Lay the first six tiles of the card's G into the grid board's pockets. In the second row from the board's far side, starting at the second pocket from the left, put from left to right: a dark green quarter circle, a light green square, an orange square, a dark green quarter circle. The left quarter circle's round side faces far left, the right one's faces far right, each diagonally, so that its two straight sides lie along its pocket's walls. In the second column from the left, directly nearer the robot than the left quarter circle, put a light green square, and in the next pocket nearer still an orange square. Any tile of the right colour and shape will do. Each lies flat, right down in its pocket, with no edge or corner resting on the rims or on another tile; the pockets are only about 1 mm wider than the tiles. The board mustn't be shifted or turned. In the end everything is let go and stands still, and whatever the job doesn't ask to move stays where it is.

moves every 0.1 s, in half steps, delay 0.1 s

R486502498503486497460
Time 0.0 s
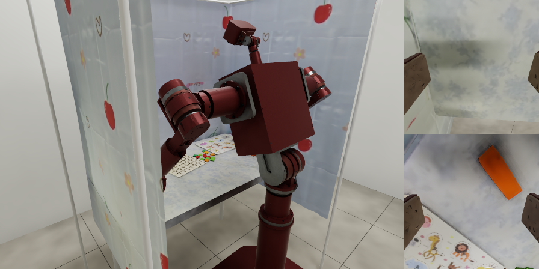C521 R584636609501600497491497400074e579612558 L426637478500600498576501565074e439617434

R469502497507470495460
R440506494505444494483e515518489
R415512489503420490494e518518494
R410514489506414487500
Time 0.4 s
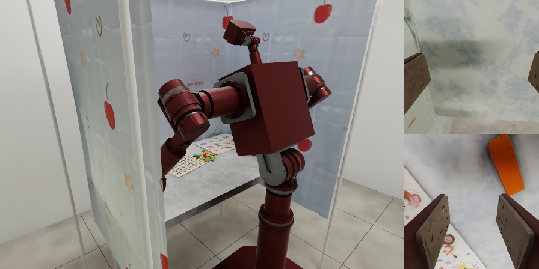C521 R573638608506600502530500405033e580613556 L426637478500600498576501565074e439617434

R405512488507414488500
R402512486508414491500
R402512486509414492500e509510502
R402512483512414495500e514512509
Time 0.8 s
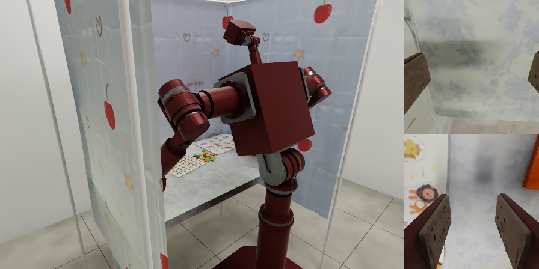C521 R552641605510599513582499442032e580614553 L426637478500600498576501565074e439617434

R404512484515414494500
R403512482514416496500
R403512479513416500500
R401512477513416503500e512510510
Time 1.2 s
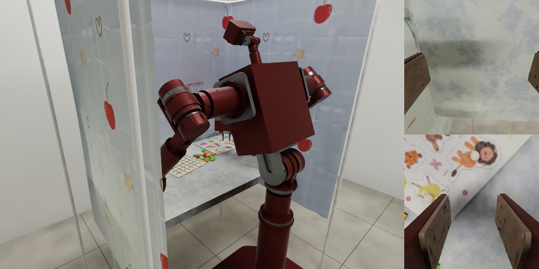C521 R534644603502597525600499495032e581616554 L426637478500600498576501565074e439617434

R400512476513414503500e513510519
R403514476513414506500
R405512473512416507500
R407514471508416506500
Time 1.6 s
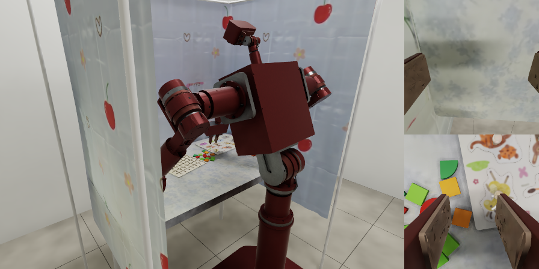C521 R511647597478593528577500563032e583617558 L426637478500600498576501565074e439617434

R407514471503416505500
R408512473502416504500
R407512471500416503500
R433510478499440502500
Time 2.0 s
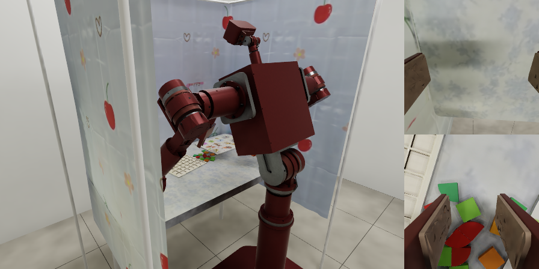C521 R493650593464592512531500595032e581614562 L426637478500600498576501565074e439617434

R460506485500462500500
R479512488500480500500
R492520491
R500518497
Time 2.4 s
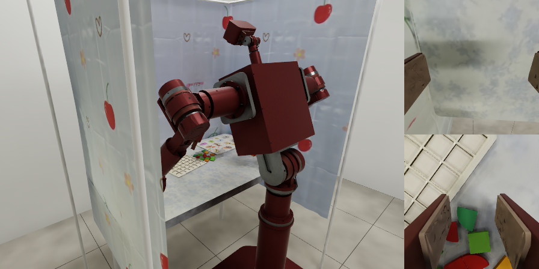C521 R485653590461592502507500600032e575609561 L426637478500600498576501565074e439617434

R500510497
R498504496
hold
hold
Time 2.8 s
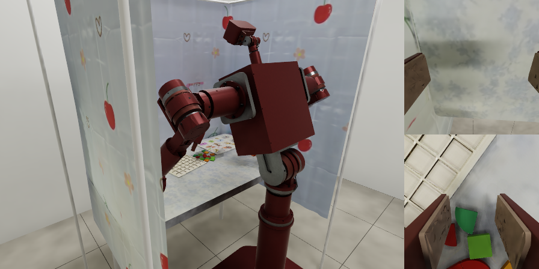C521 R485655590462592502507500600032e576610561 L426637478500600498576501565074e439617434

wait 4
R501516493
R503532487
R502530491
R500520497
R500512500
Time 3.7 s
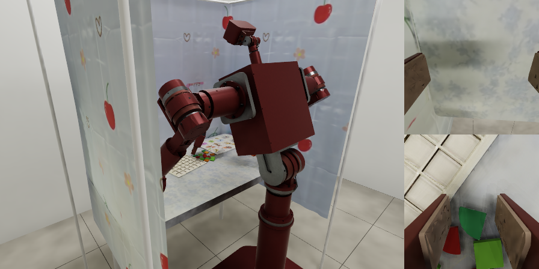C521 R485660588461592502506500600032e577611560 L426637478500600498576501565074e439617434

R500506500
hold
hold
hold
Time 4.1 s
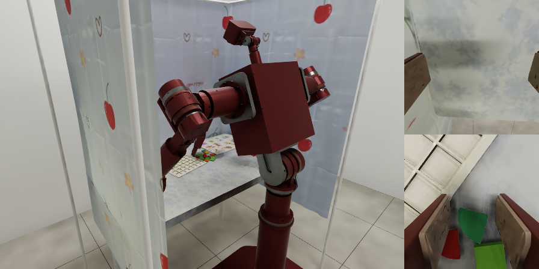C521 R485661588461592502506500600032e577612559 L426637478500600498576501565074e439617434

hold
R500502500
R502506501
R500508500
R500508500
R500508500
R500506500
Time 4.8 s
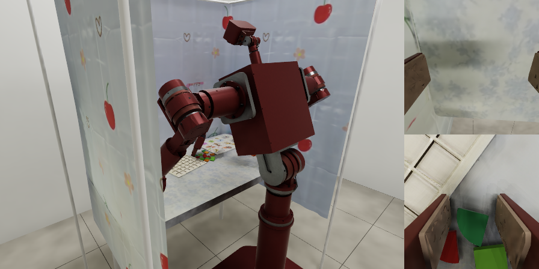C521 R485662588461592502506500600032e577612559 L426637478500600498576501565074e439617434

hold
hold
hold
hold
R500500500500498500487
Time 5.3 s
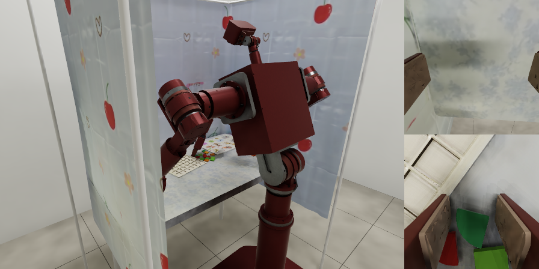C521 R485663589461592502506500600032e578612559 L426637478500600498576501565074e439617434

R500500500500498500487
R500500500500500500495
R500500500500500500495
R500500500500500500495
R500490500500500500506
R500480500
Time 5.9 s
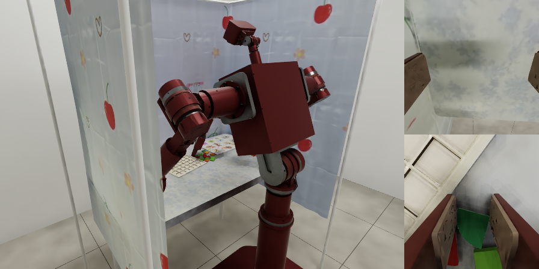C521 R485663588461592502506500600024e578612559 L426637478500600498576501565074e439617434

R503474481500486500500
R507470461500474500500
R516480425500452500500
R522490393500430500500
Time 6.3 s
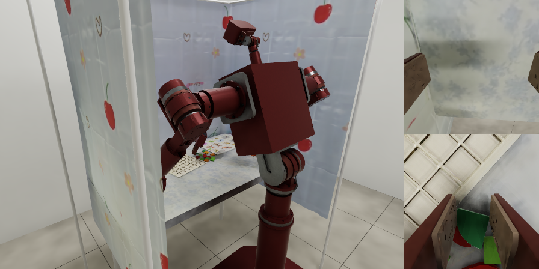C521 R486657583461592497490499600024e578612559 L426637478500600498576501565074e439617434

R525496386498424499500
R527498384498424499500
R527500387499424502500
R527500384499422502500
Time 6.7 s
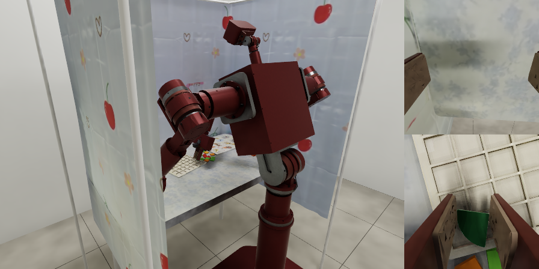C521 R492656558470592476437499578022e578613556 L426637478500600498576501565074e439617434

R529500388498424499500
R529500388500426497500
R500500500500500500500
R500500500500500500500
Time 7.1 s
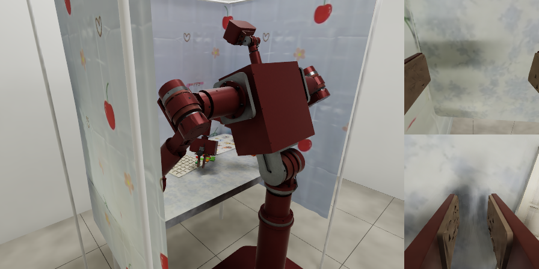C521 R496656538484592465410501544020e575612553 L426637478500600498576501565074e439617434

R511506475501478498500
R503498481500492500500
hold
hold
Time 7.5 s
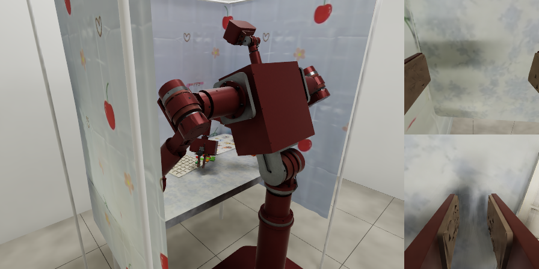C521 R497657536487592464407500536020e574611553 L426637478500600498576501565074e439617434

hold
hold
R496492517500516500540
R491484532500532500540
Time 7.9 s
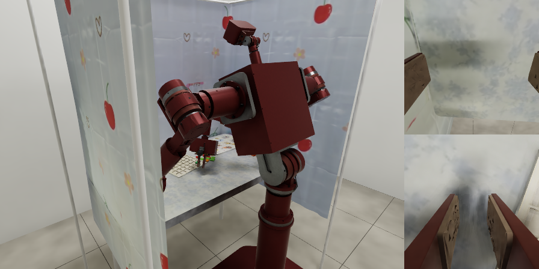C521 R497656536486592465408500538032e575612553 L426637478500600498576501565074e439617434

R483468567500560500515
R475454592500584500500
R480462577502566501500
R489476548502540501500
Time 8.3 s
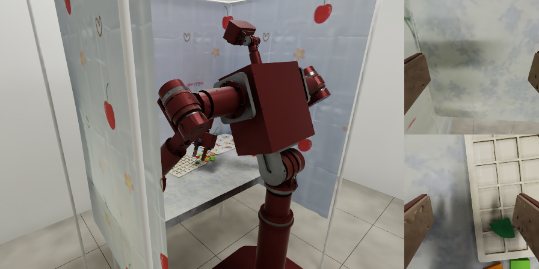C521 R493648553470592477439500579060e577613554 L426637478500600498576501565074e439617434

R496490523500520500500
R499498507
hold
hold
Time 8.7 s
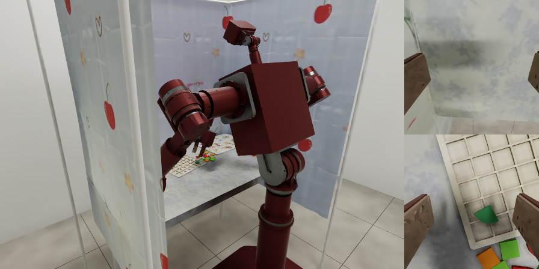C521 R492647555468592479446500584060e577613554 L426637478500600498576501565074e439618434

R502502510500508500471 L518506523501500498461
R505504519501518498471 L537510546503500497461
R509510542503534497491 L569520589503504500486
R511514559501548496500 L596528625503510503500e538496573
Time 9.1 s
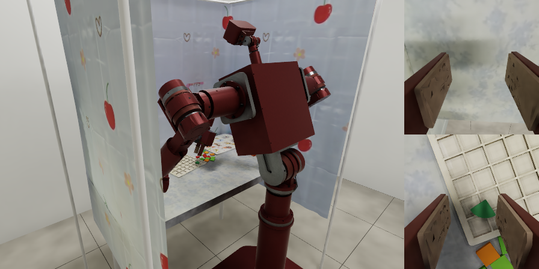C521 R493648559467593483455500589033e578614554 L432639485501600499576500565039e442618438

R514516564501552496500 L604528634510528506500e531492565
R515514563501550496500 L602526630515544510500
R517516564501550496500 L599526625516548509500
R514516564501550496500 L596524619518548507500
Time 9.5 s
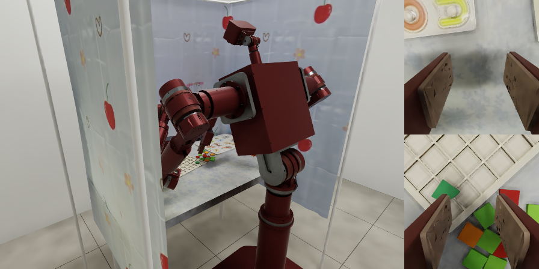C521 R496651572466594497492501600031e580616553 L453645513496600508589500546037e449617452

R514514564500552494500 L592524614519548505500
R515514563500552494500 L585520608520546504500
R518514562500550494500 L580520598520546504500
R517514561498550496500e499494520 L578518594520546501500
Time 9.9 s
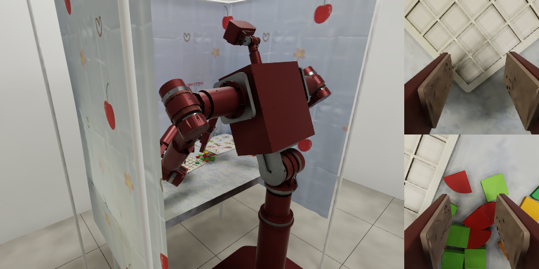C521 R499654586471595509532501595031e580615554 L472650537498597523599499511037e455614461

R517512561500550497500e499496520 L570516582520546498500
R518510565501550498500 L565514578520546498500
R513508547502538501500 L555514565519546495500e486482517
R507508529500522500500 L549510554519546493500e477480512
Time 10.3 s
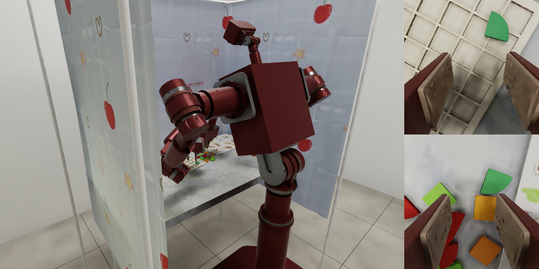C521 R503657598477596518564500577031e579614557 L487653555509592537597500475037e457612465

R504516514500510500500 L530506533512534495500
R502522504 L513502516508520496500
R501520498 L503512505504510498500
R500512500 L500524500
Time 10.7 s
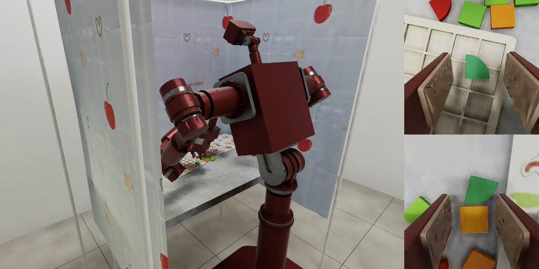C521 R503660601478595520570501571031e580614557 L493655562521588542589501454037e454610466

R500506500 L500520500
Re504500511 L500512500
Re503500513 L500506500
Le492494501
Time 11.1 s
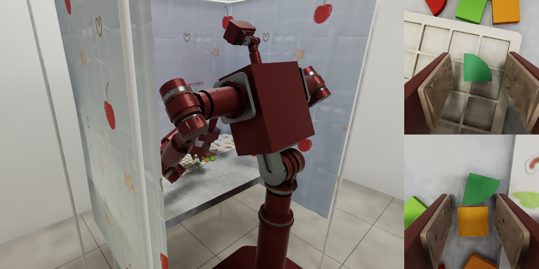C521 R504661602478595521570500571031e581615557 L493658562522588542588500453037e454610466

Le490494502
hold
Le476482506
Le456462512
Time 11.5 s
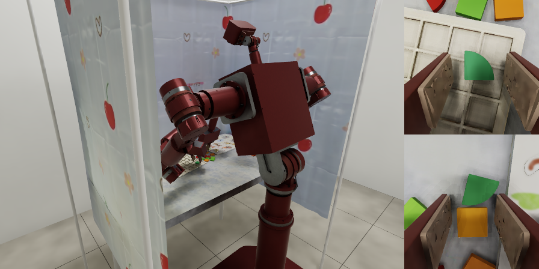C521 R504661602478595521570500571031e581615558 L493659561521589541588501453037e452609466

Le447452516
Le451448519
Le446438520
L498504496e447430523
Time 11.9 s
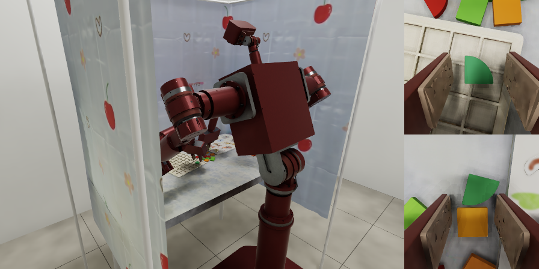C521 R504661602478595521570500571031e581615558 L493658562521588542588501453037e444601469

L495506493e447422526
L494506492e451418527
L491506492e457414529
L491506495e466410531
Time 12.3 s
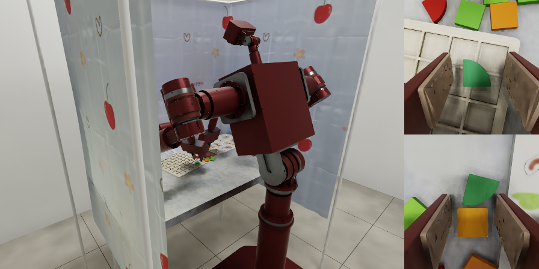C521 R504661602478595521570500571031e581615558 L494657563521588543588502452037e437590473

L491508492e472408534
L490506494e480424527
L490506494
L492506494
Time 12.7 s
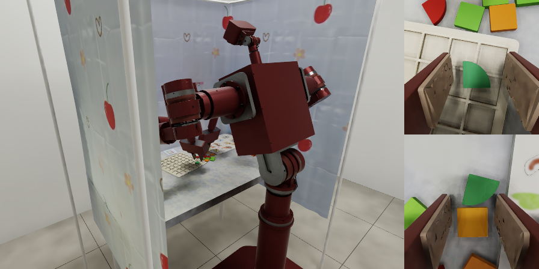C521 R504661602478595521570500571031e581615558 L493657563521588542588502452037e434579477

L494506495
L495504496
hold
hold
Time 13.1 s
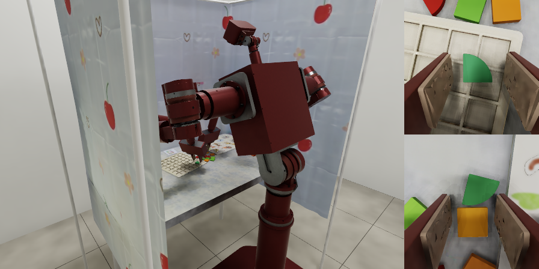C521 R504661602478595521570500571031e581615558 L493658562521588542588501453037e433577478

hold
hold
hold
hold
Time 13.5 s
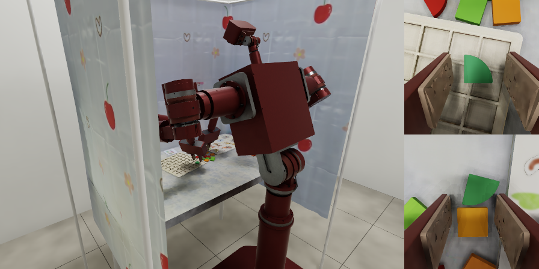C521 R504661602478595521570500571031e581615558 L493658562521588542588501453037e433576478

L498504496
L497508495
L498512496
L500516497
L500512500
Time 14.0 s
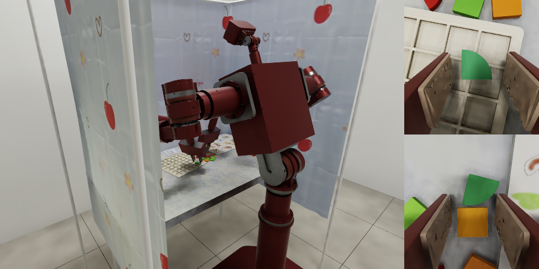C521 R504661602478595521570500571031e581615558 L493660561522588542588501453037e432577477

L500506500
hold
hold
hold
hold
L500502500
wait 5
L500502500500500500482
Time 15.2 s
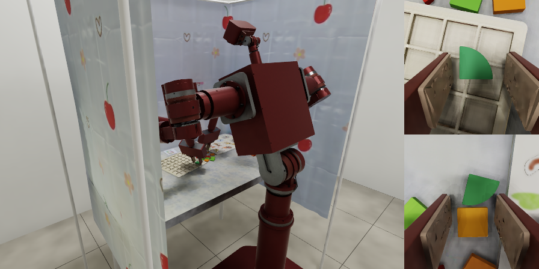C521 R504661602478595521570500571031e581615558 L493661561522588542588500453037e433578477

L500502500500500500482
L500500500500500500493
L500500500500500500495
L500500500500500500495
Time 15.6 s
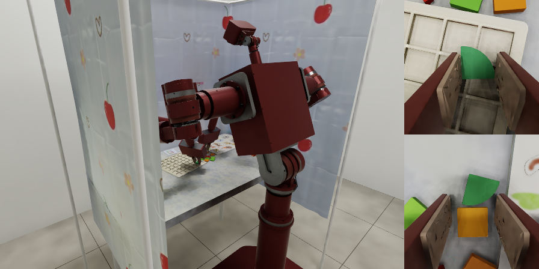C521 R504661602478595521570500571031e581615558 L493661561522588542588501453024e433578477

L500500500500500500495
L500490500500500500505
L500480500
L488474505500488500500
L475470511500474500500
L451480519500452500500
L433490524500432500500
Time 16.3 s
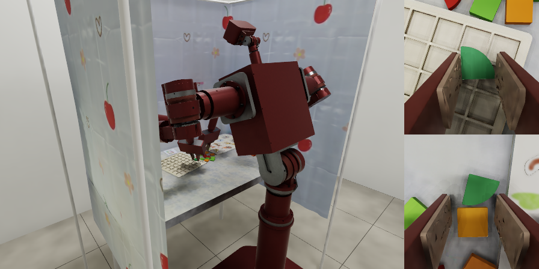C521 R504661602478595521570500571031e581615558 L489656562516588544595500467024e432577477

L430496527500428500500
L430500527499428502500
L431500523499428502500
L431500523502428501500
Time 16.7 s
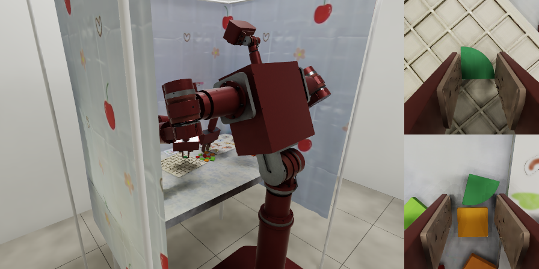C521 R504661602478595521570500571031e581615558 L473655568490589545597500523024e437580479

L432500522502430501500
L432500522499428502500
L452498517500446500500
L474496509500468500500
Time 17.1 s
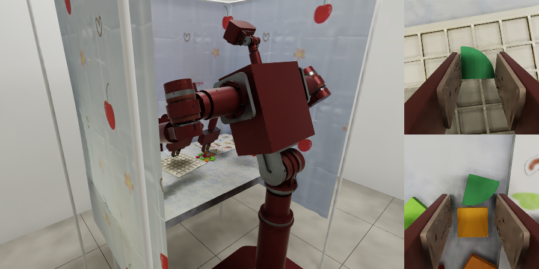C521 R504661602478595521570500571031e581615558 L458655573468588534573500569024e446581485

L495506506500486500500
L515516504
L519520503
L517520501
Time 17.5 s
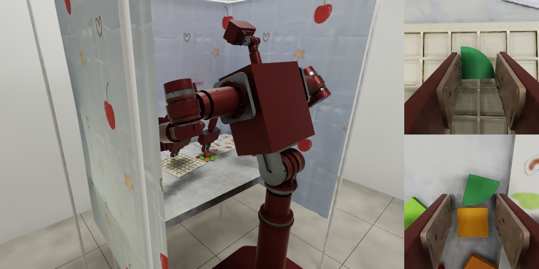C521 R504661602478595521570500571031e581615558 L457657574465588531565500576024e451581488

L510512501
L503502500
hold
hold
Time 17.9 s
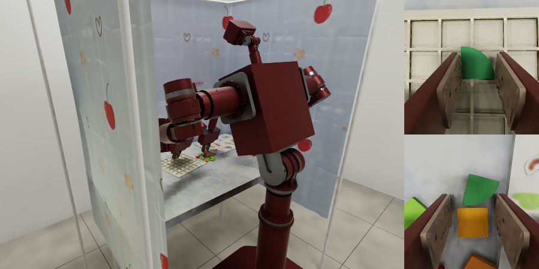C521 R504661602478595521570500571031e581615558 L459659574465589530565500576024e454582488

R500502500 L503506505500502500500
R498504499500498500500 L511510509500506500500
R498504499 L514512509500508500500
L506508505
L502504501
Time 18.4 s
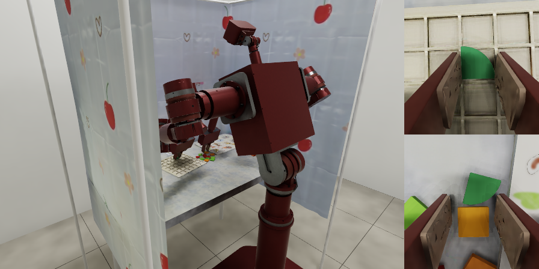C521 R504662601478595520570500572031e581615558 L461661575466588532568499574024e455583489

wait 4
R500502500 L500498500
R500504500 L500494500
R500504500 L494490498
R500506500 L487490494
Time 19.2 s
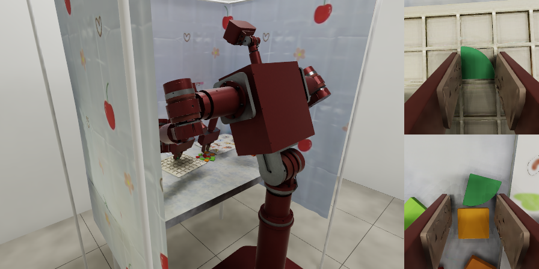C521 R503662602478595521570500572031e581615558 L461661575466588532568500573024e455583489

R500504500 L490492497
R500502500 L502502501
R500504500 L509512502
R500504500 L512514502
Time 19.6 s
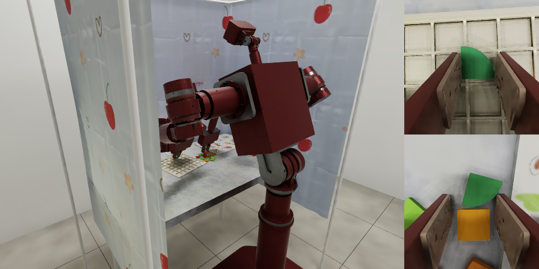C521 R503663602478595521570500572031e581615558 L460660575466588532568499573024e454582488

L507508501
L503504500
Le500490506
Le500490506
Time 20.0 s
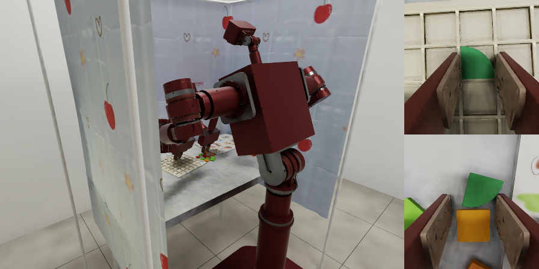C521 R503663602478595521570500572031e581615558 L461661575466588532568500573024e455583489

hold
hold
hold
hold
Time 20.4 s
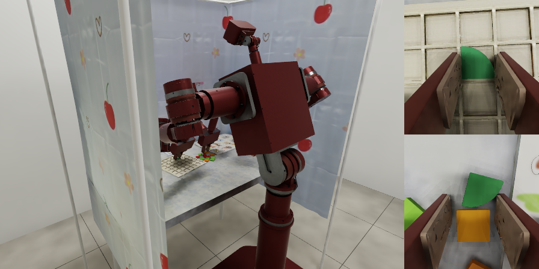C521 R503663602478595521570500572031e581615558 L461661576466588532568500573024e455582489

L500498500
L500496500
hold
hold
hold
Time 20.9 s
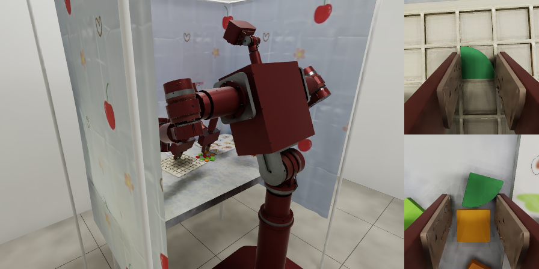C521 R503663602478595521570500572031e581615558 L461661575466588532568500573024e455582489

hold
L500496500
L500492500
L493490499
L486488498
L487492500
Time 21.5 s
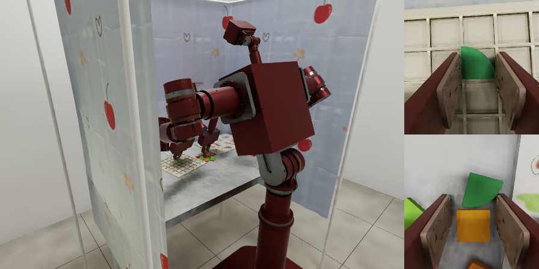C521 R503663602478595521570500572031e581615558 L460659575466588532568500573024e454581489

L500502500
L510510501
L512512502
L507510501
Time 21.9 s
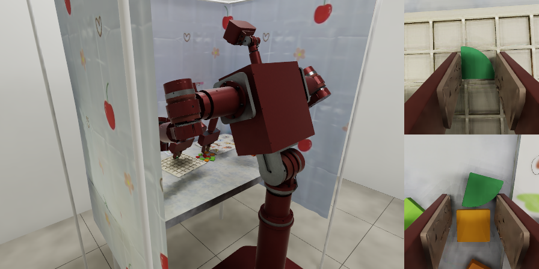C521 R503663602478595521570500572031e581615558 L460660575466588532568500573024e453581489

L503506500
hold
Le502492504
Le502492504
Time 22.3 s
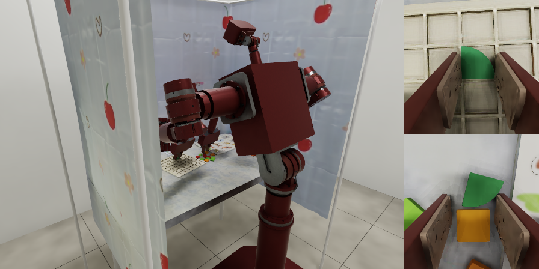C521 R503663602478595521570500572031e581615558 L461661575466588532568500573024e454582489

hold
hold
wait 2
L500496500
L500492500
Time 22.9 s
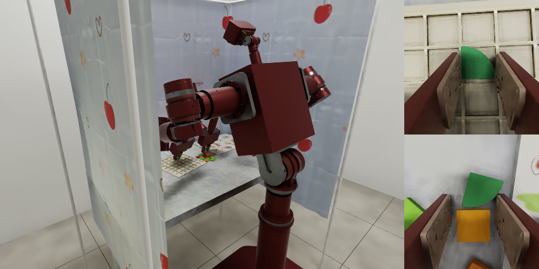C521 R503663602478595521570500572031e581615558 L461661575466588532568500573024e454581489

L494490500
L487490500
L490494499
L503504500
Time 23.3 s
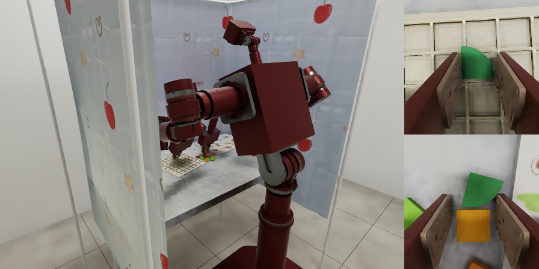C521 R503663602478595521570500572031e581615558 L459659575466588532568500573024e453580489

L510512501
L512512502
L507508501
L502506501
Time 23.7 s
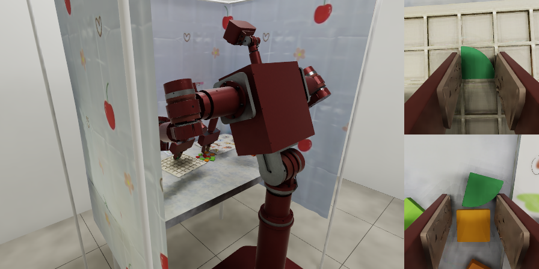C521 R503663602478595521570500572031e581615558 L461661575466588532568500573024e454581489

hold
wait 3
L501498498
L501496498
hold
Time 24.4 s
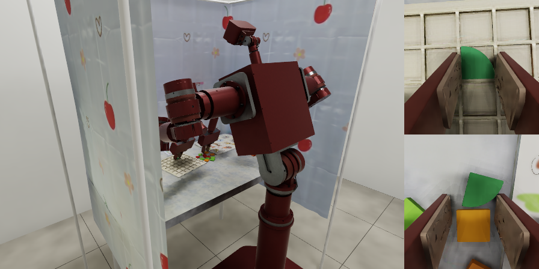C521 R503663602478595521570500572031e581615558 L461661576466588532568499573024e455581490

hold
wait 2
L500496500
L499492502
L493490499
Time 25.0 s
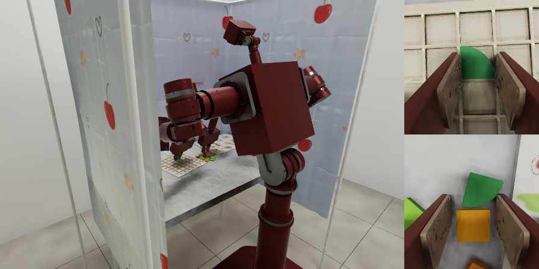C521 R503663602478595521570500572031e581615558 L461661576466588532568500573024e454581489

L487488497500498500500
L487490497
L500500500
L509510502
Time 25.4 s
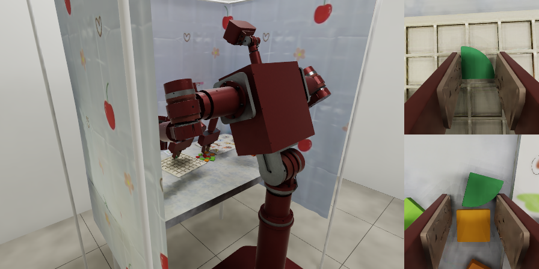C521 R503663602478595521570500572031e581615558 L459659575465588532568500574024e453580489

L513514503
L507510501
L503504500
hold
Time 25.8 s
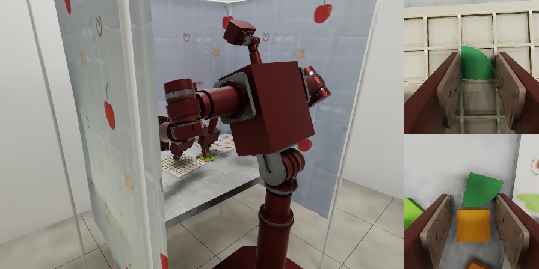C521 R503663602478595521570500572031e581615558 L461661576466588532567500574024e454580490

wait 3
L500496500
L500494500
L493492499
L487490497
L494500498
L507512501
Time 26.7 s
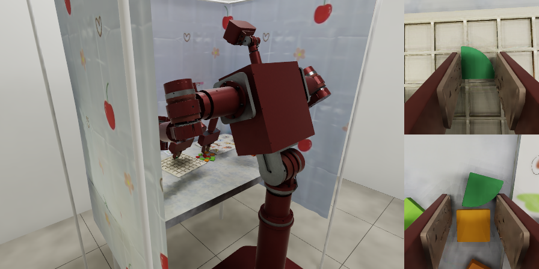C521 R503663602478595521570500572031e581615558 L459660575465588532567500574024e454580489

L512512502
L507508501
L502506501
hold
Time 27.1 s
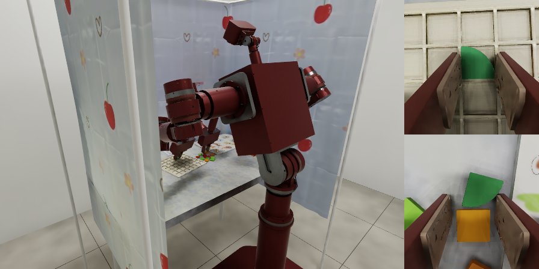C521 R503663602478595521570500572031e581615558 L461661575466588532567499574024e455581490

hold
hold
hold
L500498500
L500496500
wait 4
L501498498
hold
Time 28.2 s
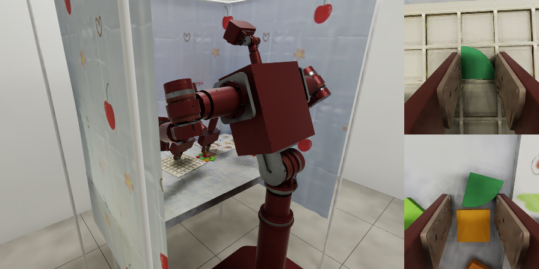C521 R503663602478595521570500572031e581615558 L461661576466588532567499574024e455581490

hold
hold
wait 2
R500500500500498500488 L500500500500500500514
R500500500500498500488 L500500500500500500511
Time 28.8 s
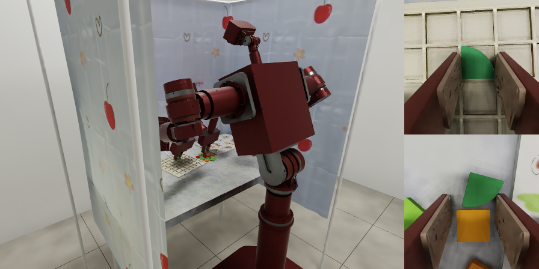C521 R503663602478595520569500572028e581615558 L461661575466588532568500574028e455581490

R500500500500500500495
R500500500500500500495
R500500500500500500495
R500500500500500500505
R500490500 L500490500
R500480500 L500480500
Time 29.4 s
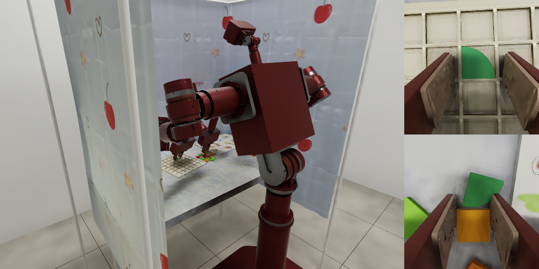C521 R503663602478595520569500572024e581615558 L461661575466588532568500574035e454581490

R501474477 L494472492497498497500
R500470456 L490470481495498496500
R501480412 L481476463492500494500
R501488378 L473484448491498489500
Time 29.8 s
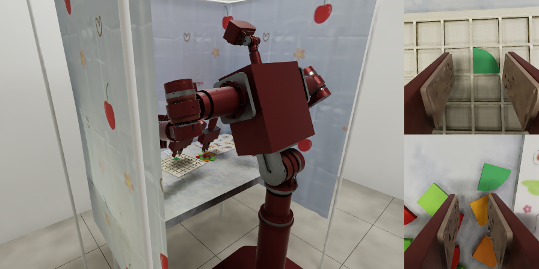C521 R503657592478595521569501572019e581616553 L459655571468590529567500574035e449578488

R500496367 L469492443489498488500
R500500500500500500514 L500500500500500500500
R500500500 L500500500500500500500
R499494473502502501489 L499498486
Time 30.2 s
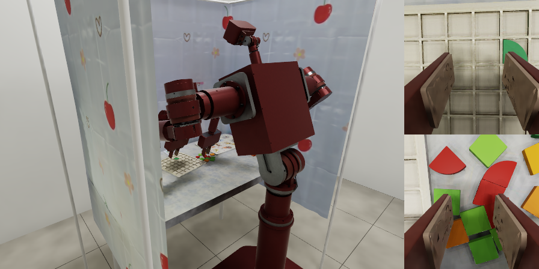C521 R504656580478595521570500571033e581617544 L457654566472593525567500574035e443577485

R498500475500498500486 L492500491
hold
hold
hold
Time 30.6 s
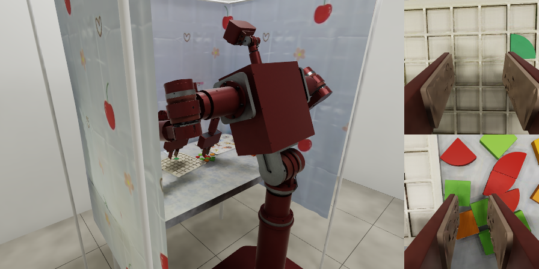C521 R503657576478595520569500572020e581618543 L456654564472593524566500575035e442577484

R501496524502498501514
R500492544505494504514
R498494587508486509500
R496498620510482513500e530510583
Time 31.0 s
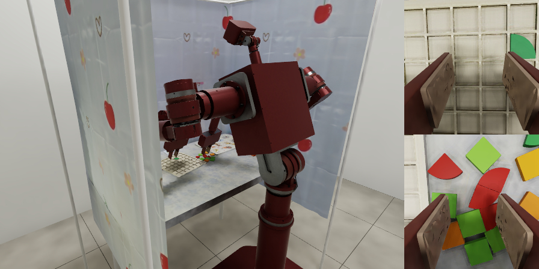C521 R503656586474594522564500577033e583618549 L456654564472593524566500575035e442577484

R500504597506488508500e522504570
R500506562502492501500
R500514528
R501522508
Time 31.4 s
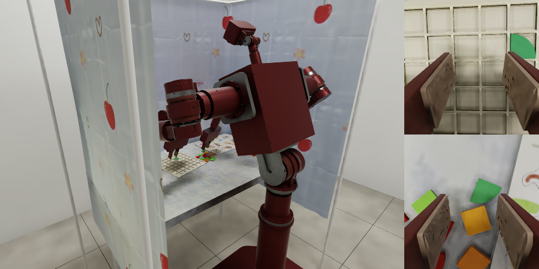C521 R503657601469592523559500581033e586619559 L456654564472593524566500575035e442577484

R500520500
R498512499
R498506499
hold
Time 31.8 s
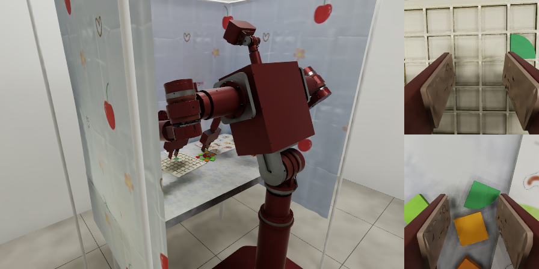C521 R503660602469592523559500581033e587619559 L456654564472593524566500575035e442577484

hold
hold
R500502494500498500500
R502504488
R501506493
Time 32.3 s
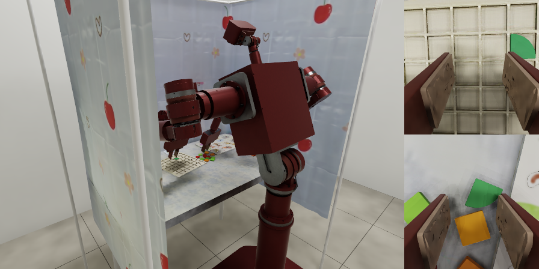C521 R503660601469592523559500581033e587619559 L456654564472593524566500575035e442577484

R501506498
R500506500
R500506500
hold
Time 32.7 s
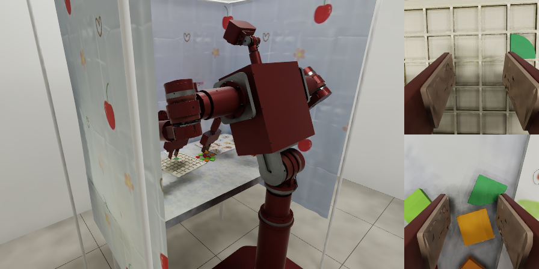C521 R503661601469592523559500581033e588620558 L456654564472593524566500575035e442577484

hold
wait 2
R500504500
R500508500
R500508500
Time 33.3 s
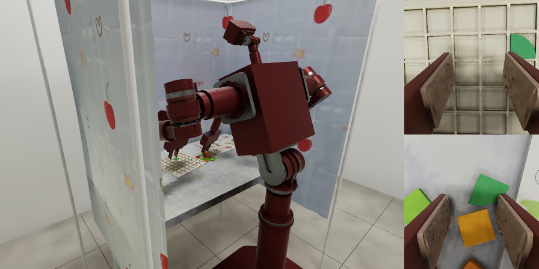C521 R503662601469592523559500581033e588620558 L456654564472593524566500575035e442577484

R500504500
hold
hold
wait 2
R500500500500498500485
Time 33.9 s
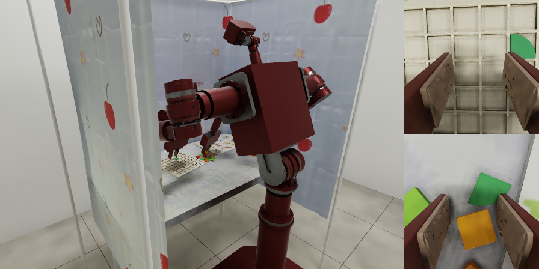C521 R503663601469592523558500581033e588620558 L456654564472593524566500575035e442577484

R500500500500498500485
R500502500500500500493
R500500500500500500493
R500500500500500500493
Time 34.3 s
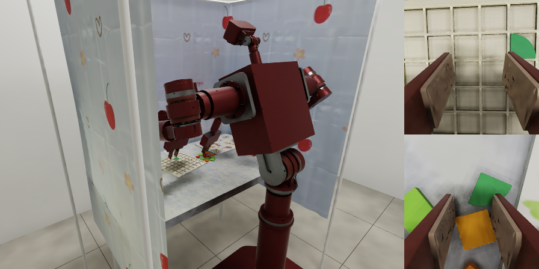C521 R503663601468592523558500581026e588620558 L456654564472593524566500575035e442577484

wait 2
R500500500500500500504
R500500500500500500490
R500494500
R500490500500500500504
R500492500
R500498500500500500490
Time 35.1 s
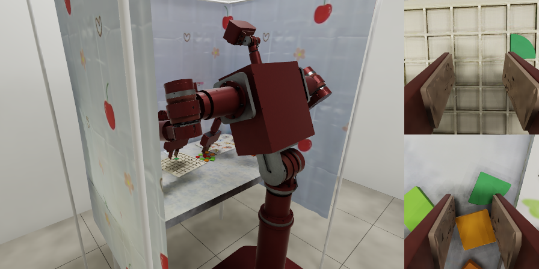C521 R503663601469592523558500581026e588620558 L456654564472593524566500575035e442577484

hold
R499500502500500500504
R499488502
R500478500500500500490
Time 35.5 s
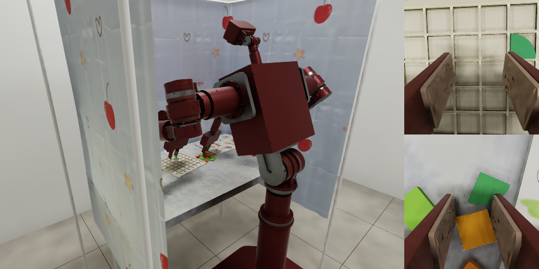C521 R503662601469592523558500581026e588620558 L456654564472593524566500575035e442577484

R498476477500494500490
R495474456499486502504
R490482413499474502500
R488496378500464500490
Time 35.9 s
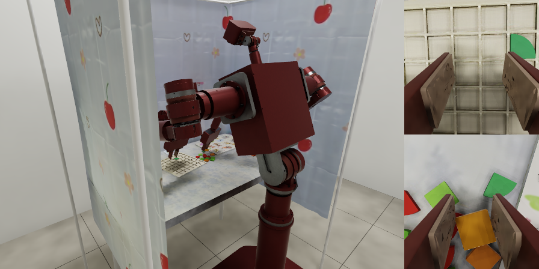C521 R502657594466592520552500586026e587620556 L456654564472593524566500575035e442577484

R487502363500460500490
R487500366500460500504
R488500365500460500500
R487500366500462500490
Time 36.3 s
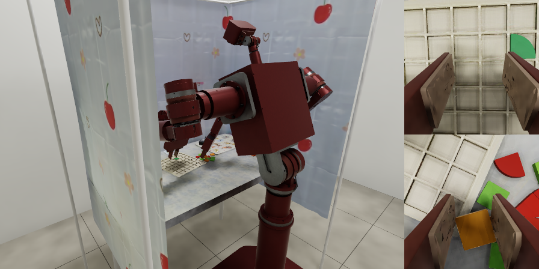C521 R499656566462592510524499597026e589623546 L456654564472593524566500575035e442577484

R488500365498462499490e498500475
R488500365498460499504e494498482
R492508404500470500500
R493514437499482502490
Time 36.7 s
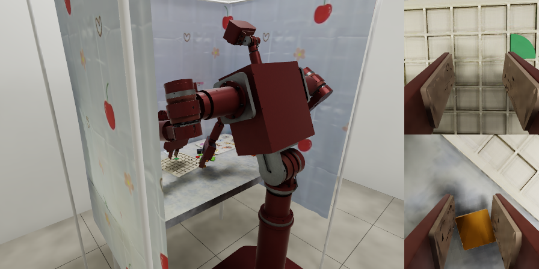C521 R497657538462592499496500600026e589623540 L456654564472593524566500575035e442577484

R498518472500492500490
R499520492500498500504
R500514500e505504519
R500510500500500500490e502502525
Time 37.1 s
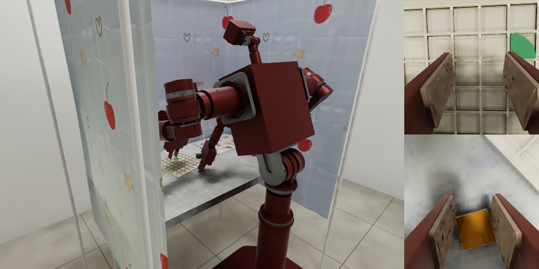C521 R496660532462592496491500600026e589623538 L456654564472593524566500575035e442577484

R499504502
R500500500500500500504
hold
R499500502500500500490
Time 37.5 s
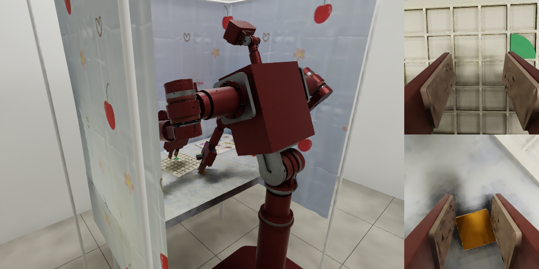C521 R496661532462592496490500600026e589624541 L456654564472593524566500575035e442577484

R500504500
R500506500500500500504
R500506500
R500506500500500500490
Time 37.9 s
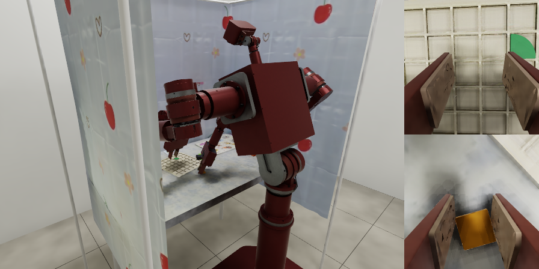C521 R496662532461592496491500600026e590624541 L456654564472593524566500575035e442577484

R500506500
R500506500500500500504e501502514
R500504500e501500514
R499500502500500500490
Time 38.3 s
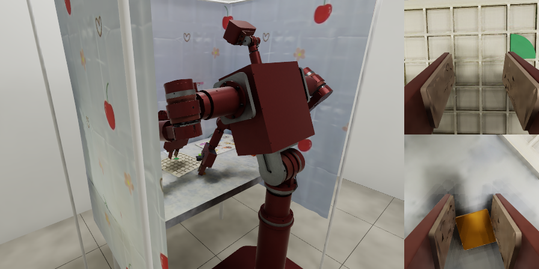C521 R496663532461592496491500600026e590624542 L456654564472593524566500575035e442577484

hold
R502500501500500500504
R502500501500500500514
R500500500500500500510
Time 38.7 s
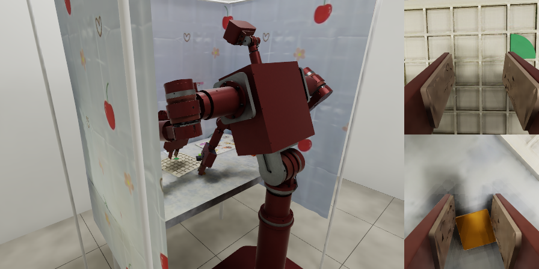C521 R496663532461592496491500600030e590624543 L456654564472593524566500575035e442577484

R500490500
R500480500
R513474519
R526470537500496500500
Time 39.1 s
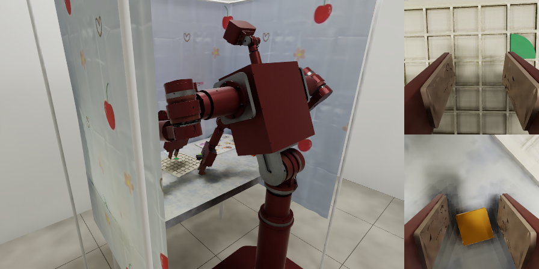C521 R497660533461592496490500600036e591624545 L456654564472593524566500575035e442577484

R548478577500494500500 L517500489502506501500
R563486602500492500500 L535502477502512501500
R560496615500492500500 L568506453503522503500
R549498616500492500500 L596508432506530505500
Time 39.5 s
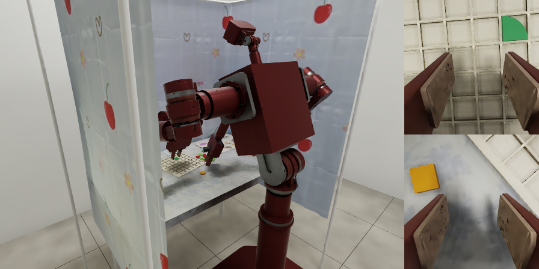C521 R507656549461592494485500599036e596626554 L463654561474592528572499570035e441578483

R527500617500494500500 L604506426506532505500
R509500617500494500500e505488546 L604504426505532504500
R486500616500492500500e482478540 L605502424506532502500
R470500616500492500500 L605502424507532504500
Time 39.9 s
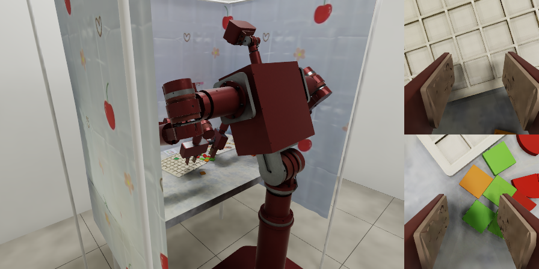C521 R512657574463592491478500598036e600624568 L485655545478590537586499551035e441584480

R452496619500494500500 L578508445505524504500
R441496617500494500500 L552512466503516503500
R452498582500494503500e436456501 L524518484503508500500
R465502554 L507524495
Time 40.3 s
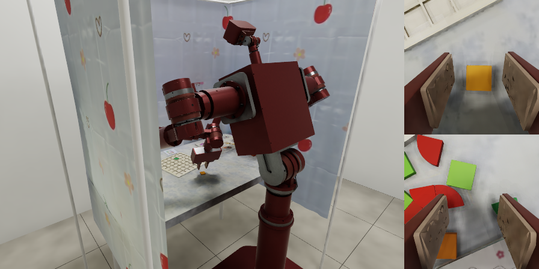C521 R502657599463592489472500596036e591615577 L499657535483588544593500537035e444589480

R484514523 L500518500
R496522502 L500512500e505518491
R500518500 L500506500e503516490
R500512500e492500485 L501504498
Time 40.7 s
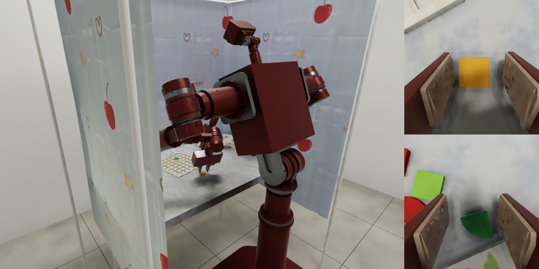C521 R498660603462592488472501596036e583612573 L500661534484588544593499536035e445592478

R502506501e492498488
hold
hold
hold
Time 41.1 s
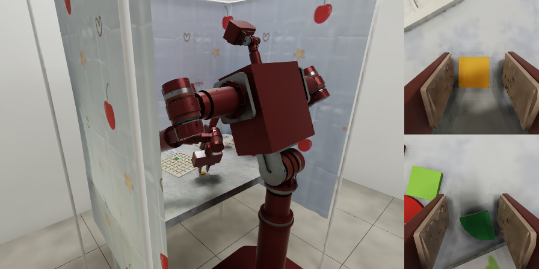C521 R499661603462592488472500596036e583612571 L500661534483588544593500536035e445592478

R500502503 L494502500
R500504506 L492504501500502500500
R500508503 L496506502
R500510500 L499506502
R500508500 L500506500
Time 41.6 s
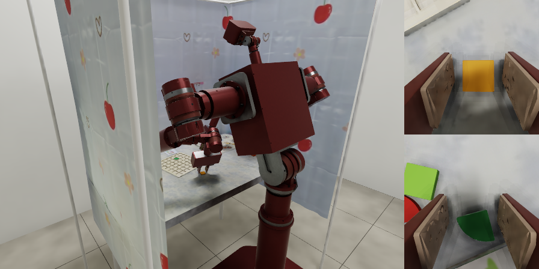C521 R499662603462592489472500596036e583612572 L499661535484588544593499536035e444592477

R502504501 L500506500
hold
Re492498494
Re492498494
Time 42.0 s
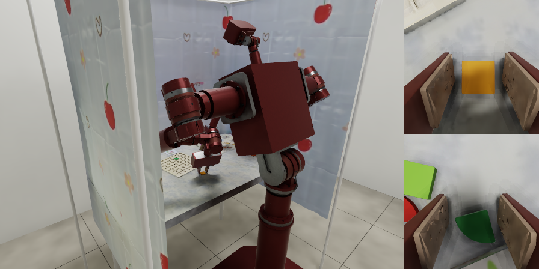C521 R499663604462592489472500596036e583612571 L499662535484588544593499536035e444593477

hold
hold
hold
hold
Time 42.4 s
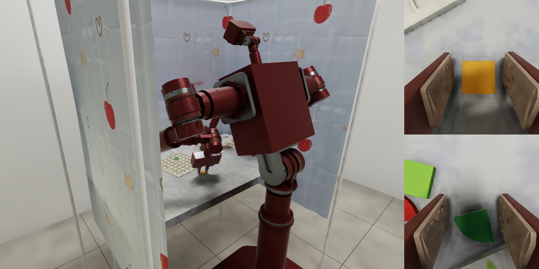C521 R499663604462592489472500596036e583612571 L499662535484588544593499536035e444593477

L500502500
hold
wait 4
L498502499500500500484
L498502499500500500484
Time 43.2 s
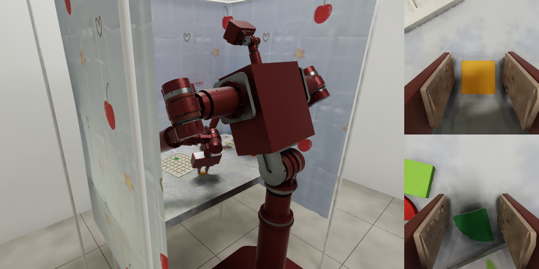C521 R499663604462592489472500596036e583612571 L499663535484588544593499536030e444593477

L500500500500500500494
L500500500500500500495
L500500500500500500495
L500500500500500500495
L500500500500500500505
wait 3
L500490500
L500480500
L484474513499496502500
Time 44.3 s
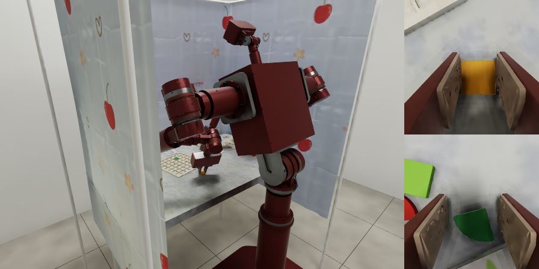C521 R499663604462592489472500596036e583612571 L498661535483588544593500536024e444592477

L469470524499492502500
L437470547500482500500
L411472566500474500500
L401484571500472500500
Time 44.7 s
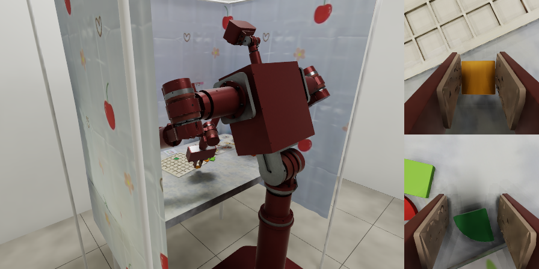C521 R499663604462592489472500596036e583612571 L489656542479588542590500544024e441588478

L405496569500474500500e490486499
L402500570500472500500
L405500569500472500500
L405498569500474500500
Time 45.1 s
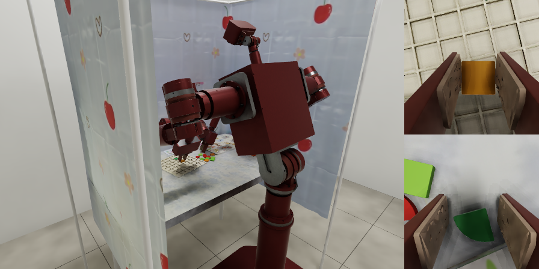C521 R499663604462592489472500596036e583612571 L465655559469588535577501564024e440583480

L407498568500474500500
L432500553503480500500
L460502532501488498500
L489510517
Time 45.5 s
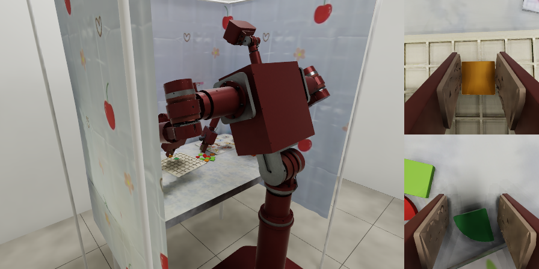C521 R499663604462592489472500596036e583612571 L449655570465588531566500575024e443580484

L512518507
L520518504
L519518503
L510510501
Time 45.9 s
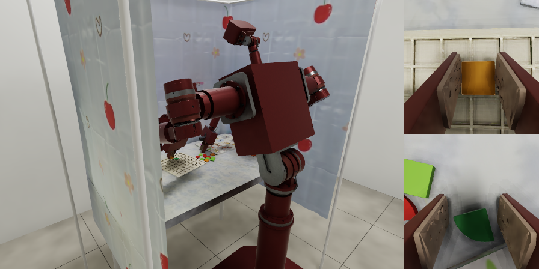C521 R499663604462592489472500596036e583612571 L452658571465589530566500575024e446581485

L503504500
hold
hold
L505506504
L509512505
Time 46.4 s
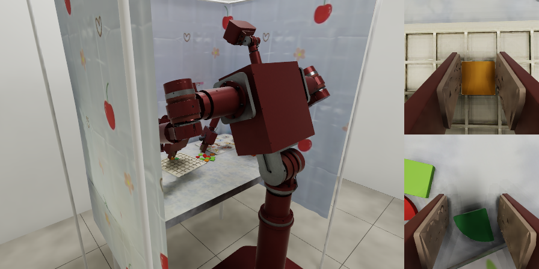C521 R499663604462592489472500596036e583612571 L453659572465589530566500575024e447582486

L506510502
L502506501
hold
hold
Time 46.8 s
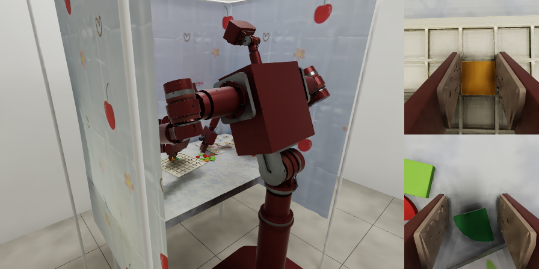C521 R499663604462592489472500596036e583612571 L454661572466589530566500575024e449582486

hold
hold
R500502500500498500484 L500500500500502500514
R500500500500498500484 L500500500500502500507
R498500499500500500494
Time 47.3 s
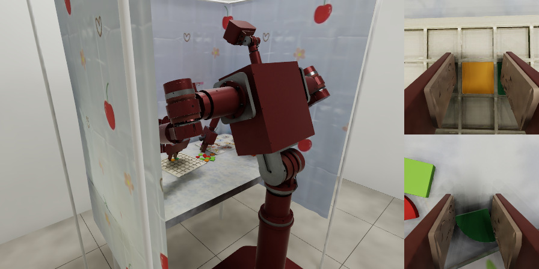C521 R499663604463592489471500596026e583612571 L454661572466589531566500575033e449582486

R498500499500500500494
R500500500500500500494
R500500500500500500504
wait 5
R500490500 L501490498
R500480500 L501480498
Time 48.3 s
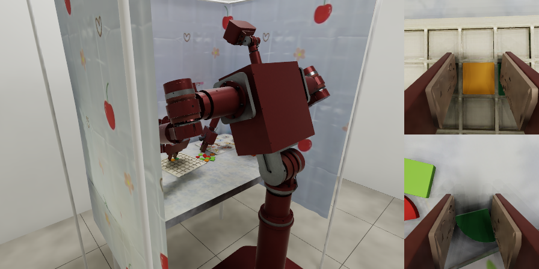C521 R499663604463592489471500596026e583612571 L454661572466589531566500575032e448582486

R501474480501490498500 L496474492498498499500
R503470459501480498500 L494472485497498497500
R507478417500460500500 L492480469494500492500
R510488386499444502500 L490490455491500489500
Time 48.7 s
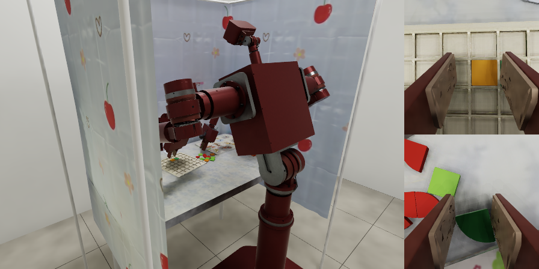C521 R499657595465592484456499590026e581612568 L453655568468590528566500575031e444580484

R512496374498440499500 L487494450489500488500
R512500377500440500500 L489494451489500488500
R513500375500438500500 L489488451489498488500
R514500374498438499500 L489484451489500488500
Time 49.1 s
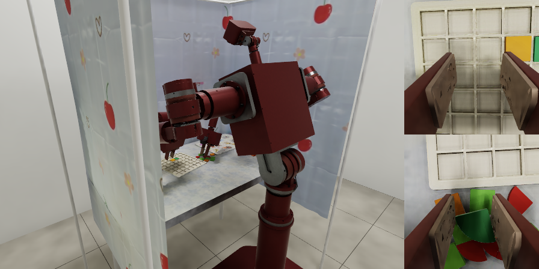C521 R502656571475592471424499565026e580613562 L451654559475594522566500575031e437579480

R513500375498440499500 L491486464494500492500
R513500375500440500500 L494492476497500495500
R513500378500440500500 L496496489
R515500377498440499500
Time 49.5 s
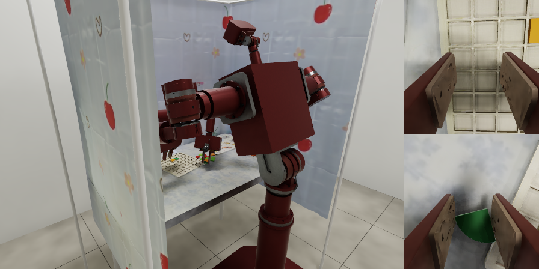C521 R505657541493592462402500518026e576612553 L450652552481597517566500575031e432578476

R511506410498456499500
R506512443500472500500
R503518474500486500500
R501518493
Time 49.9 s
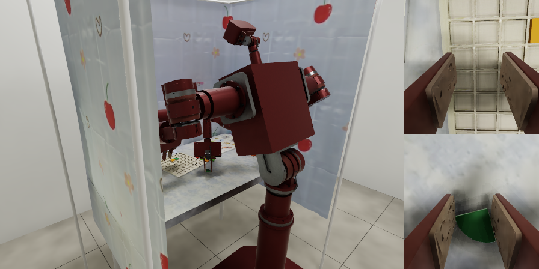C521 R507659527503592461400501494026e573611548 L449652552481597517566500575031e432578476

R500514500
R500510500
R500504500
hold
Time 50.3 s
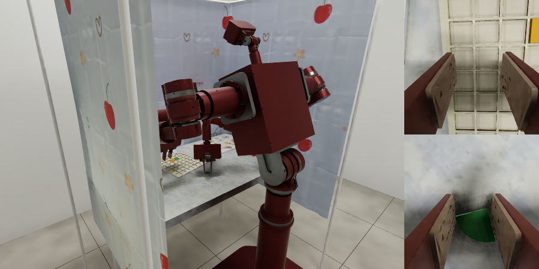C521 R507661527503592461400501493026e573611547 L449652552481597517566500575031e432578476

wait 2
R500502500
R500506500
R500506500
R502508501
R500508500
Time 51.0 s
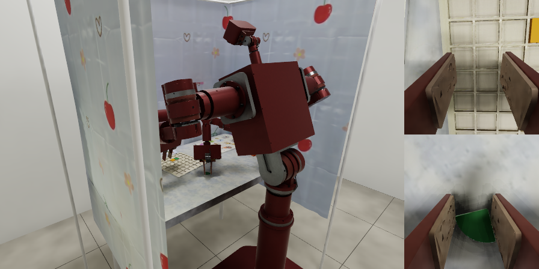C521 R507662527503592461400501493026e573611547 L450652552481597517566500575031e432578476

R500506500
hold
hold
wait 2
R499500502500500500514
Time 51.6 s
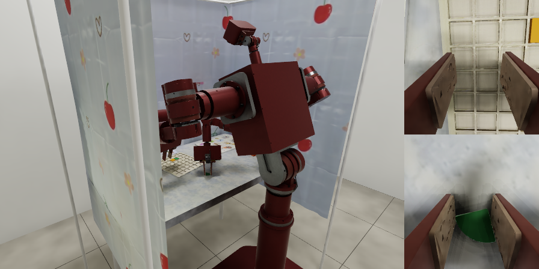C521 R507663527503592461400501493026e574611547 L450652552481597517566500575031e432578476

R500500500500500500507
R500490500
R500480500
R496474515502512501500 L513502497500512500500
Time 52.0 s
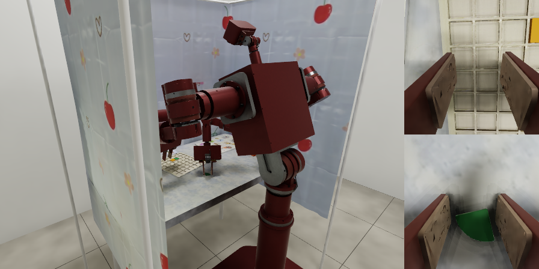C521 R507662527504592461400501493033e574612548 L450652552481597517566500575031e431578475

R494470529500522503500 L526504493500526500500
R489478556499540502500 L550506484500554500500
R486486579500556500500 L569508477500576500500
R484494588500560500500 L573508475500580500500
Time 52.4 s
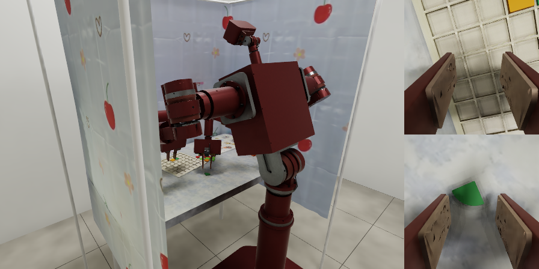C521 R505656538491592462403500522033e576613550 L460652550488596524590500543031e429578473

R485498587500560500500 L576508475500580500500
R485500589500562500500 L577508473501578498500
R485502589500560500500 L576508472501578498500
R487502591500560500500 L574508471500580500500
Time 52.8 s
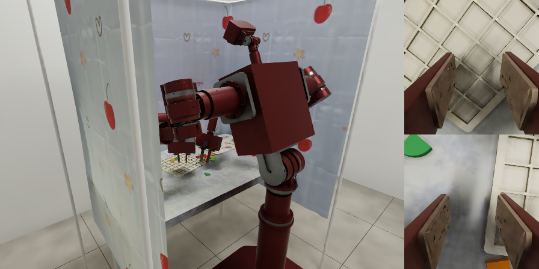C521 R501656557475592470423500564033e580615554 L477654544504596526599501483031e427578471

R485500589500560500500 L574506471500580500500
R485500589500560500500 L575506469501580498500
R486500588500560500500 L574504468500578497500
R488500589501560498500e505498519 L572502467500578500500
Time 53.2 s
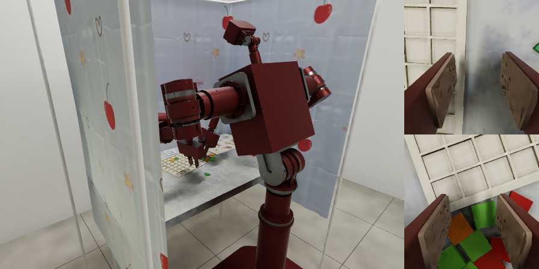C521 R498656574465592482455501589033e582616556 L491655538517596521575501433031e428576473

R488500592501560498500e500496521 L575500466500580500500
R491504570502544501500 L555506475498558499500
R494508545502528501500 L536512486498534499500
R499516520500512500500 L516518493500516500500
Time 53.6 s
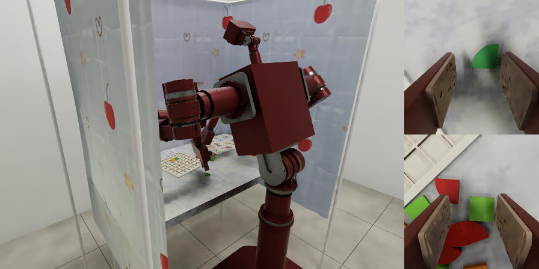C521 R496657591461592497494500600033e582616558 L505657532525596509531501405031e433574479

R500522506 L504522498
R500518500 L500518500
R500512500 L501512498
R500506500 L501506498
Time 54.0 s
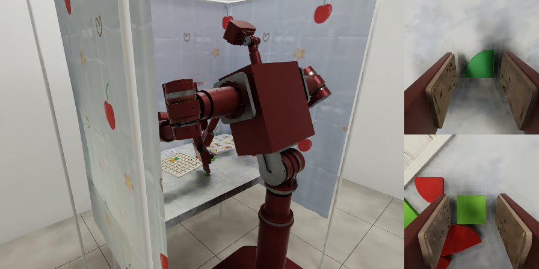C521 R496660592461592498495500600033e582616558 L506660531525596508529500404031e434576479

hold
hold
hold
R497502497 L497504500500502500505
R495506496 L496508499500504500505
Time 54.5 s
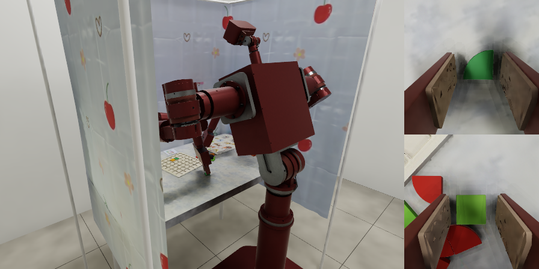C521 R496661592461592498495500600033e583616558 L505661531525596508529501404034e434576479

R497510497 L497510500
R500512500 L500510500
R500510500 L500508500
R500506500 L500506500
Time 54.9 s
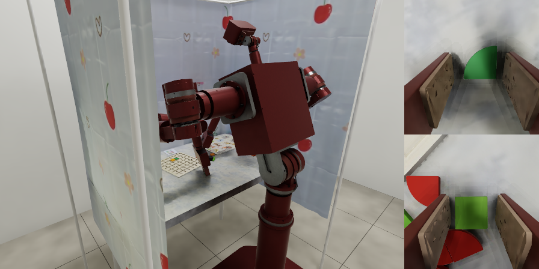C521 R496662592461592498495500600033e583616558 L505663531525596508528501404036e434577479

hold
hold
hold
hold
R500500500500500500486 L500500500500500500483
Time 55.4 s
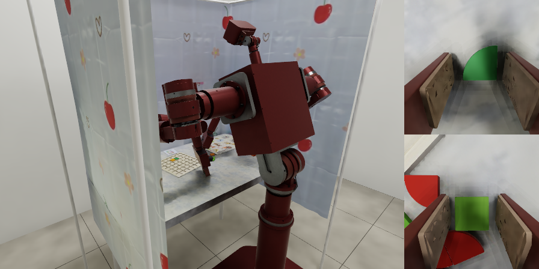C521 R496663592461592498495500600033e583616557 L505663531525596508528500404036e434577479

R500500500500500500486 L500500500500500500483
R500500500500500500495 L500500500500500500494
R500500500500500500495 L500500500500500500495
R500500500500500500495 L500500500500500500495
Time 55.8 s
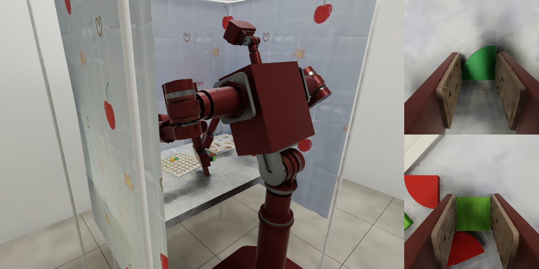C521 R496663591461592498495500600024e583616557 L505663531525596508528500404024e434577479

R500500500500500500505 L500500500500500500495
L500500500500500500505
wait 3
R500490500 L500490500
R500480500 L500480500
R500472487 L485474506500486500500
R501470474500496500500 L473470514500472500500
R504480449500490500500 L444476529500448500500
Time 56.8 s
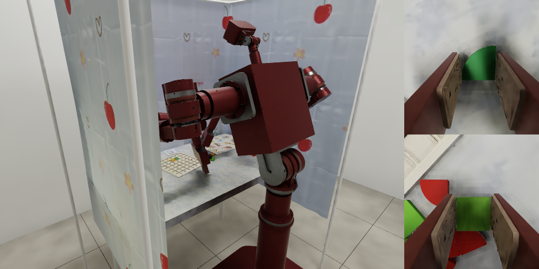C521 R495659590461592498495500600024e582616556 L503659532525596509535500406024e432576478

R506488427500488500500 L423480539500426500500
R506496419500488500500 L416490541502420501500
R504502420501488498500e516516477 L416498541502420501500
R506502419501488498500e517516483 L413500539500420500500
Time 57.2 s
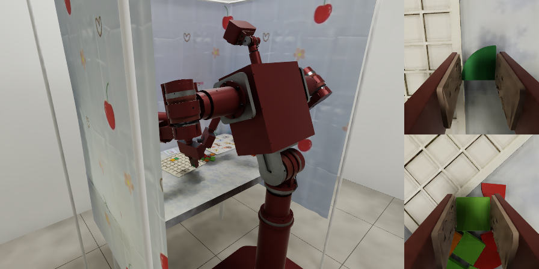C521 R496656574461592495486500599024e583618550 L487656540516596522579500439024e427575473

R506500421500486500500 L411500538500418500500
R506502419500486500500 L411500538500420500500
R506502419500488500500 L412500536500420500500
R506500419498488499500e513510482 L414500535500420500500
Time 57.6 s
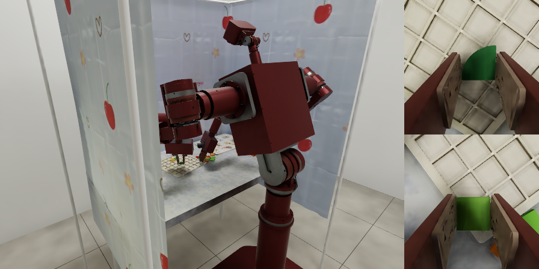C521 R497656557462592491476499597024e586621544 L467656548501596527600500498024e426577471

R506500419500488500500e512508489 L414500535500420500500
R507502420500486500500 L415500533500420500500
R507500420500486500500 L416500531499420502500
R505506441500490500500 L439502522499442502500
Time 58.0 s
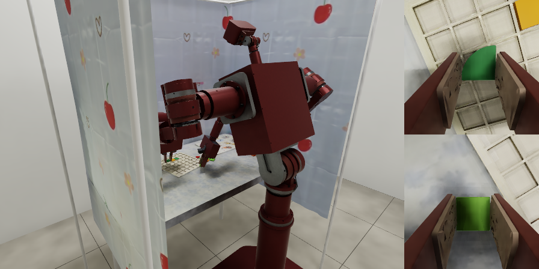C521 R498657540463592488467499594024e588622540 L448656555485596522582499557024e430578474

R502514463e508506509 L464502514500466500500
R501520483e508508525 L491510508500482500500
R501520498 L515518504
R500514503 L519520503
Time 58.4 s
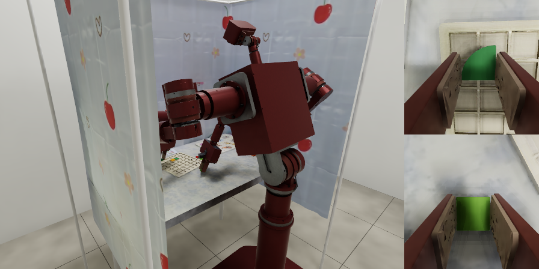C521 R499660533464592486464500593024e590623539 L441657559480596518566500575024e434578478

R499510502 L519520503
R500504500e501502514 L510510501
Re501502514 L503502500
hold
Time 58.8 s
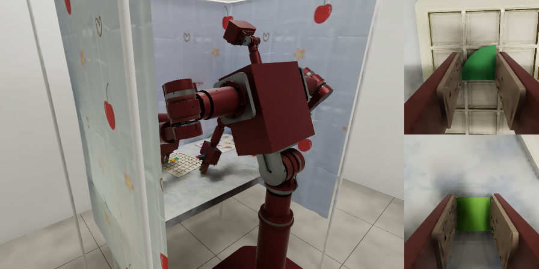C521 R499661532464592486464500593024e591624540 L445660559480596518566500575024e436580479

hold
hold
R500502500 L507506501
R500506500 L512510502
R500506500 L509508502
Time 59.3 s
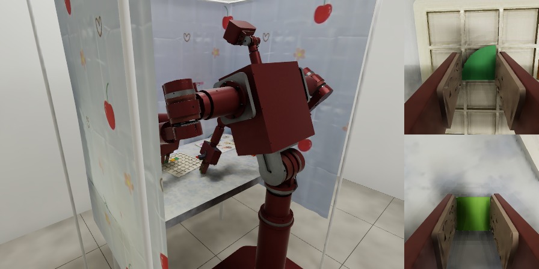C521 R499662533464592486464500593024e591624541 L446661559480596518566500575024e437580479

R500508500 L502506501
R500506500e502502520
R500506500e502502523
R500504503
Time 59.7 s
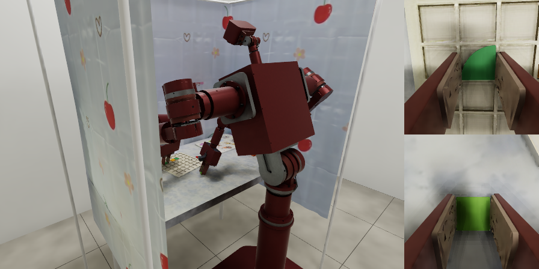C521 R499663532464592486464500593024e591624543 L446662559480596518566500575024e437580479

hold
hold
hold
R500500500500498500514 L500500500500500500514
R500500500500498500507 L500498500500500500511
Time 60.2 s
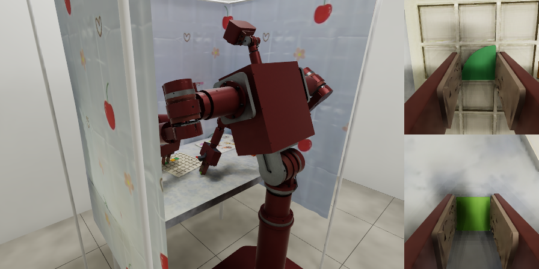C521 R499663533464592486464500593028e591624544 L446662559480596518566500575028e437580479

R500490500 L500490500
R500480500 L501480498
R514474514499496502500 L518474491500506500500
R527470527499494502500 L531470484500510500500
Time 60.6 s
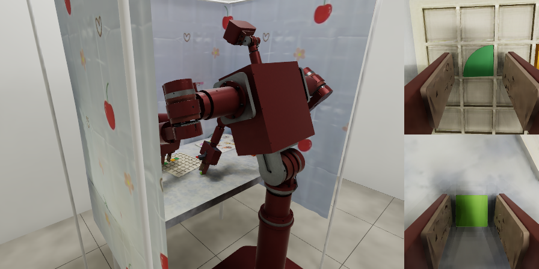C521 R500660533463592485462500593031e592625547 L448659558480596518568500574035e436580479

R548478558497488503500 L564480470500516500500
R564484580498480506500e553516568 L591492457502524501500
R549494588498480506500 L601498451500526500500
R527500586498480506500 L602500453500526500500
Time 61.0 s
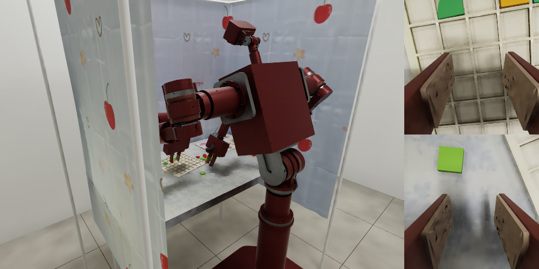C521 R511656548463591479450500587031e598626557 L465656551484596521578499563035e436581478

R497498581495480506500 L602500453500526500500
R473498579495482506500 L602500453500526500500
R444498573497482503500e445462532 L601500451500526500500
R424496572497480503500e419446528 L601500451500528500500
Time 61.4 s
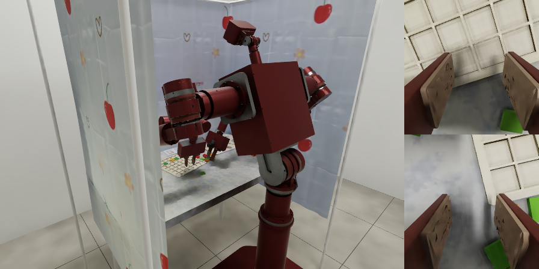C521 R508657563463589472439500579031e597623567 L484656542487596524587500549035e439584479

R437502547497486500500 L574506465500520500500
R454502530500492500500 L546512479500512500500
R476512516 L522518490
R495522503 L505524497
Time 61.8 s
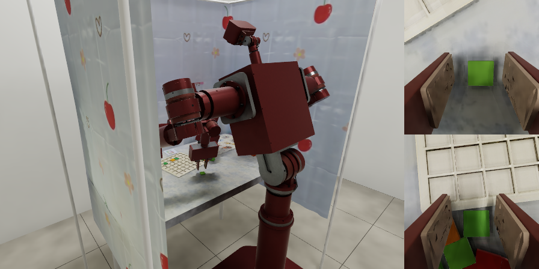C521 R496657573465588468432500574031e586614572 L498658535490596525593500537035e443587480

R500518500e494506476 L501520498
R500512500e493504474 L500512500
R498504499 L500504500
hold
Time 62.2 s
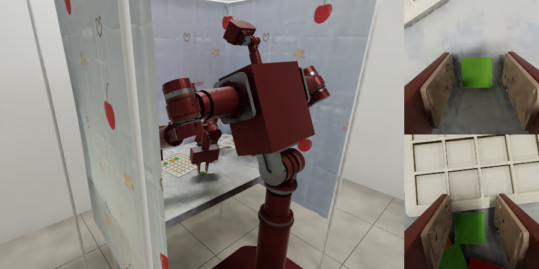C521 R495660573465588468432500573031e584614569 L499661535490596525593500536035e444588480

hold
hold
R503502500 L497502500
R504504501 L497506500
R504504501 L500508500
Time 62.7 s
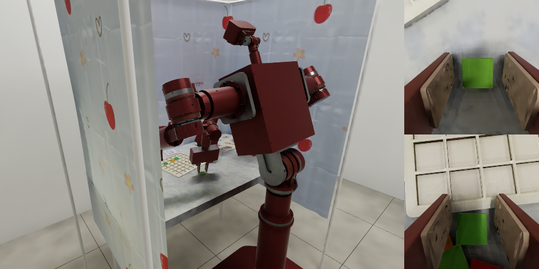C521 R496661573465588468432500573031e584615569 L499661535490596525593500536035e444588480

R502504501 L500508500
L500506500
Re494500485 L500506500
Re494500485
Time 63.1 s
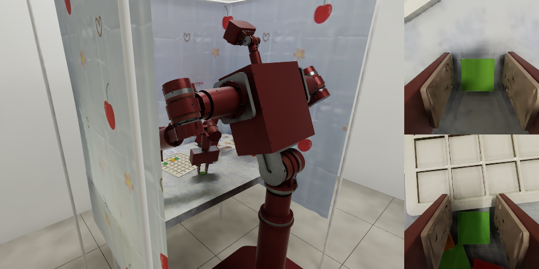C521 R496661574465588468432500573031e585615568 L499663535490596525593500536035e444589479

hold
hold
hold
hold
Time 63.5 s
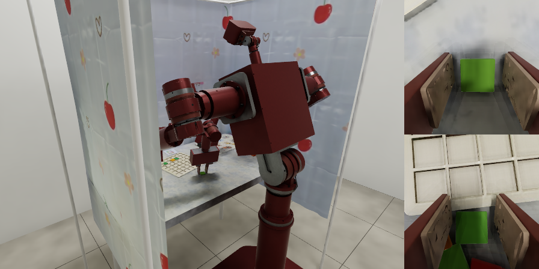C521 R496661573465588468432500573031e584615567 L499663535490596525593500536035e445589479

R502502501
R502504501
R500506500
R500506500
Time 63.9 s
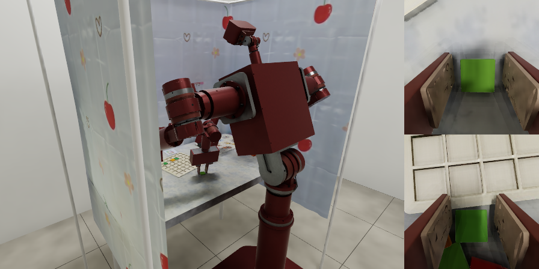C521 R496662573465588467432500573031e584615567 L499663535490596525593500536035e445589479

R502506501
R500504500
Re495500488
Re496500489
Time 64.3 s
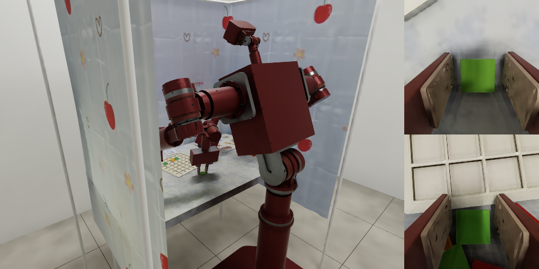C521 R496663573465588468432500573031e584615567 L499663535490596525593500536035e444589479

hold
hold
hold
hold
R500500500500500500488 L500500500500500500484
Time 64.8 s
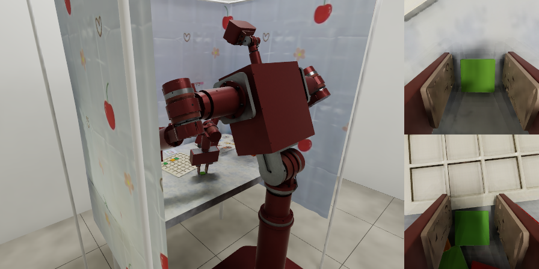C521 R496663573465588468432500573031e584615566 L499663535490596525593500536035e445589479

R500500500500500500488 L500500500500500500484
R500502500500500500495 L500500500500500500494
R502500501500500500495 L500500500500500500495
R502500501500500500495 L500500500500500500495
R500500500500500500505 L500500500500500500495
L500500500500500500505
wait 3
R500490500 L500490500
R500480500 L499480502
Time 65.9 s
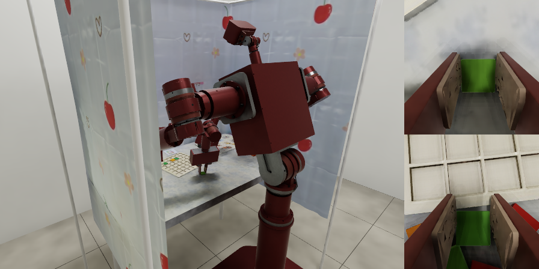C521 R496663573465588468432500573024e584615566 L499663535490596525593500536024e444589479

R515474489 L481474510500494500500
R529472475500504500500 L465470520500490500500
R554480448500510500500 L431472539500482500500
R575490427500512500500 L401476556500476500500
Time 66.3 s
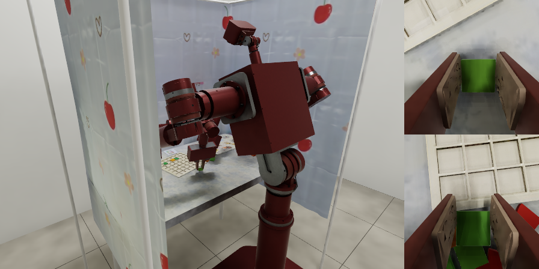C521 R500657569464588468434500575024e587618562 L493658538489596525591500541024e442586480

R560500420500512500500 L396486559500474500500
R538502417500512500500e539530426 L396496559500474500500
R507502414500512500500 L393500559500474500500
R483502415498512499500 L393498559501474498500
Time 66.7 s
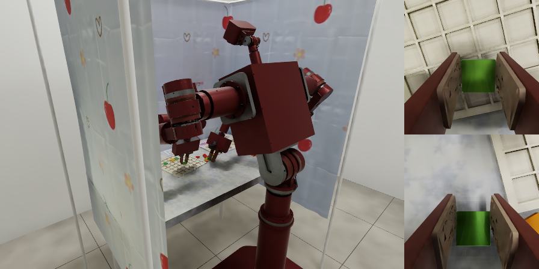C521 R511657550461588473443500582024e596626546 L467656552484596522580500560024e437580479

R453498416499512502500 L394498558502472501500
R433498412499512502500e470486467 L396498559502472501500
R445506435500508500500e477490494 L427500543500482500500
R461512462 L456502528500488500500
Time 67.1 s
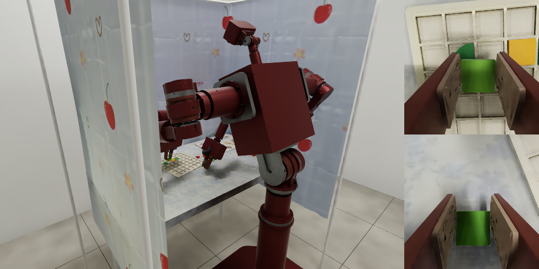C521 R500657533459588476450500586024e593625537 L446655563479596519568500574024e438577482

R480516480 L489510517501494498500
R495518493 L513518506
R500514500e510508529 L519520503
R500508500e507506535 L517518501
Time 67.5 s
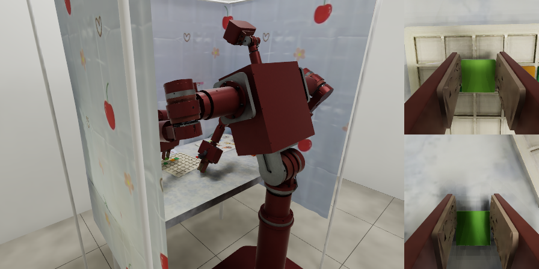C521 R497660531459588476450501587024e592624537 L446658566480596519566499575024e441577484

R499504502 L510510501
L504502501
L500500500
hold
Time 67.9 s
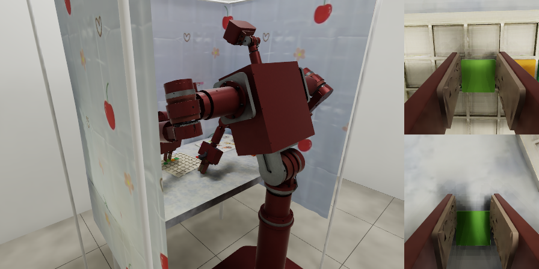C521 R498661531459588476450500587024e593625541 L448660566481596519566499575024e443579484

hold
R500502500 L506506502
R500504500 L509512505
R500506500 L507508504
R500508500 L504504501
R500506500e505504522
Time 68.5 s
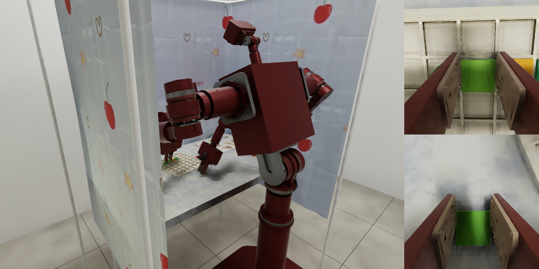C521 R497662531459588476450500587024e593625542 L449661566480596519566499575024e444579485

R500506500e505504525
R500502503
hold
hold
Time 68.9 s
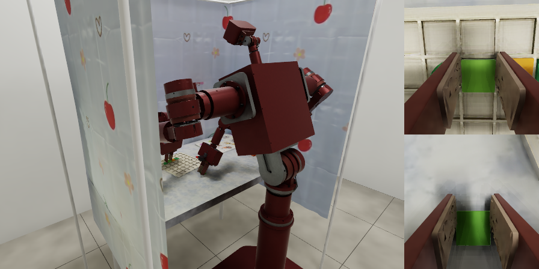C521 R497663531459588476450500587024e594626544 L449661566480596519566499575024e444579485

hold
R500502500500502500514 L500500500500500500514
R500500500500502500509 L500500500500500500507
R500490500 L500490500
R500480500 L500480500
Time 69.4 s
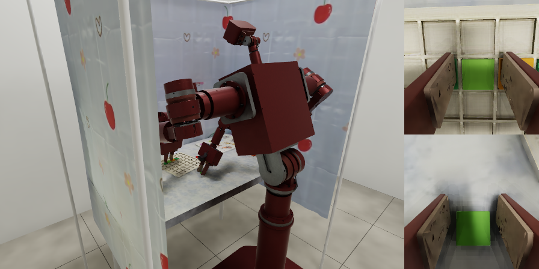C521 R497662531459588476450500587033e593625545 L449661566480596519566499575031e443579485

R513476519503502497500e496498523 L515476489499502502500
R524472536502504494500e499498533 L530472480499506502500
R543480570506510490500 L561484462500514500500
R560488597509514484500 L586496444500518500500
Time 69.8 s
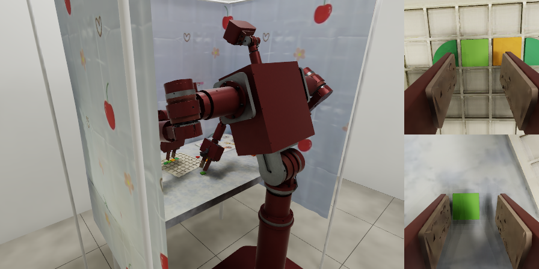C521 R501657537461590479452500588033e593625549 L455656563480596519569499573031e442578484

R556496610510516482500 L594500438498518499500
R547500612508516481500 L595500439500520500500
R532502621508516481500 L595502436500520500500
R518502622508514481500 L594500438500518500500
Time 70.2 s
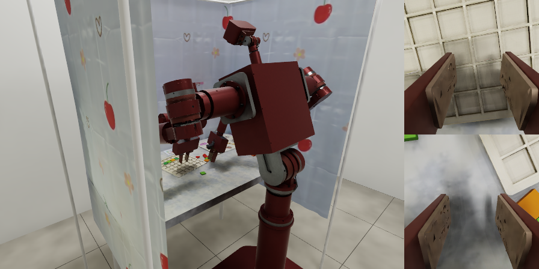C521 R513656563474596489464501593033e593622561 L477656549484596522579499561031e441582481

R507500626507514485500e471470541 L597500438500520500500
R497498625505516491500e472470534 L595502439500520500500
R494504591501512496500 L569508456500514500500
R494506563500508500500 L546512470500510500500e518506507
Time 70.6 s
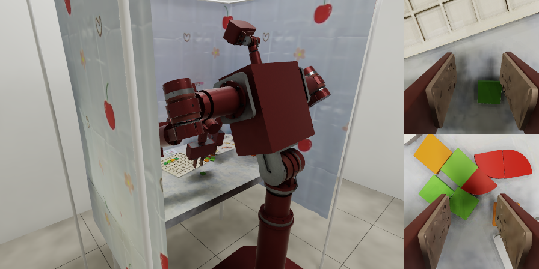C521 R513657587481598494473500596033e589617569 L497656536487596524586499550031e444586481

R498516530 L520518485e510504503
R498522509e495506478 L505524497
R499518502e493506471 L500518500
R501512498 L500512500
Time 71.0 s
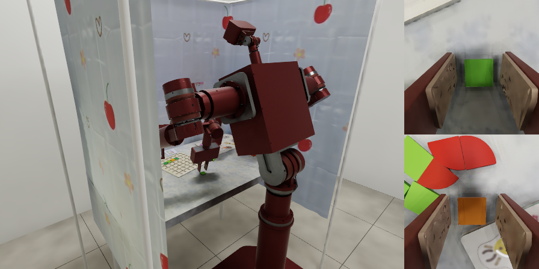C521 R513660591481598495474500597033e588617570 L499660535487596524587499549031e446587481

R501506498 L500506500
hold
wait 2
R496504502 L503502500500500500505
R492506501 L504504498500500500505
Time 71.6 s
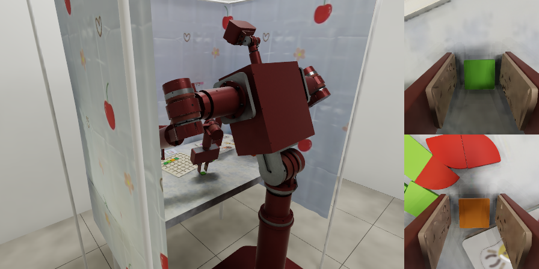C521 R513661591481598495475500597033e588617569 L499661535487596524587499549033e446588481

R494508500 L503508500
R500510500 L500510500
R500508500e494502482 L500508500
R500506500e493500481 L500504500
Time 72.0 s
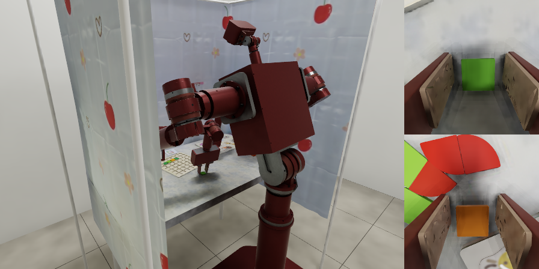C521 R512663591481598495475500597033e588617568 L499663534487596524587499549036e447589481

hold
hold
hold
hold
R500500500500500500486 L500502500500500500483
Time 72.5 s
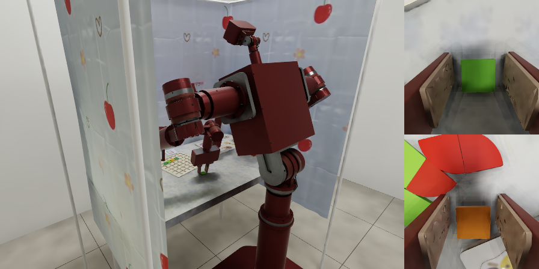C521 R512663591481598495475500597033e587617566 L499663534487596524587499549036e447589481

R500500500500500500486 L500502500500500500483
R500500500500500500495 L500500500500500500494
R500500500500500500495 L500500500500500500495
R500500500500500500495 L500500500500500500495
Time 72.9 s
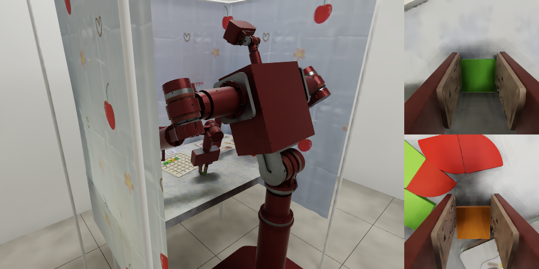C521 R512663591481598495475500597024e587617566 L499663534487596524587499549024e447589481

R500500500500500500505 L500500500500500500495
L500500500500500500505
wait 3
R500490500 L500490500
R500480500 L500480500
R494474482501496498500 L482474509499496502500
R490470463 L464470514499494502500
R482478425500490500500 L431474526500488500500
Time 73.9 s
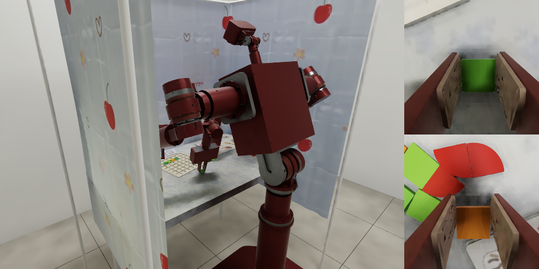C521 R511659587481598495473500596024e585616563 L496658536486596524586500551024e444586481

R475488393500486500500 L404482537500482500500
R471494382499486502500e481504429 L394490539500480500500
R471500385500486500500e483502431 L394496539500480500500
R471502382500486500500 L393500541500480500500
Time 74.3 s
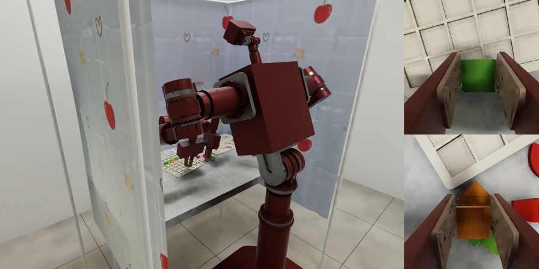C521 R505657564482598493463500593024e581616552 L474656544483596521578500562024e437582478

R473498383500484500500 L396500540500482500500
R474500382500484500500 L393500541500482500500
R473500383500486500500 L394498539500480500500
R480506412500490500500 L422500528500484500500
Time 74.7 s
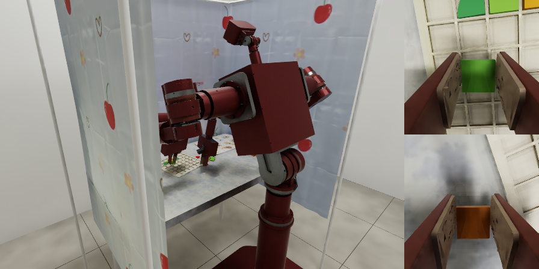C521 R500657542483598491454500589024e578615542 L454656552480596519570501571024e433579476

R487512444499492502500 L451504519500490500500
R493518474 L487510510
R500520494 L512518505
R500516500 L519520503
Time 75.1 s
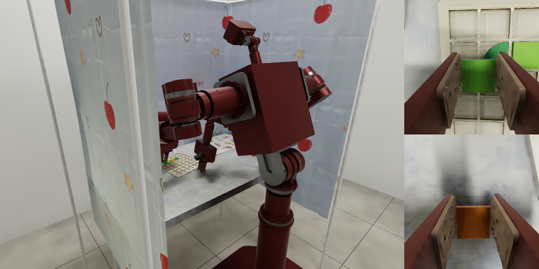C521 R498661532482598490450500587024e577615539 L446658555480596518566500575024e433578477

R500508500 L517518501
L509510502
Re498500512 L504504501
Re498500512
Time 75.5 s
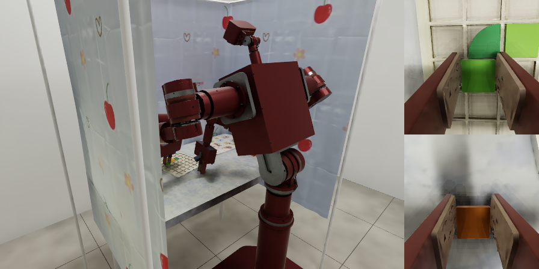C521 R498662531483598490450500587024e578615539 L448660556480596517566500575024e435580478

hold
hold
hold
R500502500 L504504501
R498504499 L510508501
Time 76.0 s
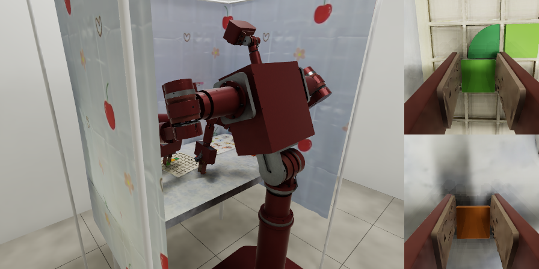C521 R498662532483598490450500587024e578615540 L449660556480596517566500575024e435580478

R500506500 L507508501
R500508500 L502506501
R500506500
R500506500
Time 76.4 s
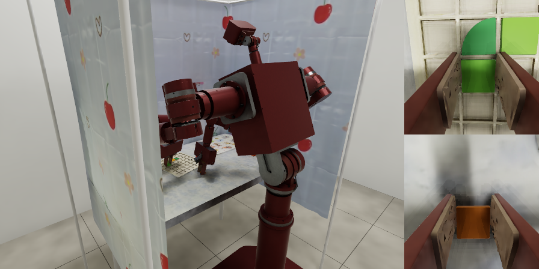C521 R498663532482598490450500587024e578616540 L450662556480596517565500576024e436580478

hold
hold
hold
hold
R500500500501500498521 L500500500500500500514
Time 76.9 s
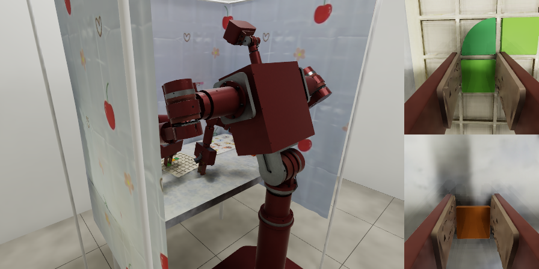C521 R498663532482598490450500587024e578616540 L450662556480596517565500576024e436580478

R500498500500500500521 L500498500500500500511
R500490500500502500506 L500490500
R500480497 L500480500
R510474519501508498500 L521472491501504498500
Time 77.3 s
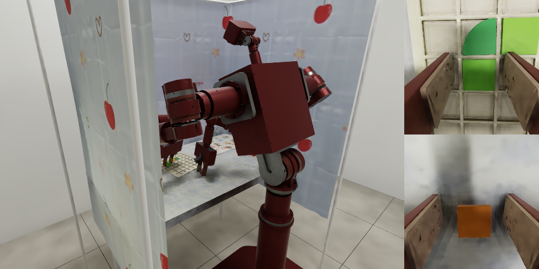C521 R498663531483598490451500587045e578616541 L450661556479596517566500575035e436580478

R522470539501516498500 L538470482503508500500
R542470577501532498500 L575482466502516501500
R560472605503544497500 L608494452500522500500
R564472614503548497500 L616498449500524500500
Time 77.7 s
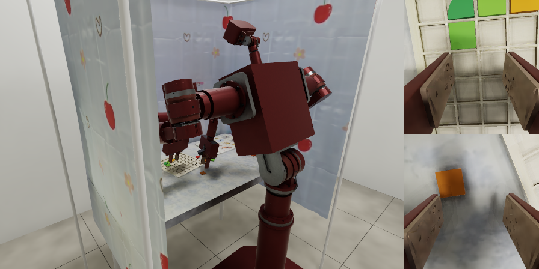C521 R506655546482598495471500596045e581618546 L465656549482596521573499568035e436580478

R565470615501548496500 L620500447500524500500
R567474616501550496500e525508555 L620500447500524500500
R565476615501548496500 L619500448500524500500
R550480586500536497500 L590506461500518500500
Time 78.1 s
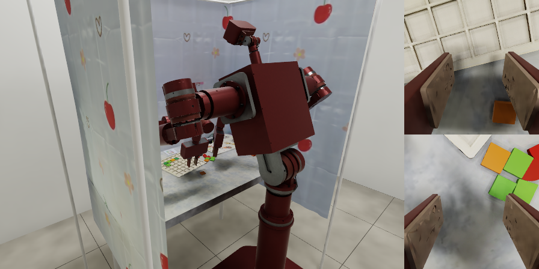C521 R520649570484599501508500600045e586620554 L491656538486596524584499554035e441584480

R532484555500524497500 L557512475500512500500
R515492526501510498500 L526520488
R504498508 L508524496
L500518500
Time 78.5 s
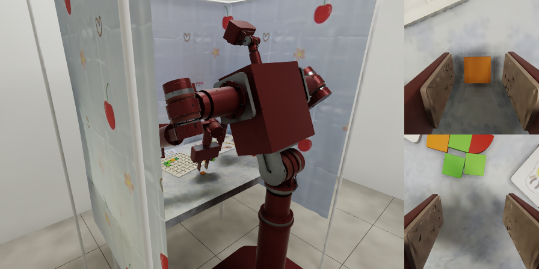C521 R524647578485599503518500598045e588620559 L499659535487596524587499549035e446587482

L498512499
L500506500
hold
hold
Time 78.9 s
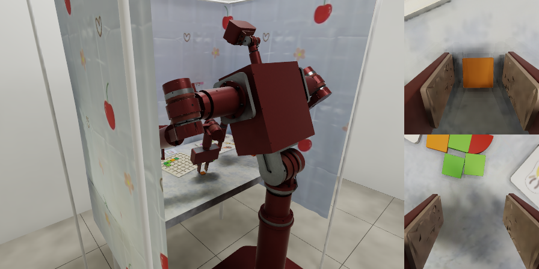C521 R524647578485599503518500598045e588620559 L499661535487596524587499549035e446588481

hold
L498502499
L500506500
L500508500
L500508500
L500506500
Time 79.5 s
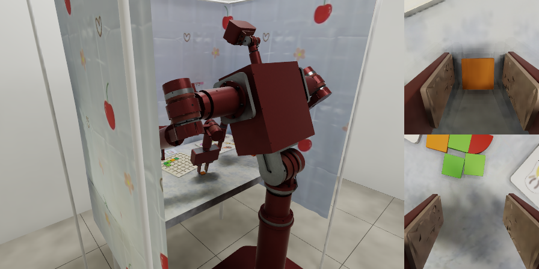C521 R524647578485599503518500598045e588620559 L499662535487596524587499549035e446588481

L500506500
hold
hold
hold
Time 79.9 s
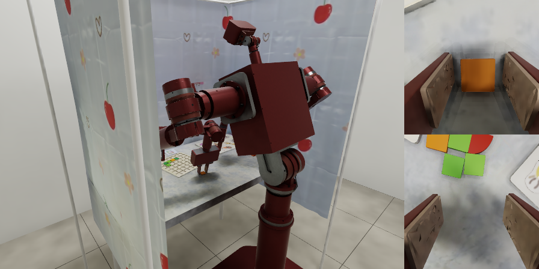C521 R524647578485599503518500598045e588620559 L499663535487596524587499549035e447589481

hold
L500500500500500500484
L500500500500500500484
L500500500500500500494
L500500500500500500495
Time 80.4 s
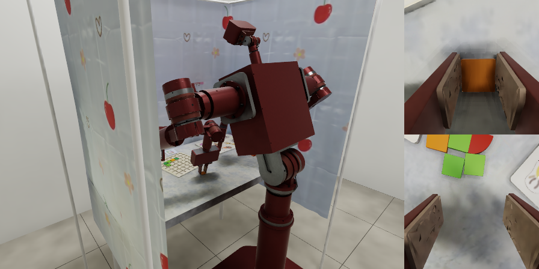C521 R524647578485599503518500598045e588620559 L499663535487596524587499549024e447589481

L500500500500500500495
L500500500500500500495
L500500500500500500505
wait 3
L500490500
L500480500
L479474506499496502500
L460472513499492502500
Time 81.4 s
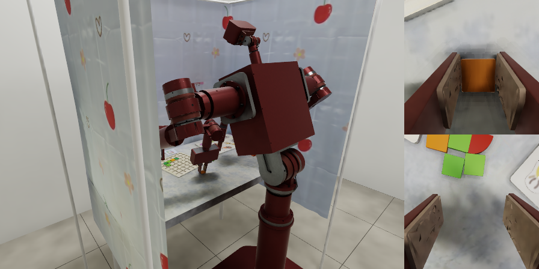C521 R524647578485599503518500598045e588620559 L497660535486596524587500550024e444587481

L421474525500484500500
L390480535500478500500
L377490538500474500500
L380496538500474500500
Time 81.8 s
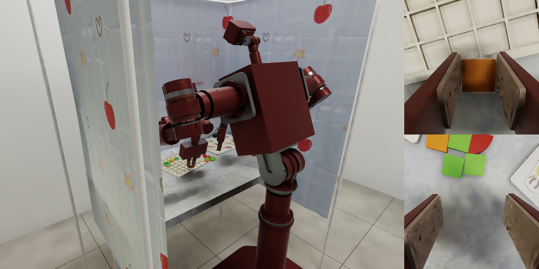C521 R524647578485599503518500598045e588620559 L480656541483596522580500560024e438583479

L380500538500476500500
L380500538500476500500
L410500526500482500500
L447502516500490500500
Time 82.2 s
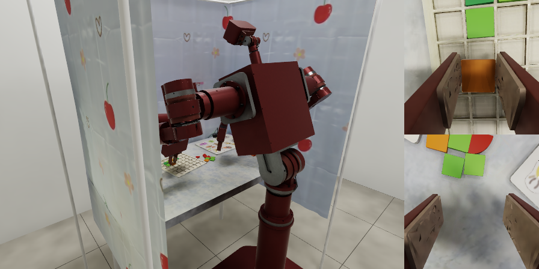C521 R524647578485599503518500598045e588620559 L455656548479596519568501573024e432580475

L484510510
L510518503
L519520503
L519520503
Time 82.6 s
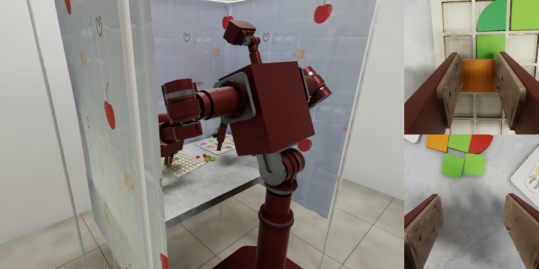C521 R524647578485599503518500598045e588620559 L452658550479596518566500575024e432580475

L510512501
L503504500
hold
hold
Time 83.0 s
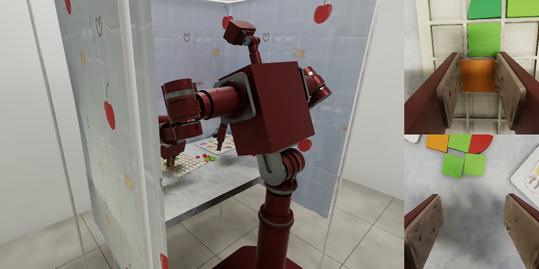C521 R524647578485599503518500598045e588620559 L454660550480596518566500575024e434581476

L506504502
L510508503500498500500
L507508504
L502506501
hold
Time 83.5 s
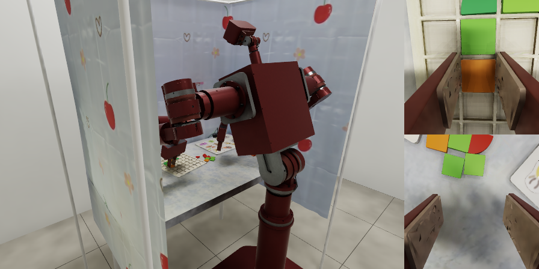C521 R524647578485599503518500598045e588620559 L455661551480596518565500576024e435582477

hold
hold
hold
L500500500500500500514
L500498500500500500511
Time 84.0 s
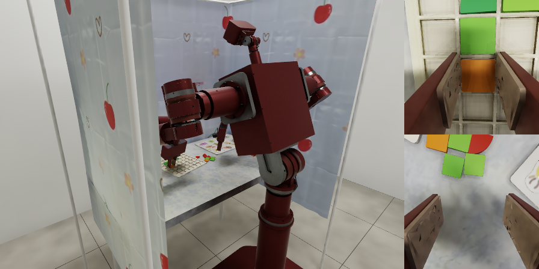C521 R524647578485599503518500598045e588620559 L455662551480596518566500576033e435582477

L500490500
L500480500
L503460503
L502446504500500497500
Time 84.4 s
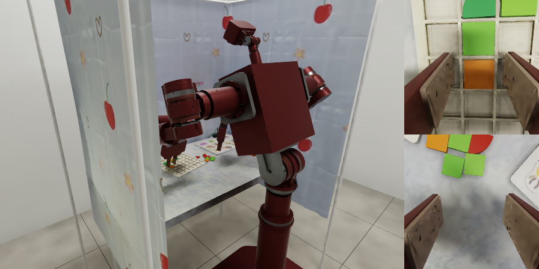C521 R524647578485599503518500598045e588620559 L455659551479596518566501575035e434580477

L502438504
L502438504500500497500
L502464504
L499492502
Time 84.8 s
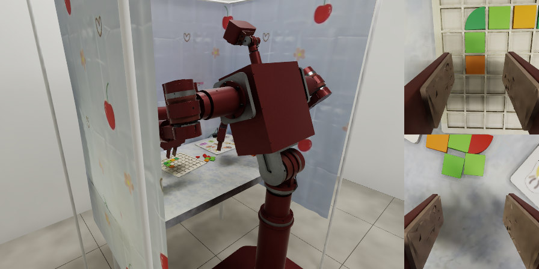C521 R524647578485599503518500598045e588620559 L455646553481597518565499576035e432575478

hold
hold
hold
hold
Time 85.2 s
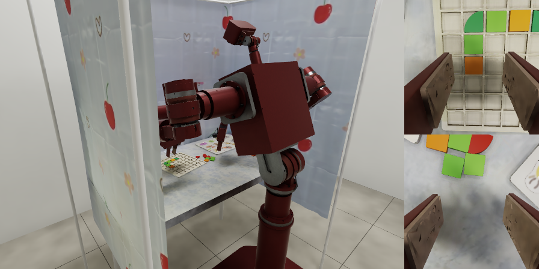C521 R524647578485599503518500598045e588620559 L455646552481597518565499576035e432574478

hold
hold
hold
hold
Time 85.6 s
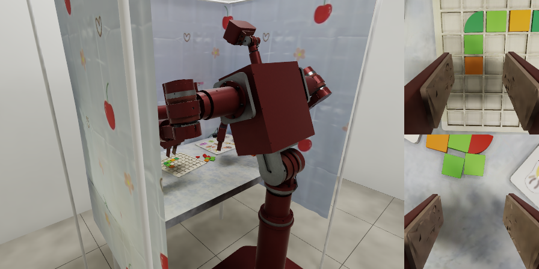C521 R524647578485599503518500598045e588620559 L455646552481597518565499576035e432574478

hold
hold
hold
hold
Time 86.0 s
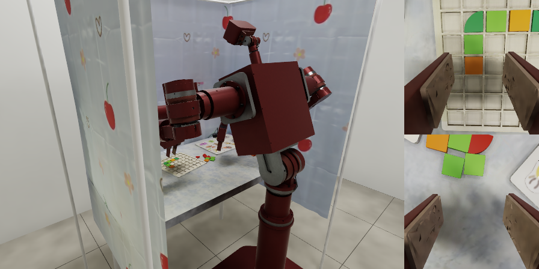C521 R524647578485599503518500598045e588620559 L455646552481597518565499576035e432574478

done
